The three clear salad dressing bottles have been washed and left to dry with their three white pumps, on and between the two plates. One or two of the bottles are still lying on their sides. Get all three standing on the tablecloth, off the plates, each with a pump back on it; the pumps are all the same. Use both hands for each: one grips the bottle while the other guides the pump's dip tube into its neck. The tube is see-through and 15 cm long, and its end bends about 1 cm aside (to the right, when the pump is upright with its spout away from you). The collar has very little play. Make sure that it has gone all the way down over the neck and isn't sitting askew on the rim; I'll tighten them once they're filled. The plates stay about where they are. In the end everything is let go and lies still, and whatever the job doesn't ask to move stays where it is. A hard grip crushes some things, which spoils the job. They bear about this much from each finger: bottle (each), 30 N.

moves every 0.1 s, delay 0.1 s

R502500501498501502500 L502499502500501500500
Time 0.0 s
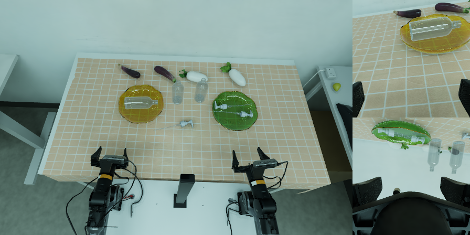C563 R577714322491524597401506489100 L432728326495536593599517499100

R503500502497503503500 L505497505500503499500
R507499506493506507500 L511494511499506499500
R509497509490508509500 L516490517500508497500
R512496513488511513500 L520486522501509497500
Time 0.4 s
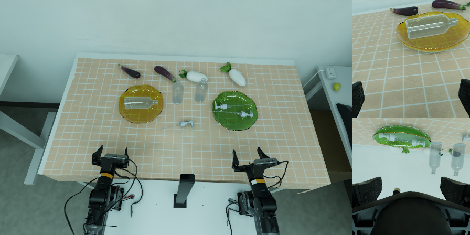C563 R578716322493529595400502492100 L434729327498539592598517495100

R513495515488513515500 L523481525502510497500
R513495517488514515495 L525480527503510497500
R513494518489514515495 L526480528504510497500
R513495519489514515492 L526482529504509497500
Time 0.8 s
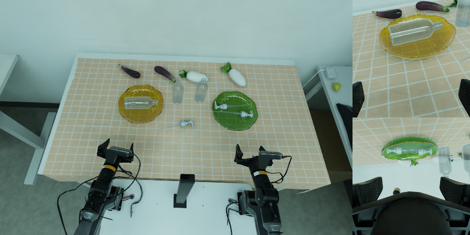C563 R582715327500544590401486507097 L441726334508541591598515484100

R512497520488514515494 L527483531504509497500
R512499521488514515492 L528484532504509497500
R512502522487514514494 L529485533504510497500
R512504522487515513492 L530486534504511497495
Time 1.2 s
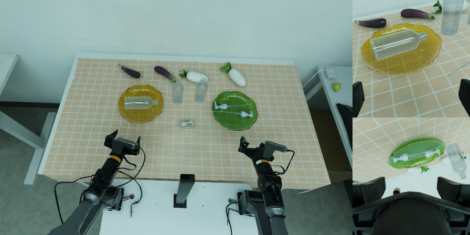C563 R586714334504556583408470524087 L449724343518541590596514475100

R512504523487515513494 L531488534504511497495
R511505524487515513491 L531489535504512497500
R509506524486513513494 L530491536504511497500
R509507525486514513492 L530492536503512496500
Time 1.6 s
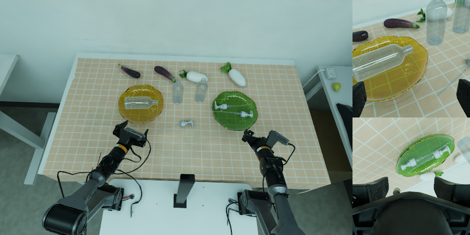C563 R589715342507568573419461544076 L458723353529539587592514463096

R509508525487515513494 L529493536503513496500
R508509526487516514491 L528494536503513495500
R507510526487516514494 L527495536503514495500
R506511527487516513492 L526496537503514494495
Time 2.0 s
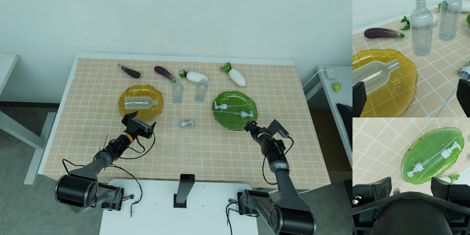C563 R592718351506580560434459562066 L467723364542538582586512450096

R505511527487516513495 L525497537503515494495
R505512527487517513500 L524498536503515494500
R504513526487517513500 L522498535503516494500
R503514526487517513500 L521499534502516494500
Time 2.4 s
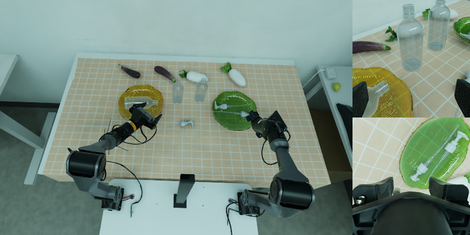C563 R594722361504588547452460578060 L475724377556535575577510437091

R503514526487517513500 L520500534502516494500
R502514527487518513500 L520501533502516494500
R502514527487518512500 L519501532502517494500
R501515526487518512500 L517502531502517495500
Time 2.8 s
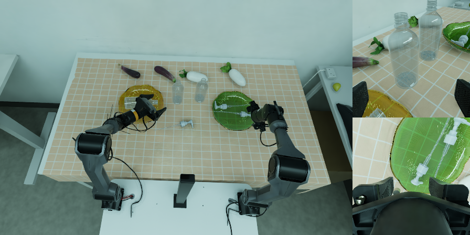C563 R596726371499594534473467590060 L481726389570531564566507425091

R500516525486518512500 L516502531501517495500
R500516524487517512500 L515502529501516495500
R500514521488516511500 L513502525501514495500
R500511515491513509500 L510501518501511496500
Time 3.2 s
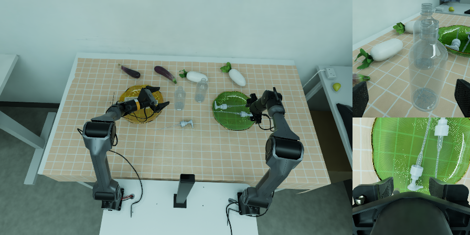C563 R596732381492597522494477597060 L486728400582527551552506415091

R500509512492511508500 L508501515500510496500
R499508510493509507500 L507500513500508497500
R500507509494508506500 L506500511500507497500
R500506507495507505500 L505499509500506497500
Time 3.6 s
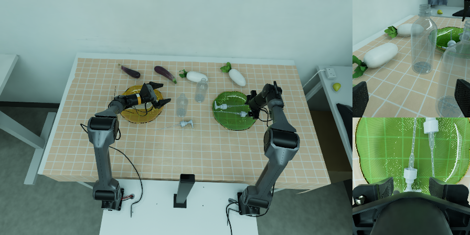C563 R596735386487598516507484599060 L489730405587524543543506410091

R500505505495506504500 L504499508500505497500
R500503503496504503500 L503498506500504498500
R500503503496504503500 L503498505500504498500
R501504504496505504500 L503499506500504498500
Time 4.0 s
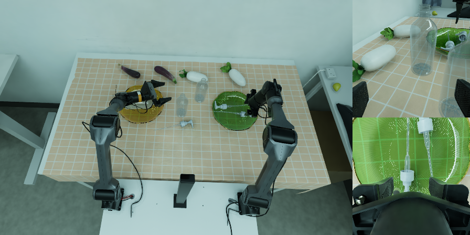C563 R596737389484598513513488599060 L491730408589523538538505408091

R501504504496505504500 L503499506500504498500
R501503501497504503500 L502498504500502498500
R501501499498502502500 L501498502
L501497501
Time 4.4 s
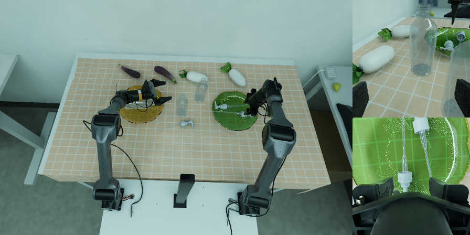C563 R597738390482598512517491598060 L491731409591523536536505407091

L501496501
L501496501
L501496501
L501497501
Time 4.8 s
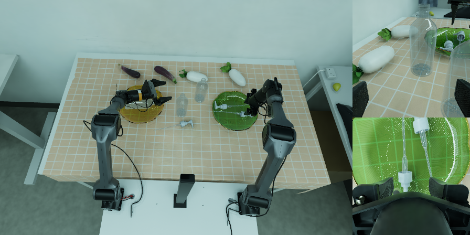C563 R597738390481598511517492598060 L491731409591522536535505407091

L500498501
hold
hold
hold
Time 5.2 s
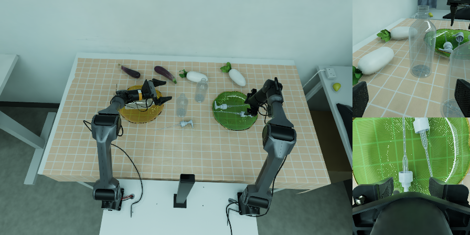C563 R597738390481598511517493598060 L492731409591522535535505406091

R500501500 L499498497
R500502499 L498498493
R500504498 L498498484500500501500
R500506497500499501500 L499496476
R500510496 L505495470
R500512496501498502500 L510496466501501501500
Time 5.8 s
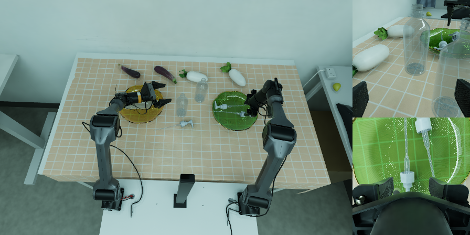C563 R597739389480598510518494598060 L491731404591523535535503406091

R501514497501497501500 L517498466501502500500
R501515499501496501500 L524499468501503500500
R501516500501497501500 L530501477501503500500
R500516500 L531502486
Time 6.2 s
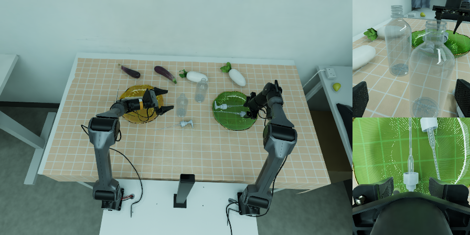C563 R597743388478597509516495599060 L496730394592522533533503406091

R500513500 L524503493
R500511501 L519504499501500501500
R500510501 L516505501
R500510501 L515505503
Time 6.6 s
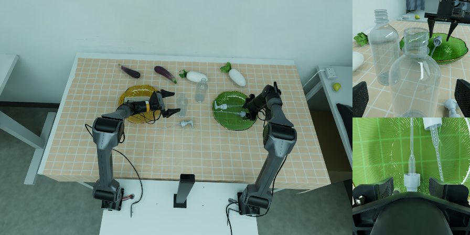C563 R597746387477597509515495599060 L503730391593521531531503405091

R500509501 L512505503
R500508501 L511505503
R500507501 L510504503
R500507500 L510504504
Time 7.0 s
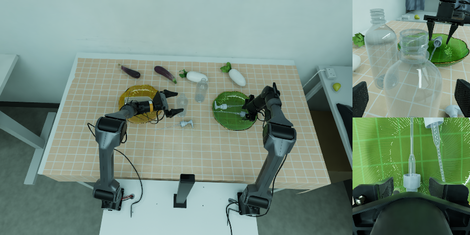C563 R597748388477597509515495599060 L507731392593521531531503405091

R500507500 L508504503
R500506500 L508504503
R500506501 L507504502
R500505501 L506504502
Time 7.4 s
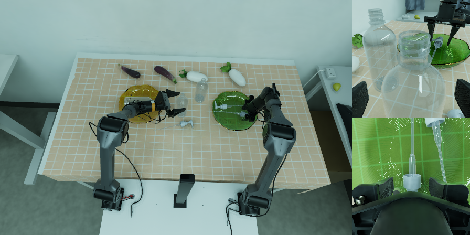C563 R597750388477597509515495599060 L510731393593521531531504405091

R500504500 L503503501
R500503500501499500495 L502503501500500501495
R500503500501499500495 L502503501500500501495
R500502501501499500490 L502503501500499501490
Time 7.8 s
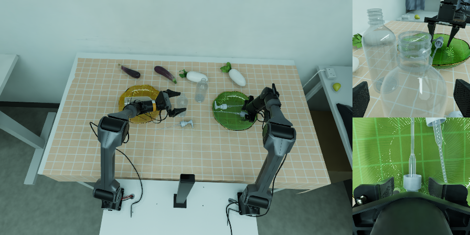C563 R597750388477597509515495599057 L510732393593521531531504405088

R500501501501499500490 L501502500500499501490
R500500500500499500490 L501502500500500500490
R500500500500500500490 L500501499500500500490
R500500500500500500490 L500501499500500500490
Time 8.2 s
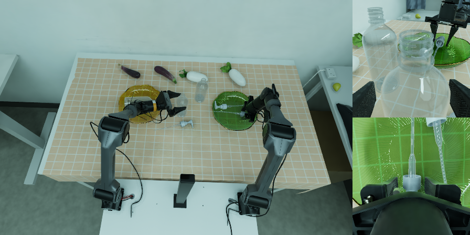C563 R597751388477597509514494599043 L511732393592521532532504405074

R500500500500500500490 L500501499500500500490
R500500500500500500490 L500501499500500500490
R500500499500500500490 L500501499500500500490
R500500500500500500490 L500501499500500500490
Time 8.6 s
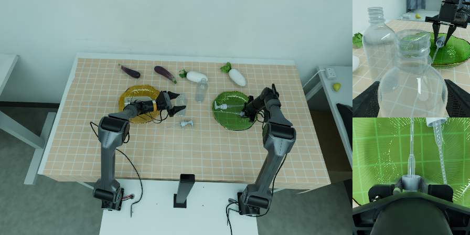C563 R597751388477597509514494599030 L511732393592521532532504405063

R500500500500500500495 L500501499500500500495
R500500500500500500495 L500500499500500500495
R500500500500500500495 L500500499500501500495
R500500500500500500505 L500501499500501500505
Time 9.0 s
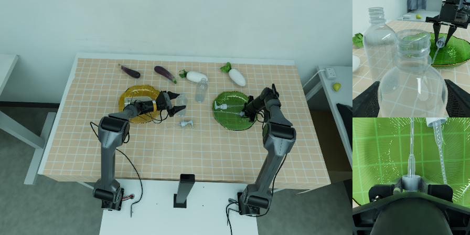C563 R597751388477597509514494599029 L511732393592521532532504405063

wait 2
R500495500 L500499499
R500490500 L500497500
R498478501501497499500 L498494502501500501500
R496467503504495497500 L497492503
R491458505508490495500 L496491507502499501500
R486456507511485493500 L494490510
R480458508512481492500 L492491513
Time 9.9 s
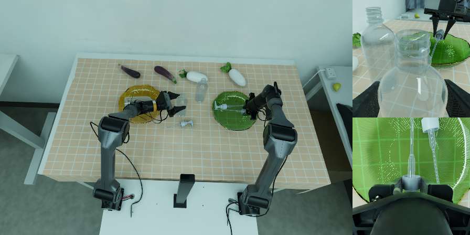C563 R596743389478597513509489599029 L511732393593522531531504405063

R477461509513480491500 L491494515
R476462510515480491500 L492499513500499500500
R475461510516480491500 L494504511499500499500
R474462510517481491500 L496503508
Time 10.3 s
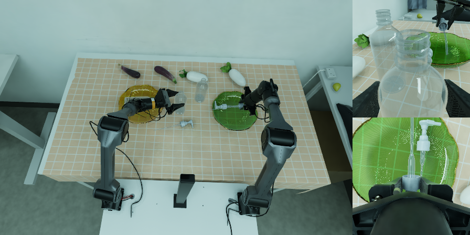C563 R588731391482596522488476596029 L509732397592522532532506405063

R472463509517481491500 L497501506499501499500
R471463509517481491500 L497501504
R470462509517482491500 L497500503
R469462509517482492500 L498500503
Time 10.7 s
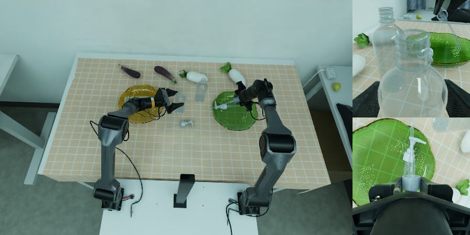C563 R579721394484593534467462587029 L509732398593521531531504405063

R468461508518482492500 L498501503
R478472506513487494500 L498500503
R478472505513487494500 L497500503
R474469505515486493500 L498500503
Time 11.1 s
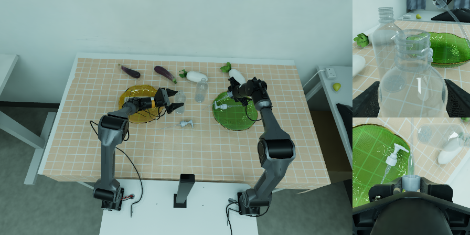C563 R569712395483588545450453573029 L508732398593521531530504405063

R480474504513489494500 L498500502
R476470505514488494500
R473468505515486494500
R479473504513489495500
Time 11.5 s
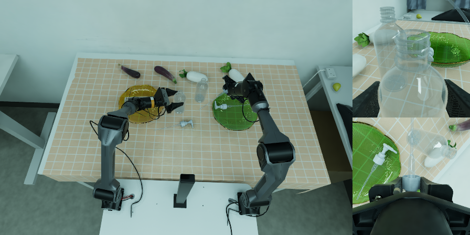C563 R562705396482583553440448561029 L508732398593521531531504405063

R475469504514487495500
R471466503516486494500
R477472503513489495500
R474468503515488495500
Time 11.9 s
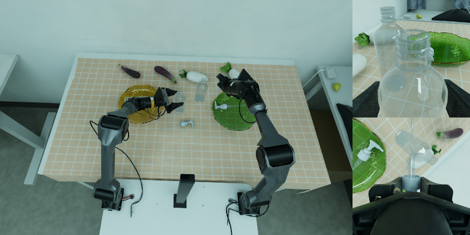C563 R555699397478577559430445546029 L508732398593521531531504405063

R471465503517486494500
R478469503515489495500
R474466502516488494500
R470463502518487494500
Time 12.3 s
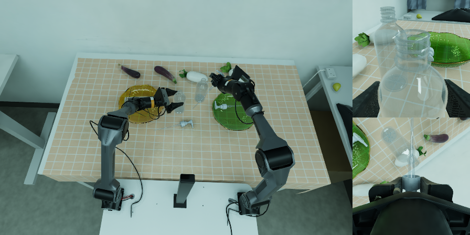C563 R547694398474571565423444530029 L508732398593521531531504405063

R476468502515489495500
R473464501517488495500
R469461501519487495500
R465458500521485494500
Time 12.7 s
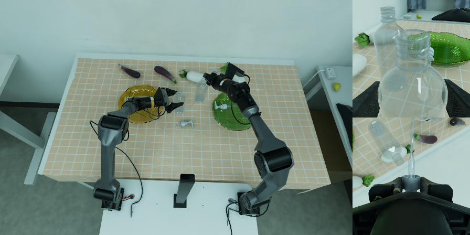C563 R539688398469565570417446513029 L508732398593521531531504405063

R461456499523484493500
R461456498523485492500
R461457498524485492500
R462459498524486492500
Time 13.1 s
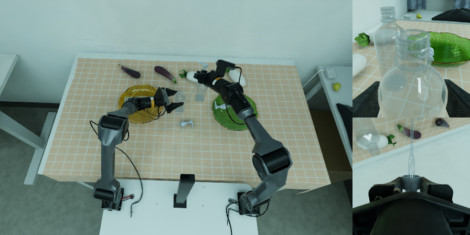C563 R528680398462554575413453489029 L508732398593521531531504405063

R463462498524486492500
R465467498523487491500
R467472498522488490500
R475478498517491493500
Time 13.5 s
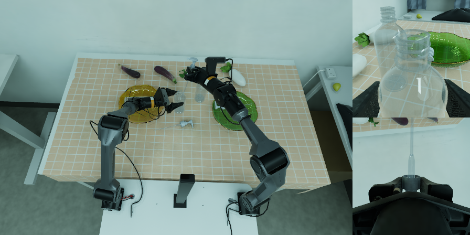C563 R517672397455541579412466467029 L508732398593521531531504405063

R479481498516492493500
R480483499516493493500
R480484499515493493500
R485486498511495496500
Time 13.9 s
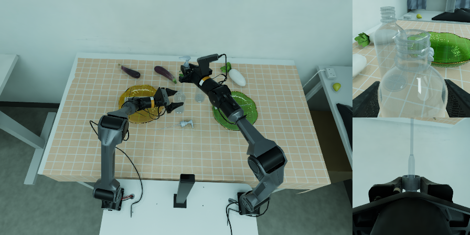C563 R511670397451534580413479456029 L508732398593521531531504405063

R488490498510496496500
R489492499509497496500
R488495498510496496500
R489498498508497496500
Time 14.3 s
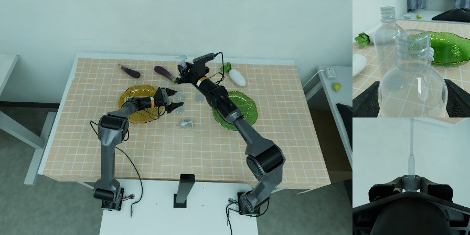C563 R508669397450530581414488451029 L508732398593521531531504405063

R491500498507497497500
R492500498505498498500
R494498498504498499500
R494496498503498500500
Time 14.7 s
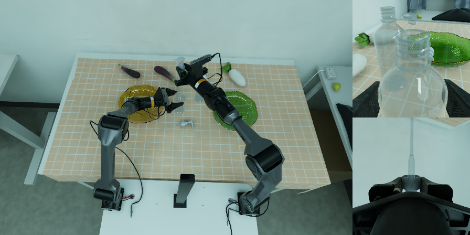C563 R507671397449529581414493449029 L508732398593521531531504405063

R494494498503499500500
R495493498503499501500
R495493498503499501500
R495493498503499501500
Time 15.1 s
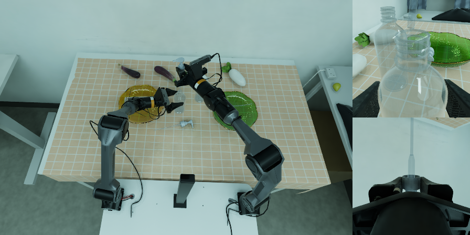C563 R507672397449529581414495449029 L508732398593521531531504405063

R496494498
R497496499
R499497499
R500498500
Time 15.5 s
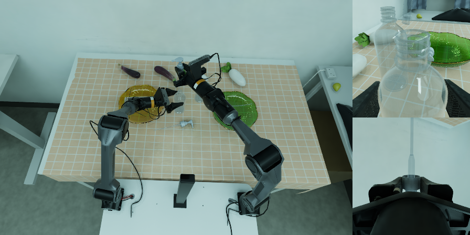C563 R506671397449527581415495448029 L508732398593521531531504405063

R500498500
hold
hold
R501499500500500500490
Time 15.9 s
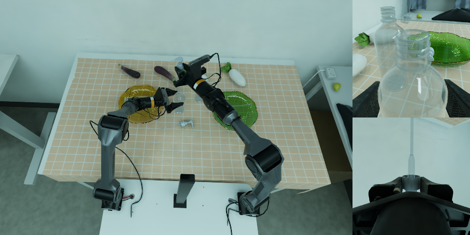C563 R506671397449527581415495448029 L508732398593521531531504405063

R502499499
R504500499
R506501498
R507503497
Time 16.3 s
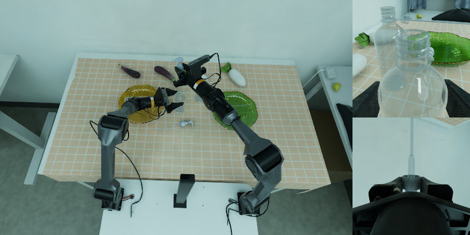C563 R506671396448527581415496447029 L508732398593521531531504405063

R507504497501501501490
R506510499
R505516501
R503525503
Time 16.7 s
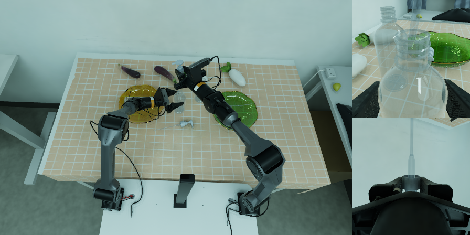C563 R506674395448527581415495447029 L508732398593521531531504405063

R501533504500501500490
R501541504
R500547504498500499490
R500534502
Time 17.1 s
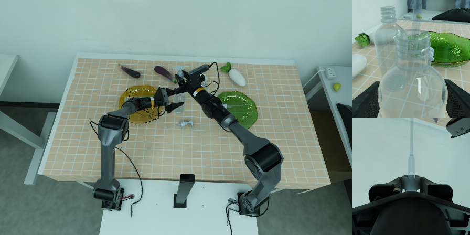C563 R506684396448526582415495448029 L508732398593521531531504405063

R501532501
R502530501
R502529501
R502529501
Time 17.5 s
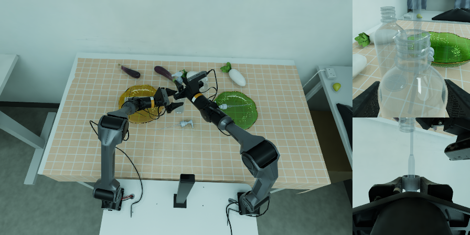C563 R506694396448527581415495447029 L508732398593521531531504405063

R502525501
R503521500
R503518500
R503516500
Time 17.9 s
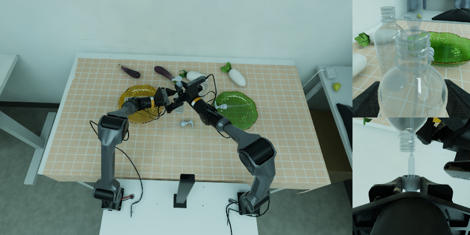C563 R506701396448527581415495447029 L508732398593521531531504405063

R503513500
R502513500
R503515500
R503517500498501498490
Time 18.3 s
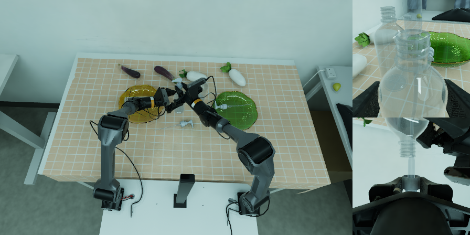C563 R506703396448525581415495447029 L508732398593521531531504405063

R503517500498501498490
R503514500498501498490
R503510500
R503506500
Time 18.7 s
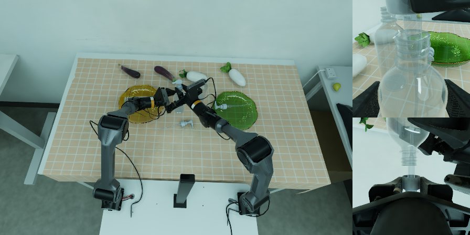C563 R506706396448527581415496447029 L508732398593521531531504405063

R503505500
R503505500
R503505500
R502504500
R502502501
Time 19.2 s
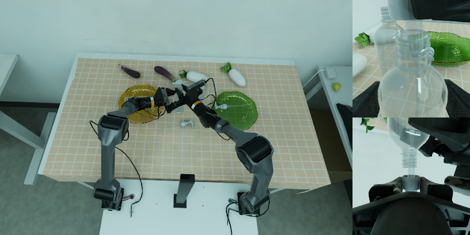C563 R507707396448527581415496448029 L508732398593521531531504405063

R501501501
hold
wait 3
R499504503495500497490
R498508505491500495490
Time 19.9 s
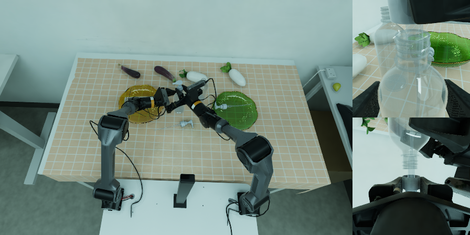C563 R507708396449528581415496448029 L508732398593521531531504405063

R498511504492500495490
R499514502495500497490
R500511501
R500506500
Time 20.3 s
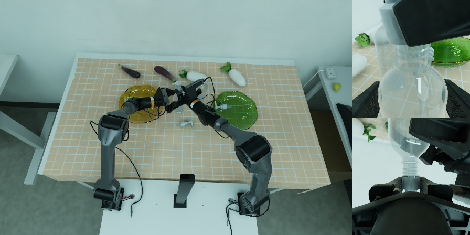C563 R506710397450535579415496448029 L508732398593521531531504405063

R501506499
R501506498
R502506498
R502506497
R502506497
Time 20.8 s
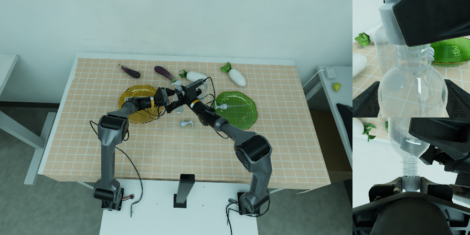C563 R506710397450534579415496448029 L508732398593521531531504405063

R503506496
R503506496
R503506496
R503506495
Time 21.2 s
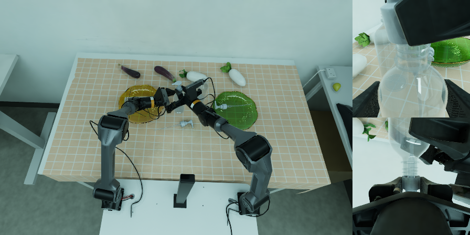C563 R506710397450534580415496448029 L508732398593521531531504405063

R503507495
R504507495
R504507495
R504507494497500499490
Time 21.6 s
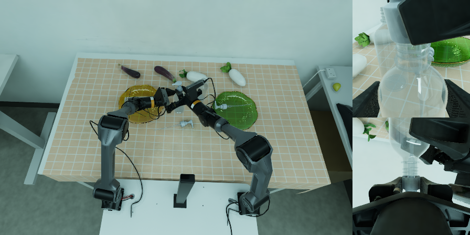C563 R507710396450534580415495448029 L508732398593521531531504405063

R503506494
R502505495
R502504495
R501506496502500501490
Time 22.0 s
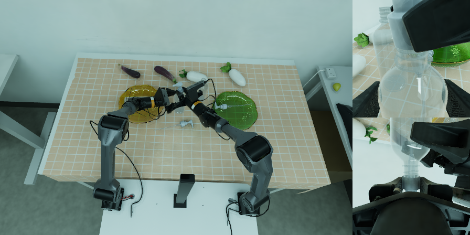C563 R508711396450535580414495448029 L508732398593521530530504405063

R500508498505500504490
R501507498504500503490 L499500502
R500509500504500503490 L498501502
R499508501505500504490 L499500501
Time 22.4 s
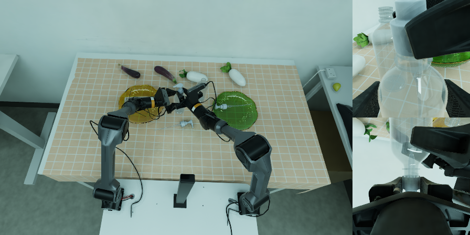C563 R508713395449529581415496448029 L508732398593521530530504405063

R498509502507500505490 L499500501
R498506501505500504490
R499504500502500502490
R500504499
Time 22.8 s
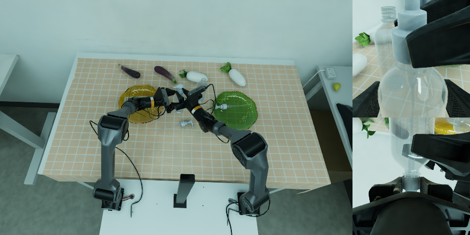C563 R508715396448521583415495448029 L508732398593521531531504405063

R500504499
R500504499
R500504499
R500504499
R500504499
R500504499
R500504499
R500503499
R500503499
R500503500
R500503500
R500503500
R500502500
R500502500
R500502500
R500502500
R500502500
R500502499
R500502500
R500502500
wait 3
R500502500500500500522 L500500500500500500527
R500502500500500500522 L500500500500500500527
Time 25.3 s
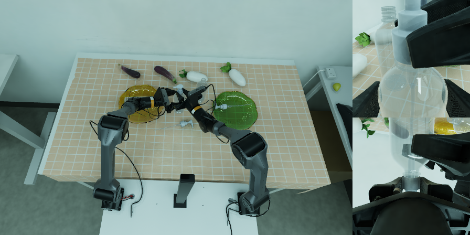C563 R508715396448521583415495448032 L508732398593522531531504405068

R500499500501500500514 L500500500500500500516
R499487501503500502500
R499483501504499502500
R499484501504500503500
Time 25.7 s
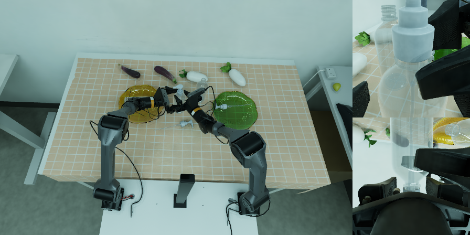C563 R508720395449525582415495448049 L508733398593522531531504405089

R499486502504500502500
R499489502503500502500
R499492501
R500495501
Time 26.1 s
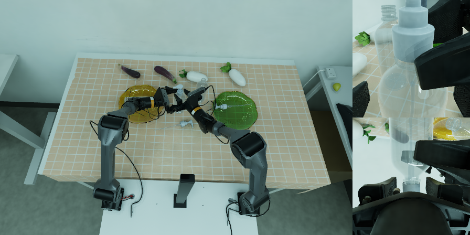C563 R508717396448523583415495448049 L508733398593522531531504405089

R500497500
hold
hold
hold
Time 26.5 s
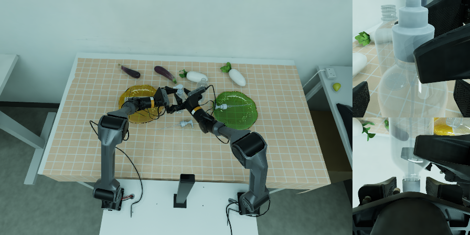C563 R508716396448521583415495448049 L508733398593522531531504405089

hold
R502500497 L495498499
R504499494 L490498497
R509498486 L480496493
R514500479 L471494489
R519501476499499499500 L467495485502498504500
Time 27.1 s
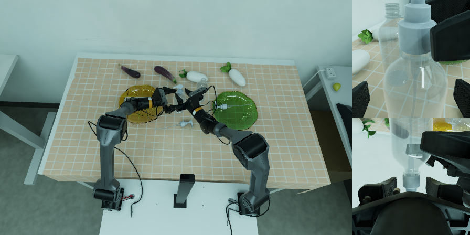C563 R509714393448520583415495448049 L504733398592522532533503405089

R522502476 L468497483503496507500
R523504481499498498510 L478504482503492512495
R525506487500498498510 L485511483503488515495
R525509494499497498511 L493517484503486517490
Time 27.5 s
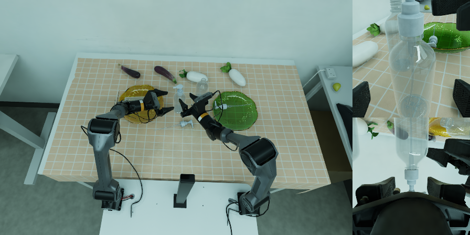C563 R515713386447521582416495447056 L493732393587529539538509408086

R524510498499496498507 L501518485504485517490
R524512502498496498510 L507518485503485518490
R523513504498496498508 L510518485502485519490
R523514506498496498510 L511517485501485519490
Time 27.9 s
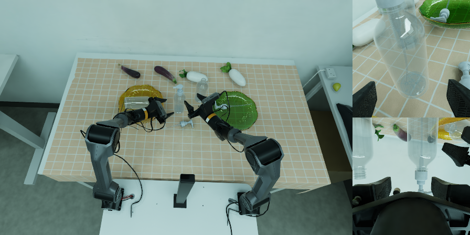C563 R523714386444521580418496444070 L493738387572544553549522416072

R523516508498496498507 L511516485500486519490
R523520510497496497510 L511514484497487520490
R522521512496496497508 L512513484495489520490
R522519513497496498508 L512510484492491520490
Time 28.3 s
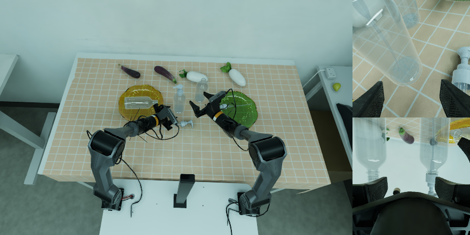C563 R530717389441522578420497440082 L497742381552558563554535423056

R521518514497496498505 L513506485490494520490
R521518514497497498500 L514501487489497519490
R520519514497497498500 L514499488488500519492
R519519514497497498500 L514498488487503519500
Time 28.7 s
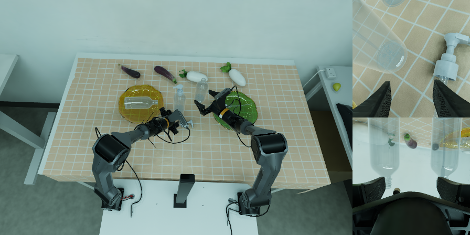C563 R537720393438524575422497437088 L500744376532575559550539423042

R518520514497497498500 L513500488487504520500
R516520513496497499500 L512502489487503520500
R515520513496496499500 L511502490488503521500
R512520513497496499500 L509501491490503521500
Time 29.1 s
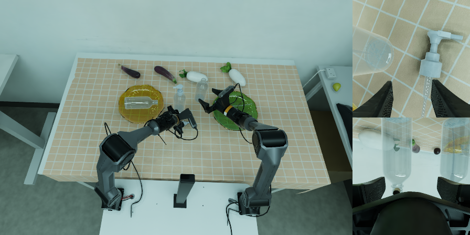C563 R542724398436526572425497434088 L505742373515587547538539416040

R510519512497497498500 L507501493491503520500
R508517509497498499500 L505500495494502517500
R507516507497498499500 L503500496496502514500
R507515507497499499500 L502499497497501512500
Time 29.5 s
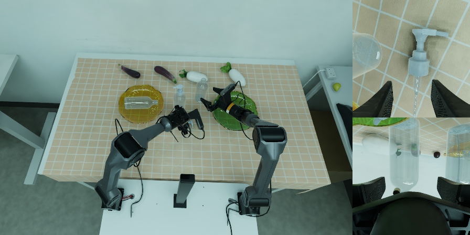C563 R545727401433528569428497431088 L508742370499592538529537412040

R507515507 L502499498498501511500
R507514506498499499500 L503499498498501511500
R506513504 L502499499499501509500
R506512504 L501499499499501508500
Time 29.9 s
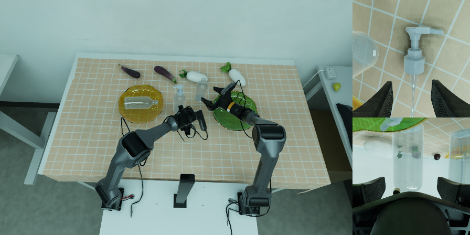C563 R546730404432528568429497430088 L509741369489593535524537410040

R506513505498499499500 L501498499499501509500
R505511504 L501499500500501507500
R505510502 L500499501500501504500
R504509500 L499499502
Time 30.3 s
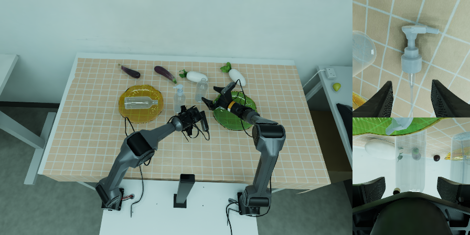C563 R546731405431529567430497429088 L510741368483593534521537409040

R504509500 L499499503
R504509500 L499499503
R504507500 L499500503
R502504500 L499500502
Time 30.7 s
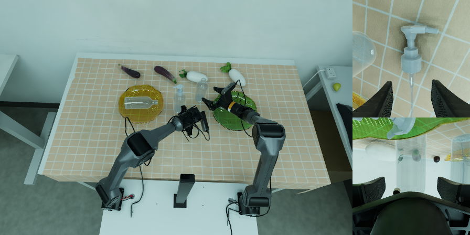C563 R547732405431529566430497429088 L510741368483593534520537409040

R501503500
hold
hold
hold
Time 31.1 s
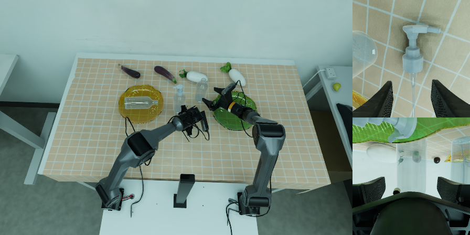C563 R547733405431530566430496429088 L510741369482592534520537409040

hold
R499501501 L501502500
R498501502499501501500 L501503501
R494502505 L500507503
R491503508 L498511505500499501500
R487504513 L498516507
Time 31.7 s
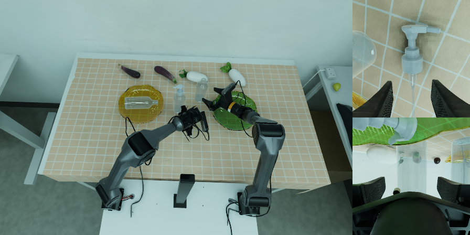C563 R547734405431530566430496429088 L509742369481592534519537409040

R484505515 L499519508
R488504512 L500513507
R489503510 L500512507500499499500
R489503510 L500513506
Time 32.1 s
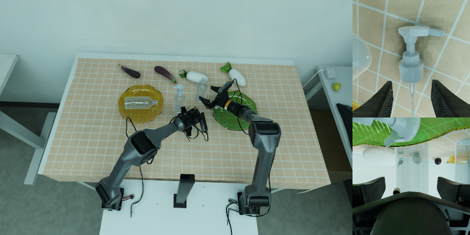C563 R544735409431530566430495429088 L509747370479592533519537409040

R489503510 L500514506500499500500
R490502508 L501510505
R492502507 L502507505
R492502508 L502506506
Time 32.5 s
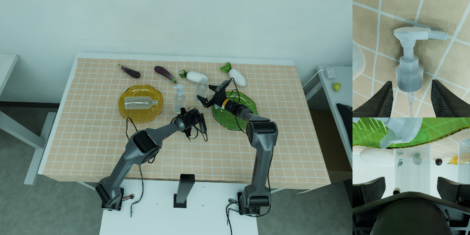C563 R541736412431530566430495429088 L508751371477592532519536409040

R492502508 L501507506
R493501506 L501506506501499499500
R493500505 L501505505
R494500505 L501505504
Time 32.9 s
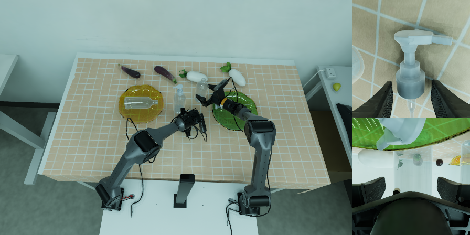C563 R540737413431530566430495429088 L508753372477592532519536409040

R495500504 L501503504
R496500503 L501501504
R497499502500501500495 L502500503501499498495
R497499502500501500495 L502500503501499498495
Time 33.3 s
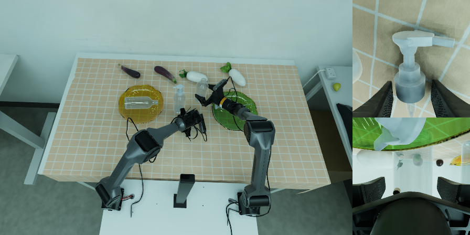C563 R539738414431530566429495429088 L508754372477592532519536409038

R498499502500500500490 L502500503501499498490
R499499501500500500490 L502500503501499498490
R500500500500500500490 L502500502501499498490
R500500500500500499490 L501500501501500499490
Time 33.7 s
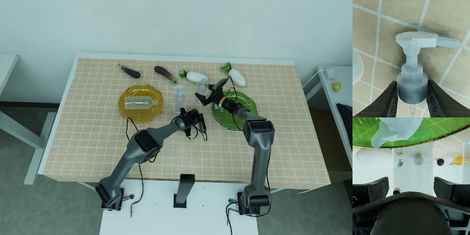C563 R538737415432530567429495430075 L508754373477592532520537409030

R500500500500500499490 L501500501500500499495
R500500499500500500490 L500500500500500500495
R500499499500500500490 L499500499500500500495
R500500499500500500495 L500500499500500500505
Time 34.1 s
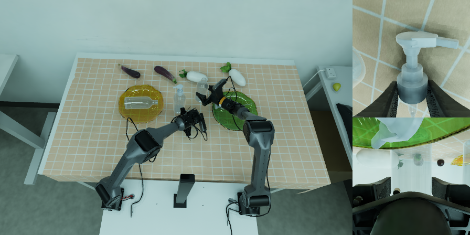C563 R538737415432530567429495430066 L509754373478592533521537409029

R500500499500500500495
R500500499500500500495
R500500499500500500505
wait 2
R500497499 L499495499
R500494499 L499490499
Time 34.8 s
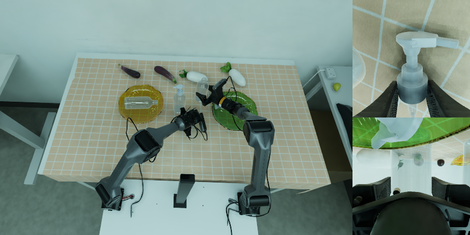C563 R538737415432530567429495430066 L509754373478592533521537409029

R499486498 L500475501501499497500
R498478496501499500500 L501461502502499494500
R497476491501497500500 L503452503504498489500
R496479487502496500500 L504449504505497485500
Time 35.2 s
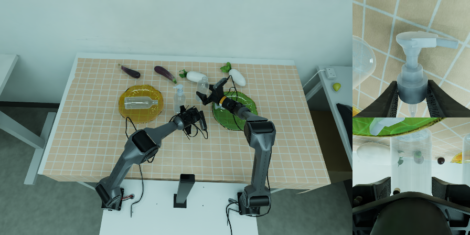C563 R538734414432530567429495430066 L509747374482592535523538411029

R496485488501497500500 L504460503504498486500
R495489485501496500500 L504463503506498484500
R494488482501496501500 L505461503507498482500
R494490484502496501500 L505468503506499485500
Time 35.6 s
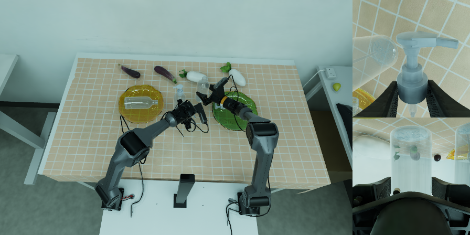C563 R538730410431531566430495429066 L509734375495592540531539414029

R492490482502495501500 L506464504507498483500
R491490479502495501500 L506461504508498482500
R493491483502496501500 L505468503507498485500
R492491482503495501500 L506464503508498483500
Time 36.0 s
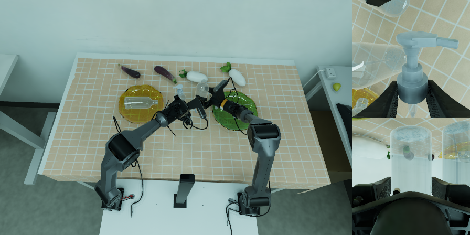C563 R536729404429531563432493427066 L510723376509588547540540417029

R492491479503495501500 L507460503509498481500
R493491484503496501500 L506468502507499485500
R492492482503496501500 L507464503508499483500
R492492479502497501500 L507460503509498481500
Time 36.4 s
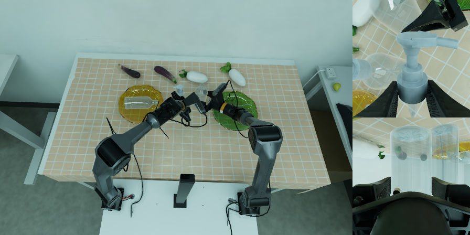C563 R534728398427531561435494425066 L511714376523581554547539421029

R493493484502497501500 L506468502507498484500
R493494482502497501500 L507464503508498483500
R494494480503497501500 L508460502510499481500
R494496475503496501500 L509454502512498478500
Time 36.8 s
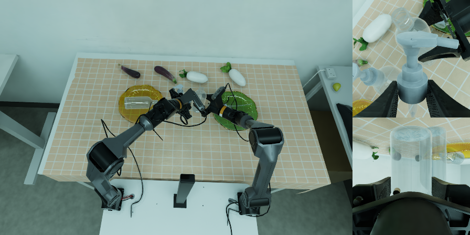C563 R533728392426532559436494423066 L512704377534572560555537425029

R495497475503496501500 L510450503513498476500
R496499476502496501500 L511451503512498475500
R497501478502497501500 L511452503512498475500
R498504481503497501500 L513455502512499475500
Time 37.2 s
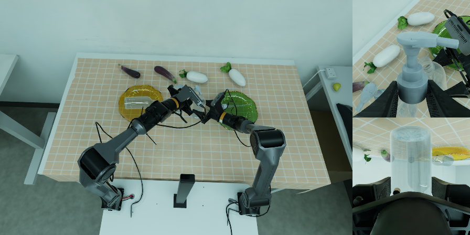C563 R531730384424532557439494421066 L515692377548554569564531430029

R498505484503497501500 L513457502512499475500
R498502490503498501500 L510468501509500482500
R498504494502498501500 L511472501508500483500
R498507497 L512474500508500484500
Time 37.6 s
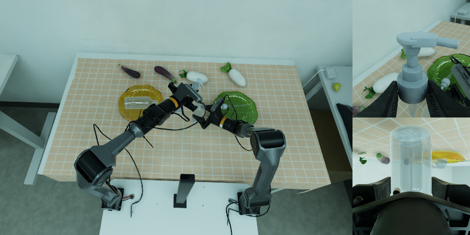C563 R531732379423532555440495420066 L519683379557535574572523434029

R498509497 L513475500508501484500
R499510498 L514479499506501485500
R499509499 L513484500504502486500
R498507499 L513490500504502489500
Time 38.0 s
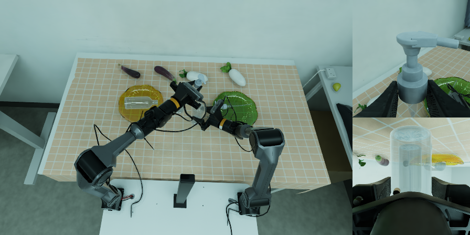C563 R531735378423532555441495420066 L523676379562520576575515435029

R498506499 L512492500503502490500
R498505499 L511493499503501492500
R498505500 L511493499503501491500
R498506500 L511493499502501491500
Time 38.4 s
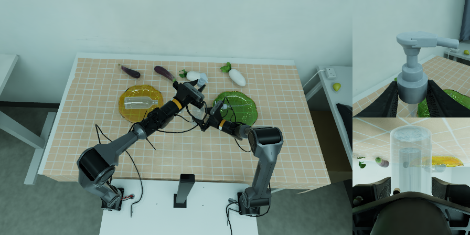C563 R531737378423531555441495420066 L526675379564512575575509434029

R499505499 L508495500502501493500
R499505499 L505496500501501496500
R499505499 L503497500500500497500
R499505499 L503497500
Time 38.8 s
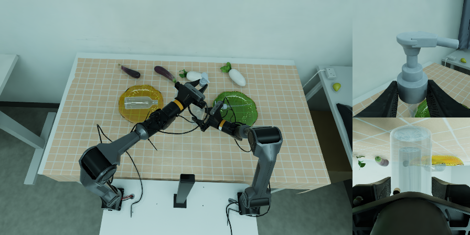C563 R531737378422530555441495419066 L528674379565508575575506434029

R499505499 L503497500
R499505499 L503498500
R500505499 L502497500
R500505500 L501497500
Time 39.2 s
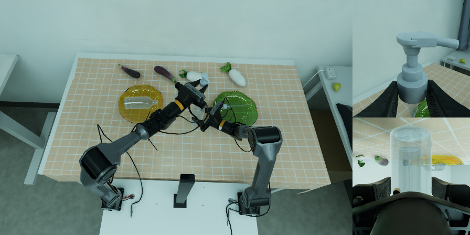C563 R531737378422529555441496419066 L528674379566508575575505434029

R500505500 L501497500
R501504500 L500497500
R501504500 L500498500
R501504500 L500498501
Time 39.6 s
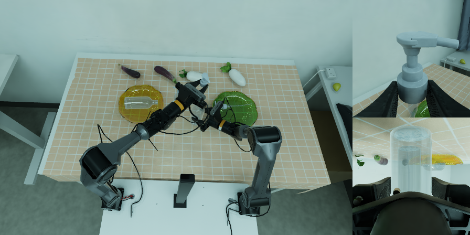C563 R531737378422529555442496419066 L529674379566507575575505434029

R501504500
R501504500
R501504500
R501504499
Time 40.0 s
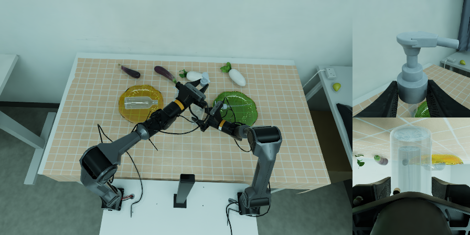C563 R531737378422529555441496419066 L529674379566507575575505434029

R501504499
R501504499 L500502500500500500490
R501503499 L500503500
R501503499 L500507500
R501503499 L500512500
R501503499 L500520500
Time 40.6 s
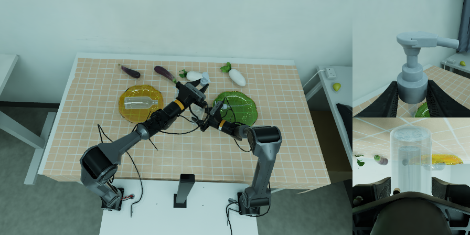C563 R531737378422529555442496419066 L529674379566505575575505434029

R501503500 L500526500
R500503499 L500534499
R500502499 L499540499
L498545500
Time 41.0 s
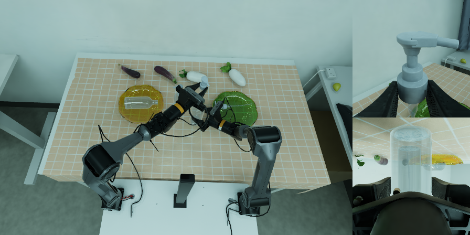C563 R531737378422529555442496419066 L529681379566506575575505434029

L497547501500500499490
L496534501
L497533501
L498532501
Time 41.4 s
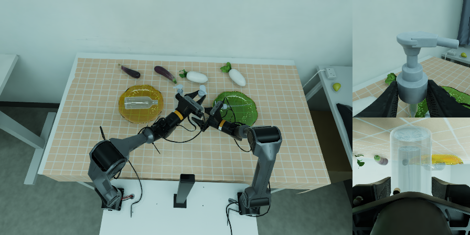C563 R531737378422529555442496419066 L529695379566505575575504434029

L498531501
L498529500
L498525500
L498521500
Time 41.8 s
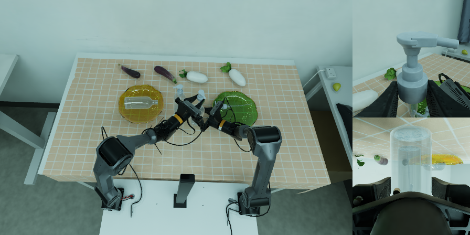C563 R531737378422529555442496419066 L529703379566505575575504434029

L498519500
L498517500
L498514500
L498513499
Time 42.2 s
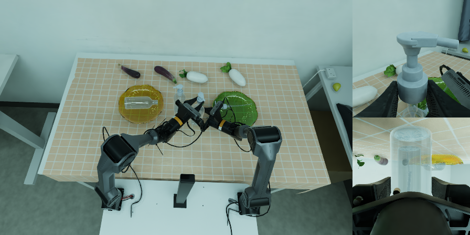C563 R531737378422529555442496419066 L529708380566504575575504434029

L498513499
L498513499
L498513499
L498510499
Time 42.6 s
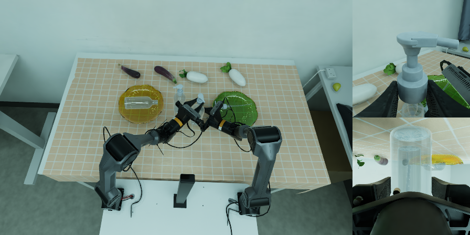C563 R531737378422529555442496419066 L529711380566504575575504434029

L497507499
L497505499
L497505498
L497505498
L498505498
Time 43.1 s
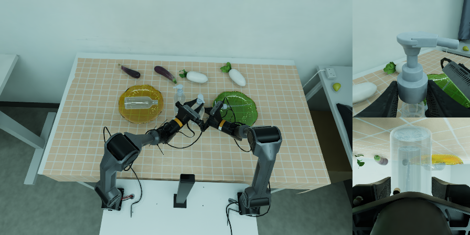C563 R531737378422529555442496419066 L529712380566504575575504434029

L498503499
hold
hold
hold
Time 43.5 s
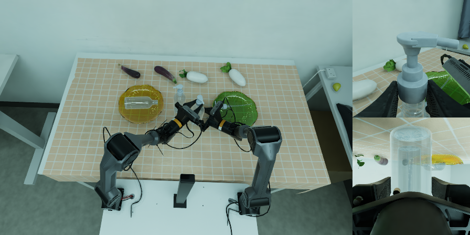C563 R531737378422529555442496419066 L529713380566505575575504434029

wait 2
L501502497504500497490
L502505494506501494490
L502510495505501495490
L502514497503501498490
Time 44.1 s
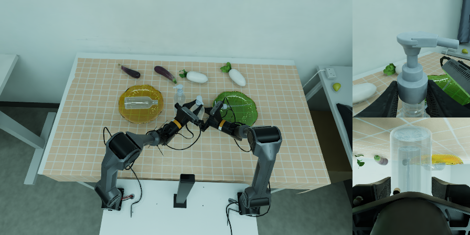C563 R531737378422529555442496419066 L528714379566499575575504434029

L502512499
L502510499
L502508500
L502506500
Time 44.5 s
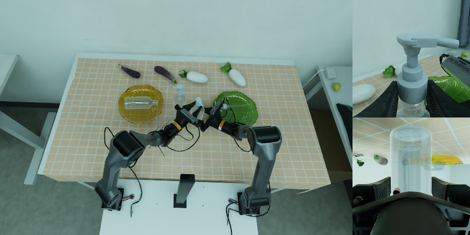C563 R531737378422529555442496419066 L529716379566497575575504434029

L503505501
L503504501
L503504502
L504504502
L504504503
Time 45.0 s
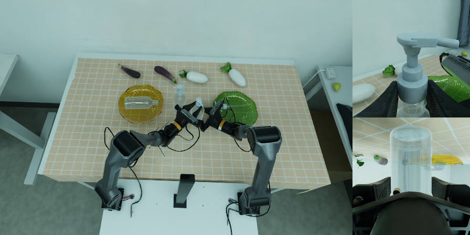C563 R530737378422529555442496419066 L529716379566497575575504434029

L505504503
L504504503
L504504503
L504503503
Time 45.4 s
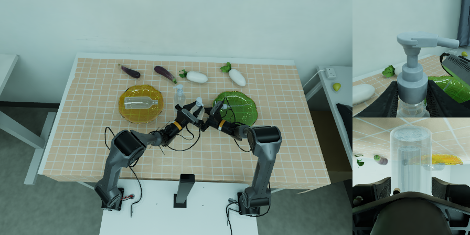C563 R530737378422529555442496419066 L529716380567496575575504434029

L505503503
L505503503
L505503503
L505503503
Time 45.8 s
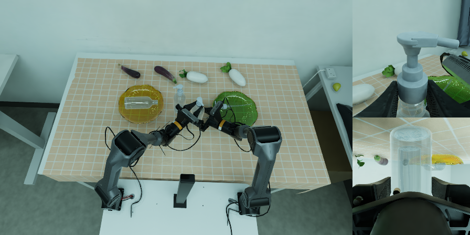C563 R531737378422529555441495419066 L530717380567497575575504434029

L505504504
L504507502496500503490
L502509501493500506490
L501512500491500508490
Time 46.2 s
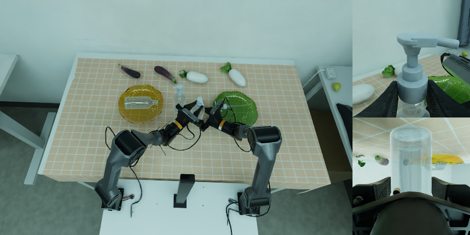C563 R531737378422529556441495420066 L530717380567498575575504434029

L500512498490500509490
L499510497491500508490
L500508497494500506490
L501507498496500504490
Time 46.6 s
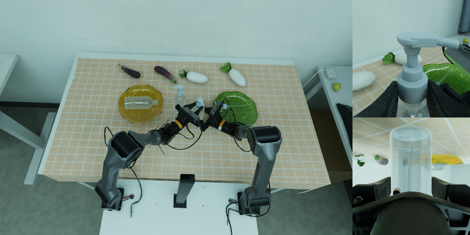C563 R531737378422529555441496419066 L529719380566509575575504434029

L501506498497500502490
L501504498
L502504498
L502504498
L502503498
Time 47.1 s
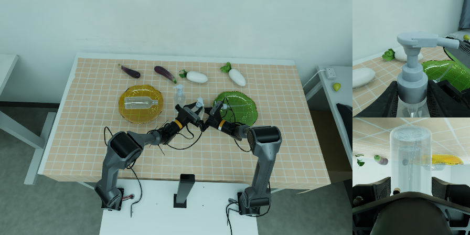C563 R530737378422529555441496419066 L529720380566512574575504434029

L502503498
L502503498
L502503498
L501503498
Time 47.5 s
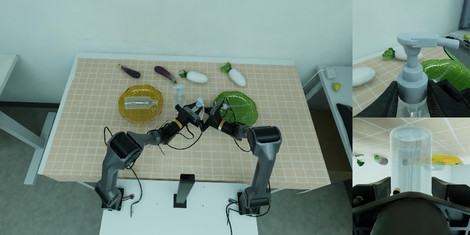C563 R530737378422529555441496419066 L529720380565512575575504434029

L501502498
L501502499
L501502499
L501502499
L501502499
L501502499
L501502499
L501502499
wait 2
R500501500500500500525 L500502500500500501522
R500501500500500500525 L500501500500500501522
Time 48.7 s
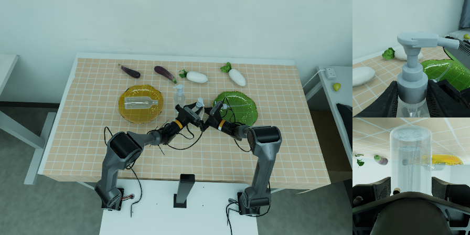C563 R531739378422530555441496419070 L529720379566513574575503434032

R499496501501500502514 L499500501501500500514
R496481504505499505500 L496495505
R496479504505499505500 L495494505502499499500
R496482504505499504500 L496494504
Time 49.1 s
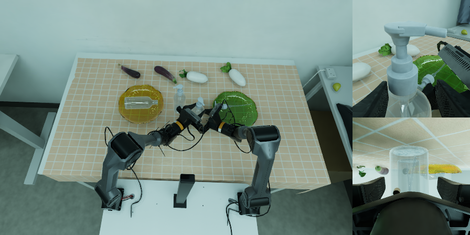C563 R531743377423535554441494420089 L530722378566515573574504433049

R497486504504499503500 L497495503
R499491503503500502500 L498495502
R500495501 L499495501
L500496501
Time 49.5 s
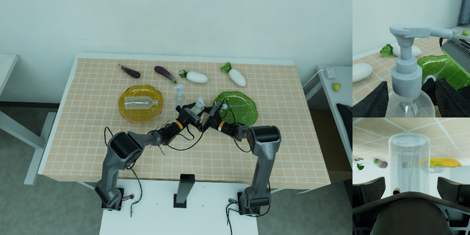C563 R531739377422530554442495419089 L530722379566515574574504433049

L500497500
L500497500
L500497500
L500498500
hold
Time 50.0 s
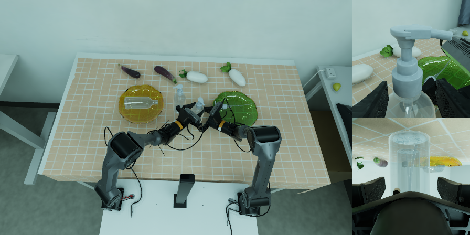C563 R530739377422530555442495419089 L530722379566514574574504433049

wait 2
R504500498 L498499497
R508499495 L495499495
R518496489500500499500 L489499488
R527493484 L484500482
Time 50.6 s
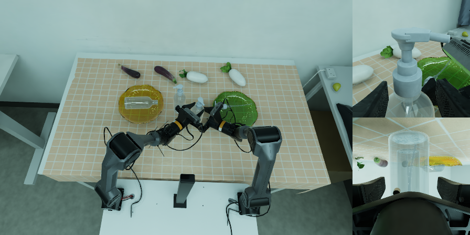C563 R532738377422530555441495419089 L529721378566514574574504433049

R531494480501501494500 L479502480500500504500
R531496479502502490500 L478504480499500507500
R526501483504505484495 L478507485498499512508
R524507488504507480495 L479511489497499516508
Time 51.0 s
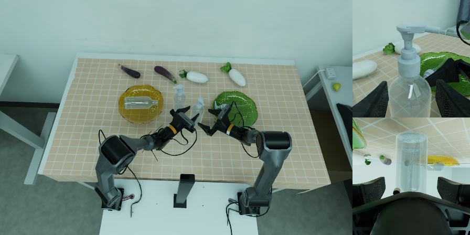C563 R540734371425532557439500420088 L522720372566516574574507433051

R520511493504508477492 L480516494495499519508
R518512497503510477495 L480518498494499520505
R515512500502510477493 L480519501493499521508
R514512500501510476495 L480519502492500521506
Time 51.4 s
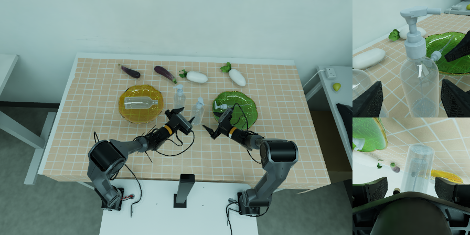C563 R546735368439545565435519426079 L515722370561530574571520433062

R514511501500509476493 L481518504492500521508
R515511502499508476495 L481515506493500521505
R515509503497507476493 L480515508492501522508
R515507504496506476495 L478514509492501523506
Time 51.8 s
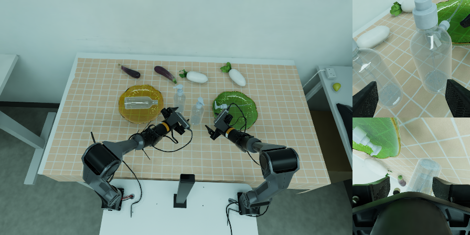C563 R549738368459558570436537432071 L508726371552548571565532431072

R515503506494505477493 L476514511490501522508
R516501507492503478495 L476514510490502523506
R516499508490500479493 L474514511489502522509
R516499508489498480495 L472515512489503523506
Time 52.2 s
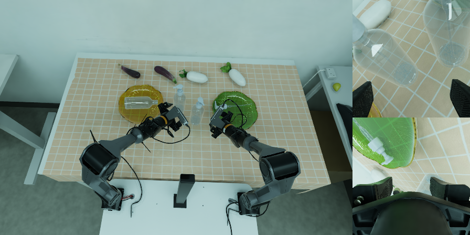C563 R553738371478570568444548432062 L500728376539564566555542428083

R516498509487495482495 L471517512488504523505
R516498511486493482500 L471517512487503522500
R515501512484491483500 L470516512487504522500
R518504513483491483500 L469516512487505522500
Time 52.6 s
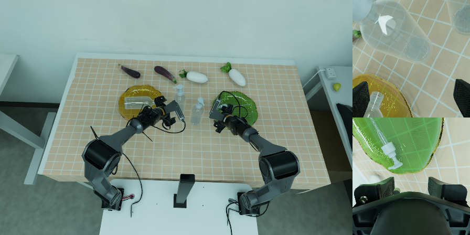C563 R557734375489580559459550424057 L491730381524577559541547422089

R519506515483490483500 L468515512487505522500
R519507516483489484500 L467514513487505522500
R518508517483489484500 L467513513487505522500
R518509518482489484500 L467512513487505521500
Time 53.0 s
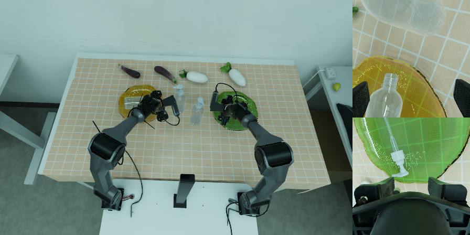C563 R562734382497590544477543413057 L481732387508587549525546415089

R517509518483490484500 L467511512487505521500
R518509516484490484500 L470510511487504519500
R517508511487492487500 L476509507489503515500
R516507508489494489500 L480507505491502512500
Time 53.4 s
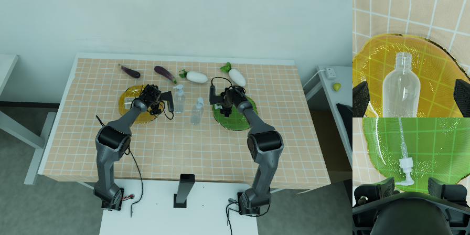C563 R565735390506595530493531405057 L472733394491591540511541409089

R514506507491495490500 L483507504492502511500
R513506506492496491500 L485506503493501509500
R512506505493496492500 L486506502493501508500
R511506503493497493500 L488506501494501507500
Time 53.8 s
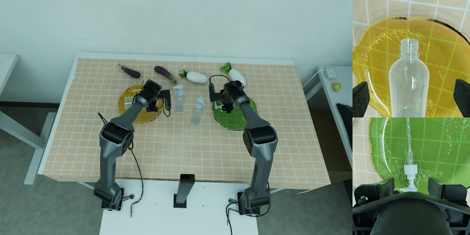C563 R567736393512596524501524403057 L468733397483592536504537407089

R510505501494498494500 L491505500495500506500
R510505501494498494500 L491505499495500506500
R510505502494498494500 L491505500494500506500
R510505502494498494500 L490505500494500506500
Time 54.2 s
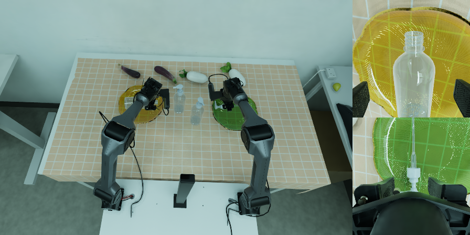C563 R568736395515597521506521402057 L466733399479591534501535406089

R508505500495499495500 L492505498495500504500
R507505497496500496500 L494505496496499503500
R507504497497500497500 L496505496497499502500
R506504497497500498500 L497505496497499502500
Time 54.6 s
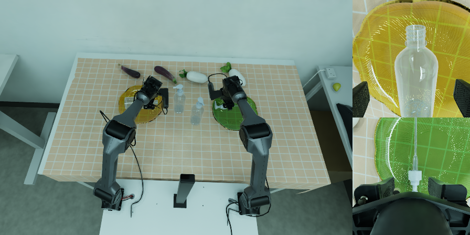C563 R569736397517597519508518402057 L464733400476591533499534406089

R506504497497500498500 L498505496497499501500
R505503497498500498500 L498505496497499501500
R504502498 L498504497497499501500
R503501499 L499503498
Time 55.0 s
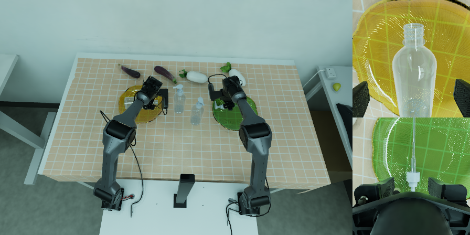C563 R570737396519597518509516402057 L463734399475592531499532405089

R502501499
hold
hold
hold
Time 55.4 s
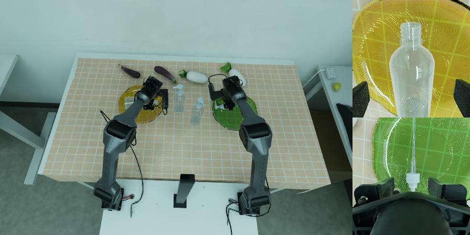C563 R570737396519597518508516402057 L463734399474592530499531405089

hold
R500502499 L500502500
R500504500 L500504500
R499508501499501500500 L499508502
R499511502 L498512503
R498516503499501500500 L496518504
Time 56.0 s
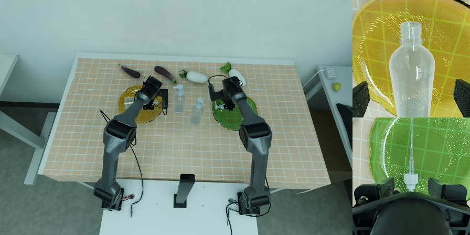C563 R570739395520597516508514401057 L463735399474592529500530405089

R497518504499501500500 L496521506
R497513505 L497517505
R496512506 L497516504
R495509507 L497514504
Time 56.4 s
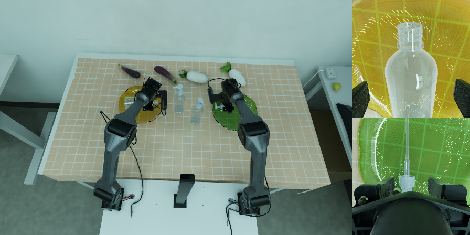C563 R571745395520597512508510401057 L461740400474592529500530404089

R495509507502500500500 L498514504500500500500
R495508506 L498512504
R495507505 L498510503
R494506506 L499508504
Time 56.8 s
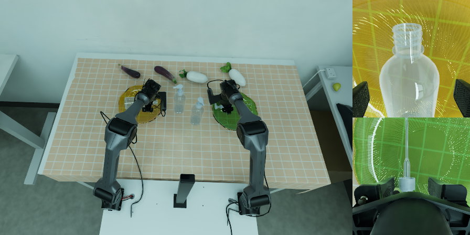C563 R571748395521597511508509401057 L460744401473592527500528404089

R494505507 L499508505
R494504506 L499507504
R494504505502500501500 L499507503
R494504504 L499507503
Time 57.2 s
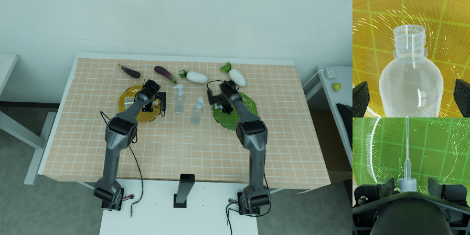C563 R571750396521597511507510401057 L460746402474592528500529404089

R494503504 L499506502
R494502504 L499504501
R494500504502500501495 L499503501501500500495
R494500504502500501495 L499502501501500500495
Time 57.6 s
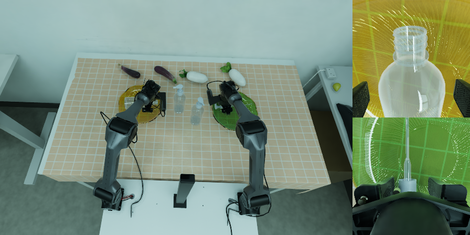C563 R571751396521597511507510401056 L460747402474592528500529404088

R494500504502500501490 L499502501501500500490
R494500504502500501490 L500502501501500500490
R495499504502500500490 L500501501501500500490
R496499503501500500490 L500500501501500500490
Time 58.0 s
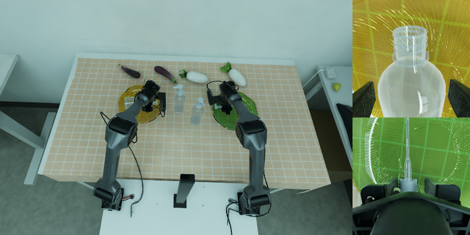C563 R571751396521597511507510401043 L460748402474592528500529404075

R497498502501500500490 L500500500500500500490
R499499501501500500490 L500500500500500500490
R500499500500500500490 L500499500500500500490
R500499500500500500490 L501499500500500500495
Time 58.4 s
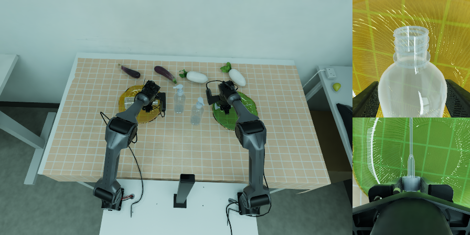C563 R570751397521597512507511401030 L460748402474592528500529404066

R501499500500500500495 L500500500500500500495
R501499500500500500495 L500500500500500500495
R500499500500500500495 L500500500500500500505
R500499500500500500505
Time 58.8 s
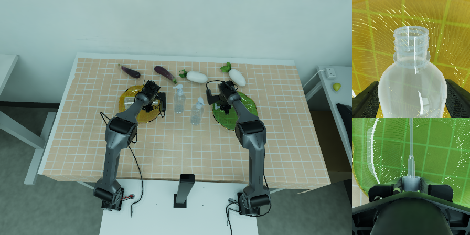C563 R570751397521597512507511401030 L460748402474592528500529404066

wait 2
R500495500 L500495500
R500490500 L500490500
R498477499501502503500 L503479497501499498500
R496466498503503505500 L506468496503498496500
R489455494505507510500 L514461491505497491500
R482450491507510515500 L521461486507496486500
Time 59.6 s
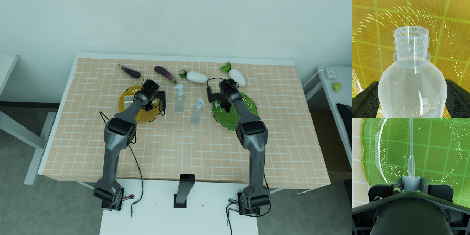C563 R569745397519597515505514401030 L460743402475592530501532405066

R480453488506512516500 L525468481508495484500
R480458485505512516500 L528475480508496483500
R482465484503511514500 L529479483509497484500
R481467483503510514500 L530481483509497485500
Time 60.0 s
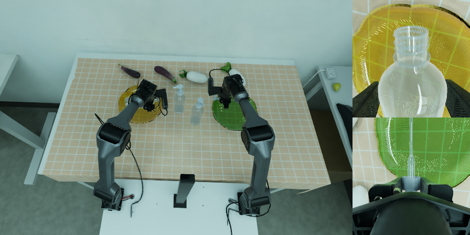C563 R563729395506597523492524403030 L465733396487592536511538408066

R479466482503509514500 L530481483509497485500
R478465482504509514500 L531482482509497485500
R476464482505509514500 L531482482510497484500
R474464482506508515500 L532483482510497484500
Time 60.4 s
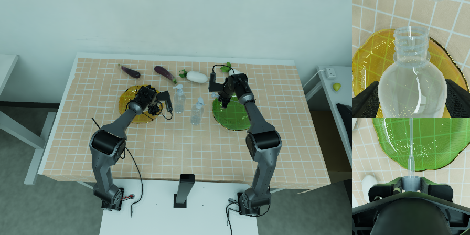C563 R558717390496596528478526406030 L473728389499590544520544412066

R474465483506508515500 L531484483510497484500
R474465483507508515500 L531485483510498484500
R474465483507508515500 L531485482510498483500
R475467484507507515500 L530486483509498483500
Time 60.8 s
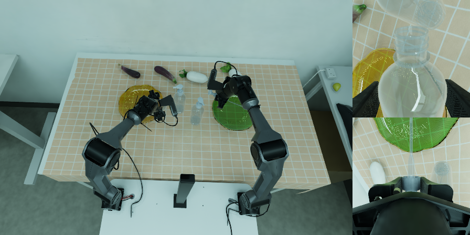C563 R550706385486592536467530411030 L481725383511584553529548418066

R474467483508507516500 L529487484509498482500
R473466482508507516500 L529488484509498482500
R475468483508507515500 L527490485508498483500
R475468482508507516500 L526491485508499483500
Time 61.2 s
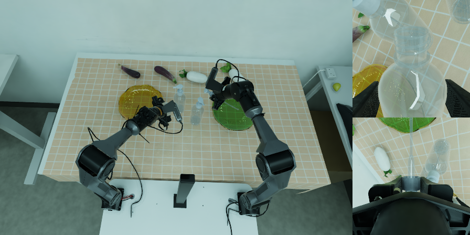C563 R543695379477586545456532416030 L489724376523577560540549422066

R475467481508507517500 L525491485508501482500
R478471484507506516500 L522492488508501484500
R477470483508506517500 L522492488508502483500
R477469481509506518500 L524493487507502481500
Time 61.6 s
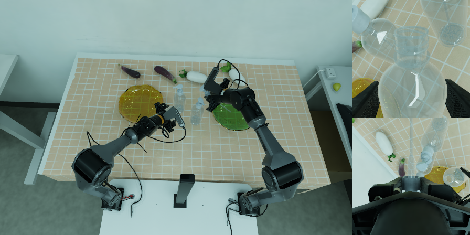C563 R536686374468577555446533423030 L495724371535568565547547425066

R480474484507505516500 L520492489506503484500
R481472484508504517500 L520493488505505482500
R480470482509505519500 L520493486505508480500
R485477486507504515500 L517493489504507484500
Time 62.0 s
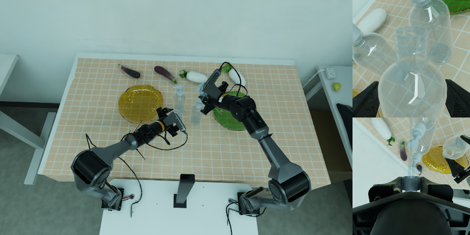C563 R529677368459566563436529428030 L501725367548557567553542426066

R485476486507503516500 L516493488502509483500
R484475484508503518500 L516495488501510482500
R482474482508503522500 L517498485498513480500
R482473482509502523500 L517500484497514480500
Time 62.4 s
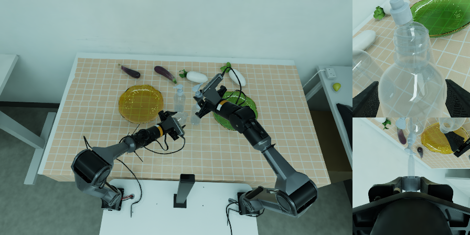C563 R523671362451553569429522433030 L506724363564546562552533421066

R484476484508501523500 L515500485494515480500
R485480484507500523500 L513501484493516480500
R487489486504500523500 L511503486492515481500
R488496487502500522500 L510506487492514483500
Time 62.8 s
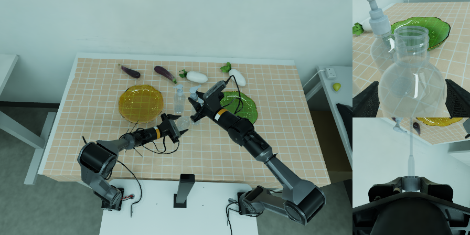C563 R518665356441534574424510435030 L511726359581535547544517412066

R491503491500500516500 L507508490495510488500
R494505494500500511500 L505507494497506492500
R497505497501500507500 L503505498499503495500
R498504498501500505500 L502505499500502496500
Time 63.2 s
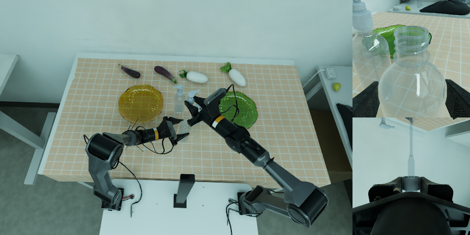C563 R515668354437525574424497436030 L513730356589528536537505407066

R499503498501500504500 L501504500500502497500
R499504498501500503500 L501504500
R500505498 L501504500
R500504499 L501504500
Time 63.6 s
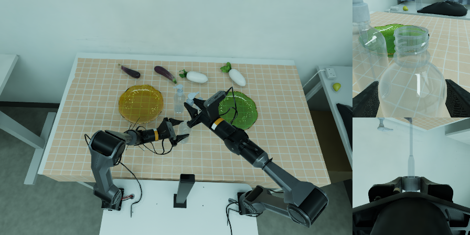C563 R515670354436523574424496435030 L513732355590527535535503406066

L501503501
L500503501
R500498499 L499503502
R500498499 L499502502
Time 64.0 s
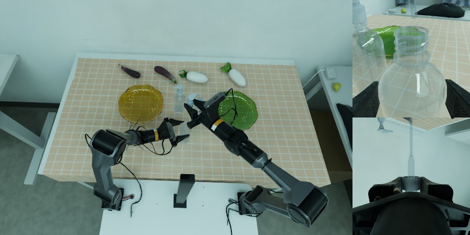C563 R515671354436523574424496435030 L514732355591525534534504406066

L499502502
R500498499 L499503502
L499502502
L500502502
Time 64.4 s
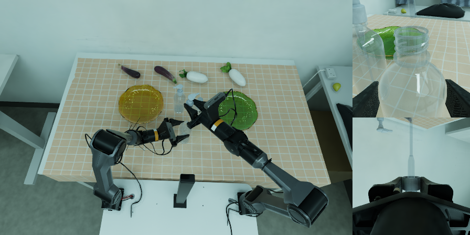C563 R515671353436522574424495435030 L514732355591525534534504406066

L499502501
L499502501
L500502501
hold
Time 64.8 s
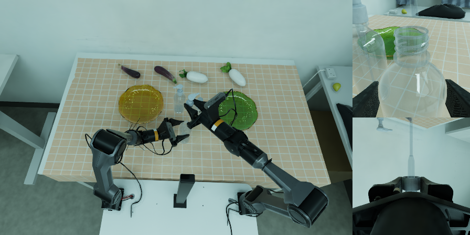C563 R515671353436521574424495435030 L514732355591525534534503406066

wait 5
R499501501501500500490
R498501501
R498504501
R497508501
R498517501
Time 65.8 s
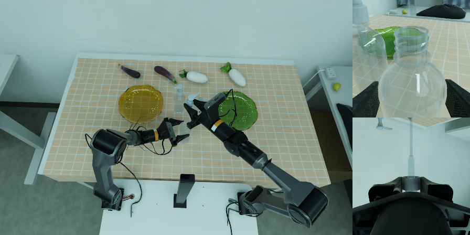C563 R515671353436520574424496435030 L514732355591524534535503406066

R499524501
R500535501
R500541501
R500545501500500500490
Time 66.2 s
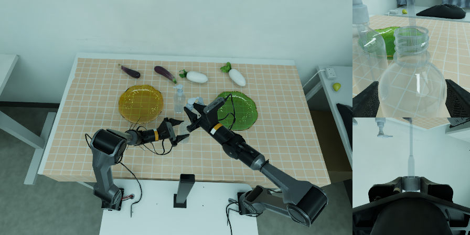C563 R515678353436520574424496436030 L514732355591524534535503406066

R499546501
R498544502
R498540502
R497531501
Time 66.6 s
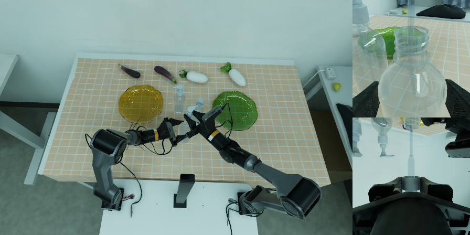C563 R516693353437520575423496436030 L514732355591524534535503406066

R497526501
R497522501
R497520501500499501490
R497518501
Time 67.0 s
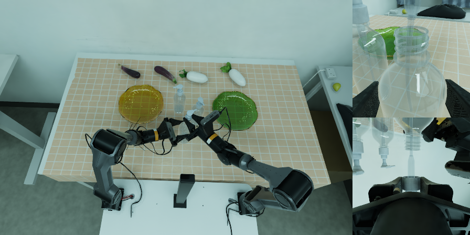C563 R516701353437519575423496436030 L514732355591524534535503406066

R497516500
R497513500
R497512500
R497513500
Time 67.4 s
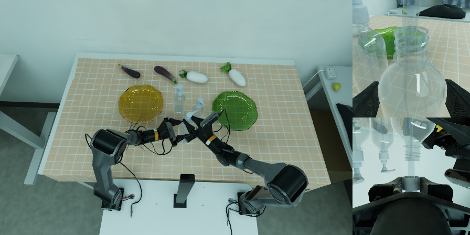C563 R515704354436518575423496436030 L514732355591524534535503406066

R498514500
R498513499
R498510499
R498507499
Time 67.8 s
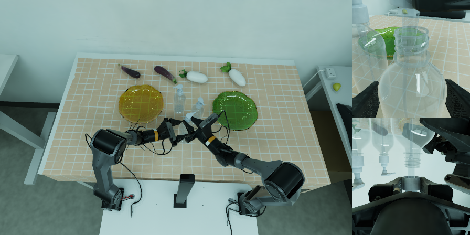C563 R515707354437518575423496436030 L514732355591524534535503406066

R498506499
R498506499
R498506499
R498505499
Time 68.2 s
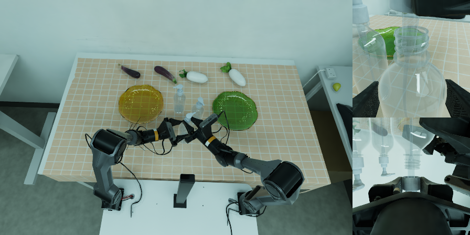C563 R515707354436518575423496436030 L514732355591524534535503406066

R499503500
hold
hold
hold
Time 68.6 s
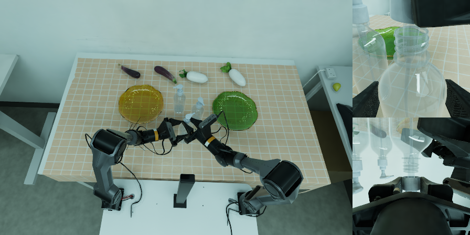C563 R515708353436519574424495435029 L514732355591524534535503406066

hold
R502501499503500502490
R503503497506500505490
R502507497506500504490
R501509499504500503490
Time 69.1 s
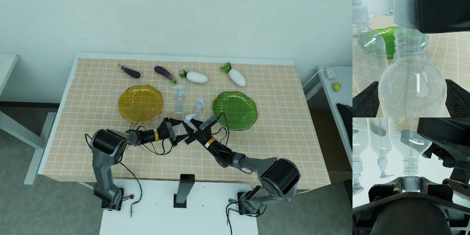C563 R515710353435515575424495435029 L514732355591524534535503406066

R500507501
R500505501
R500504501
R500504501
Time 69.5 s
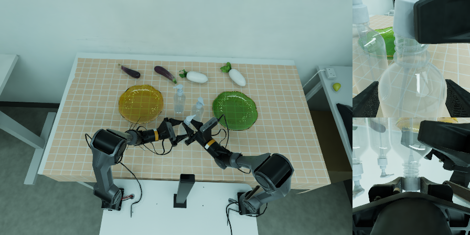C563 R515711353435510575424496435029 L514732355591524534535503406066

R499504501
R498504501
R498503502
R498503503
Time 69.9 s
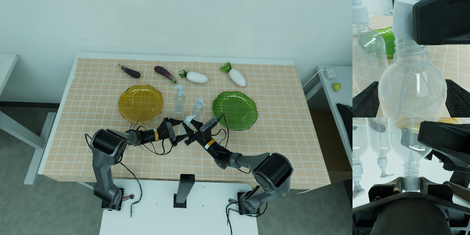C563 R515711353435510575424496435029 L514732355591524534535503406066

R498503503
R498502503
R497501503
R497500503
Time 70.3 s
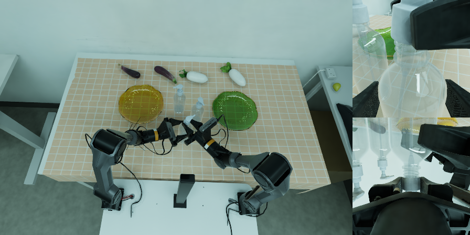C563 R515712353435511575424496435029 L514732356591524534535503406066

R497500504
R497499504
R496499504
R496499504
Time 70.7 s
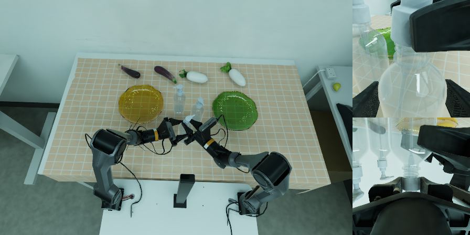C563 R514712354435511575424496435029 L514732356591524535535503406066

R496500504
R496501504
R498503503497500497490
R499505502494500494490 L501500498
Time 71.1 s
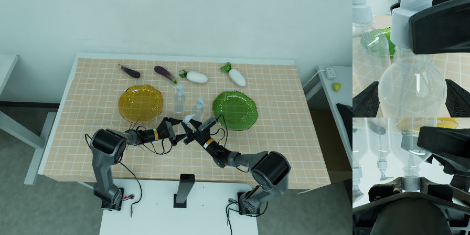C563 R514713354435512575424496435029 L513732356590524535536503407066

R500507500492500492490 L501500498
R501506499492500492490 L501500498
R502506498493500493490
R501505499495500495490
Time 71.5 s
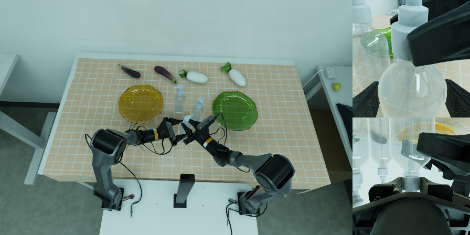C563 R514715354436522574424496435029 L513732356590525535535504407066

R501504499496500496490
R501504499497500497490
R501504499498500498490
R501504500
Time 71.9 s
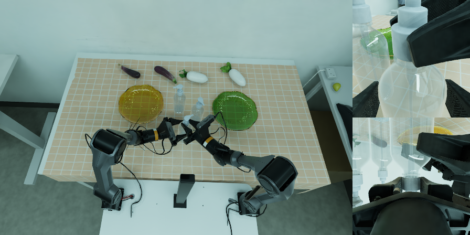C563 R514715354437525573424496435029 L513732356590525535535504407066

R501504500
R501503499
R500503499
R500503499
R501503499
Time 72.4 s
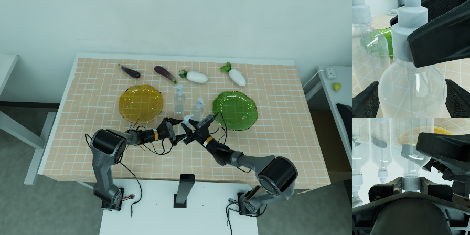C563 R514715354437526573424496435029 L513732356590525535535504407066

R501503500
R501503500
R500502499
R500502499
R500502499
R501502500
R501502500
R500502500
R500502499
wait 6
R501501500500500499521 L500500500501500500524
R501501500500500499521 L500500500501500500524
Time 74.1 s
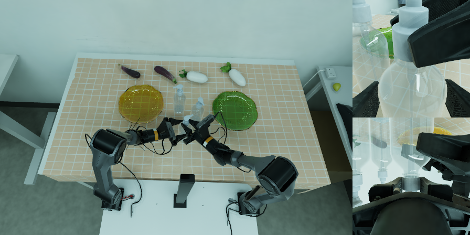C563 R514715354437527573424496435033 L513733356590526535535503407070

R500499501500500500514 L500498500502500499515
R497490503503500503500 L501492501504500498500
R497488503504500503500 L501491501504500498500
R497489503504500503500 L501491502504500497500
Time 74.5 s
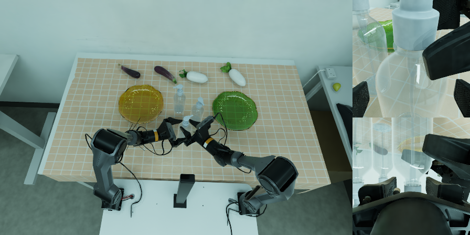C563 R515718353438531572424496435049 L513735355590528534535502407090

R497490503503500503500 L501492502503500497500
R498492503 L500494502
R499495502 L500497502
R500498500 L499499502
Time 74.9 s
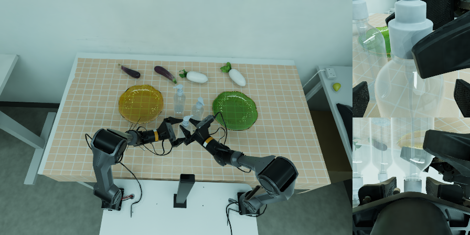C563 R514716354437528572424496435049 L514733355590525535535504406090

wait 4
R502498497 L496498499
R505496494 L492496497
R511492488 L483492493
R517490482 L476488489
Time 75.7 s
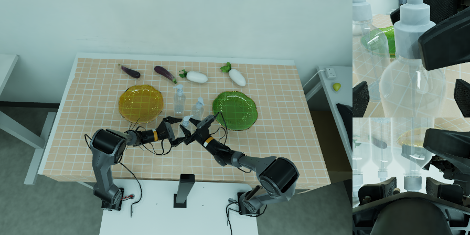C563 R515714353437526573424496435049 L512733356590525536536504407090

R520490479 L473486486
R519492479 L474487485
R516496483498500498500 L480490487
R514498486498500498500 L483492488
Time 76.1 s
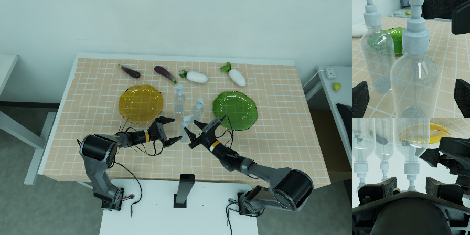C563 R520709347436525573424496435049 L503728353590524537537505407090

R512499488498500498500 L486493490
R512499490498501498500 L487494490
R511500491498501498500 L490496491
R510501493 L492497492
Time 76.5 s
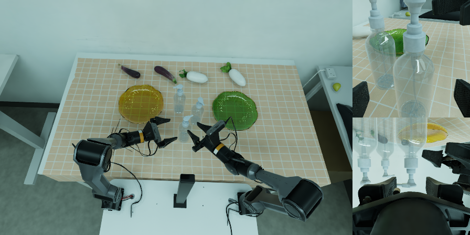C563 R522706343436525572425496434049 L498725351590524536536505407090

R508503494 L494498493
R508503495 L494498493
R508503494 L493498493
R508502494 L493498493
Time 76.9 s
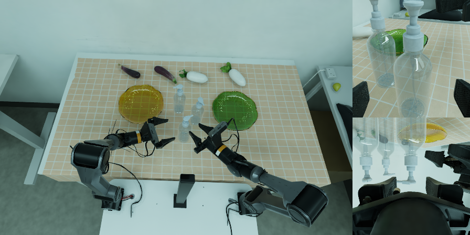C563 R524705341436525572425496434049 L496724350590524536536505407090

R507504496 L496499494
R505505497 L498500495
R504505498 L499501496
R504505499 L500501496
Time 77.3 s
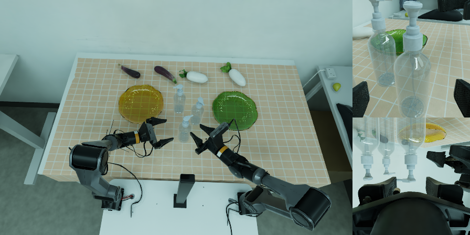C563 R525705340436526572425496434049 L494723350590524536536505407090

R504505499 L500501496
R504505499 L500501496
R503504499 L500501497
R502503500
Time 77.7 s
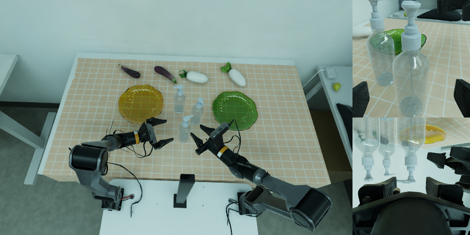C563 R525705340436527572424496435049 L494724349590524535535504407090

hold
hold
hold
hold
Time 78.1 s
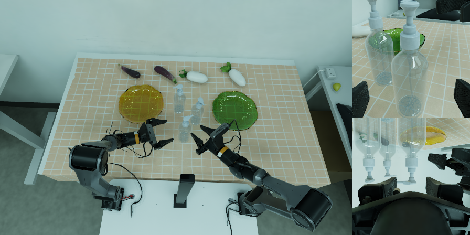C563 R526706340437527572424496435049 L494724349591524535535504406090

hold
hold
hold
hold
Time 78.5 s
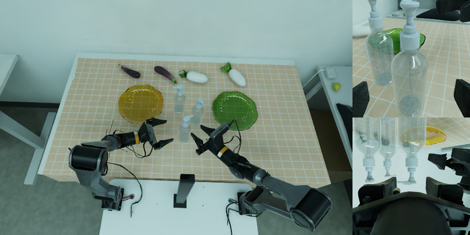C563 R526706340437527572424496435049 L494724349591524535535504406090

hold
hold
hold
hold
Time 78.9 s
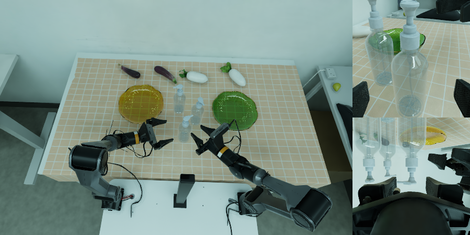C563 R526706340437527572424496435049 L494724349591524535535504406090

hold
hold
hold
hold
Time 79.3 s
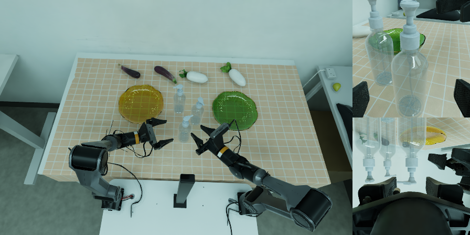C563 R526706340437527572424496435049 L494724349591524535535504406090

done
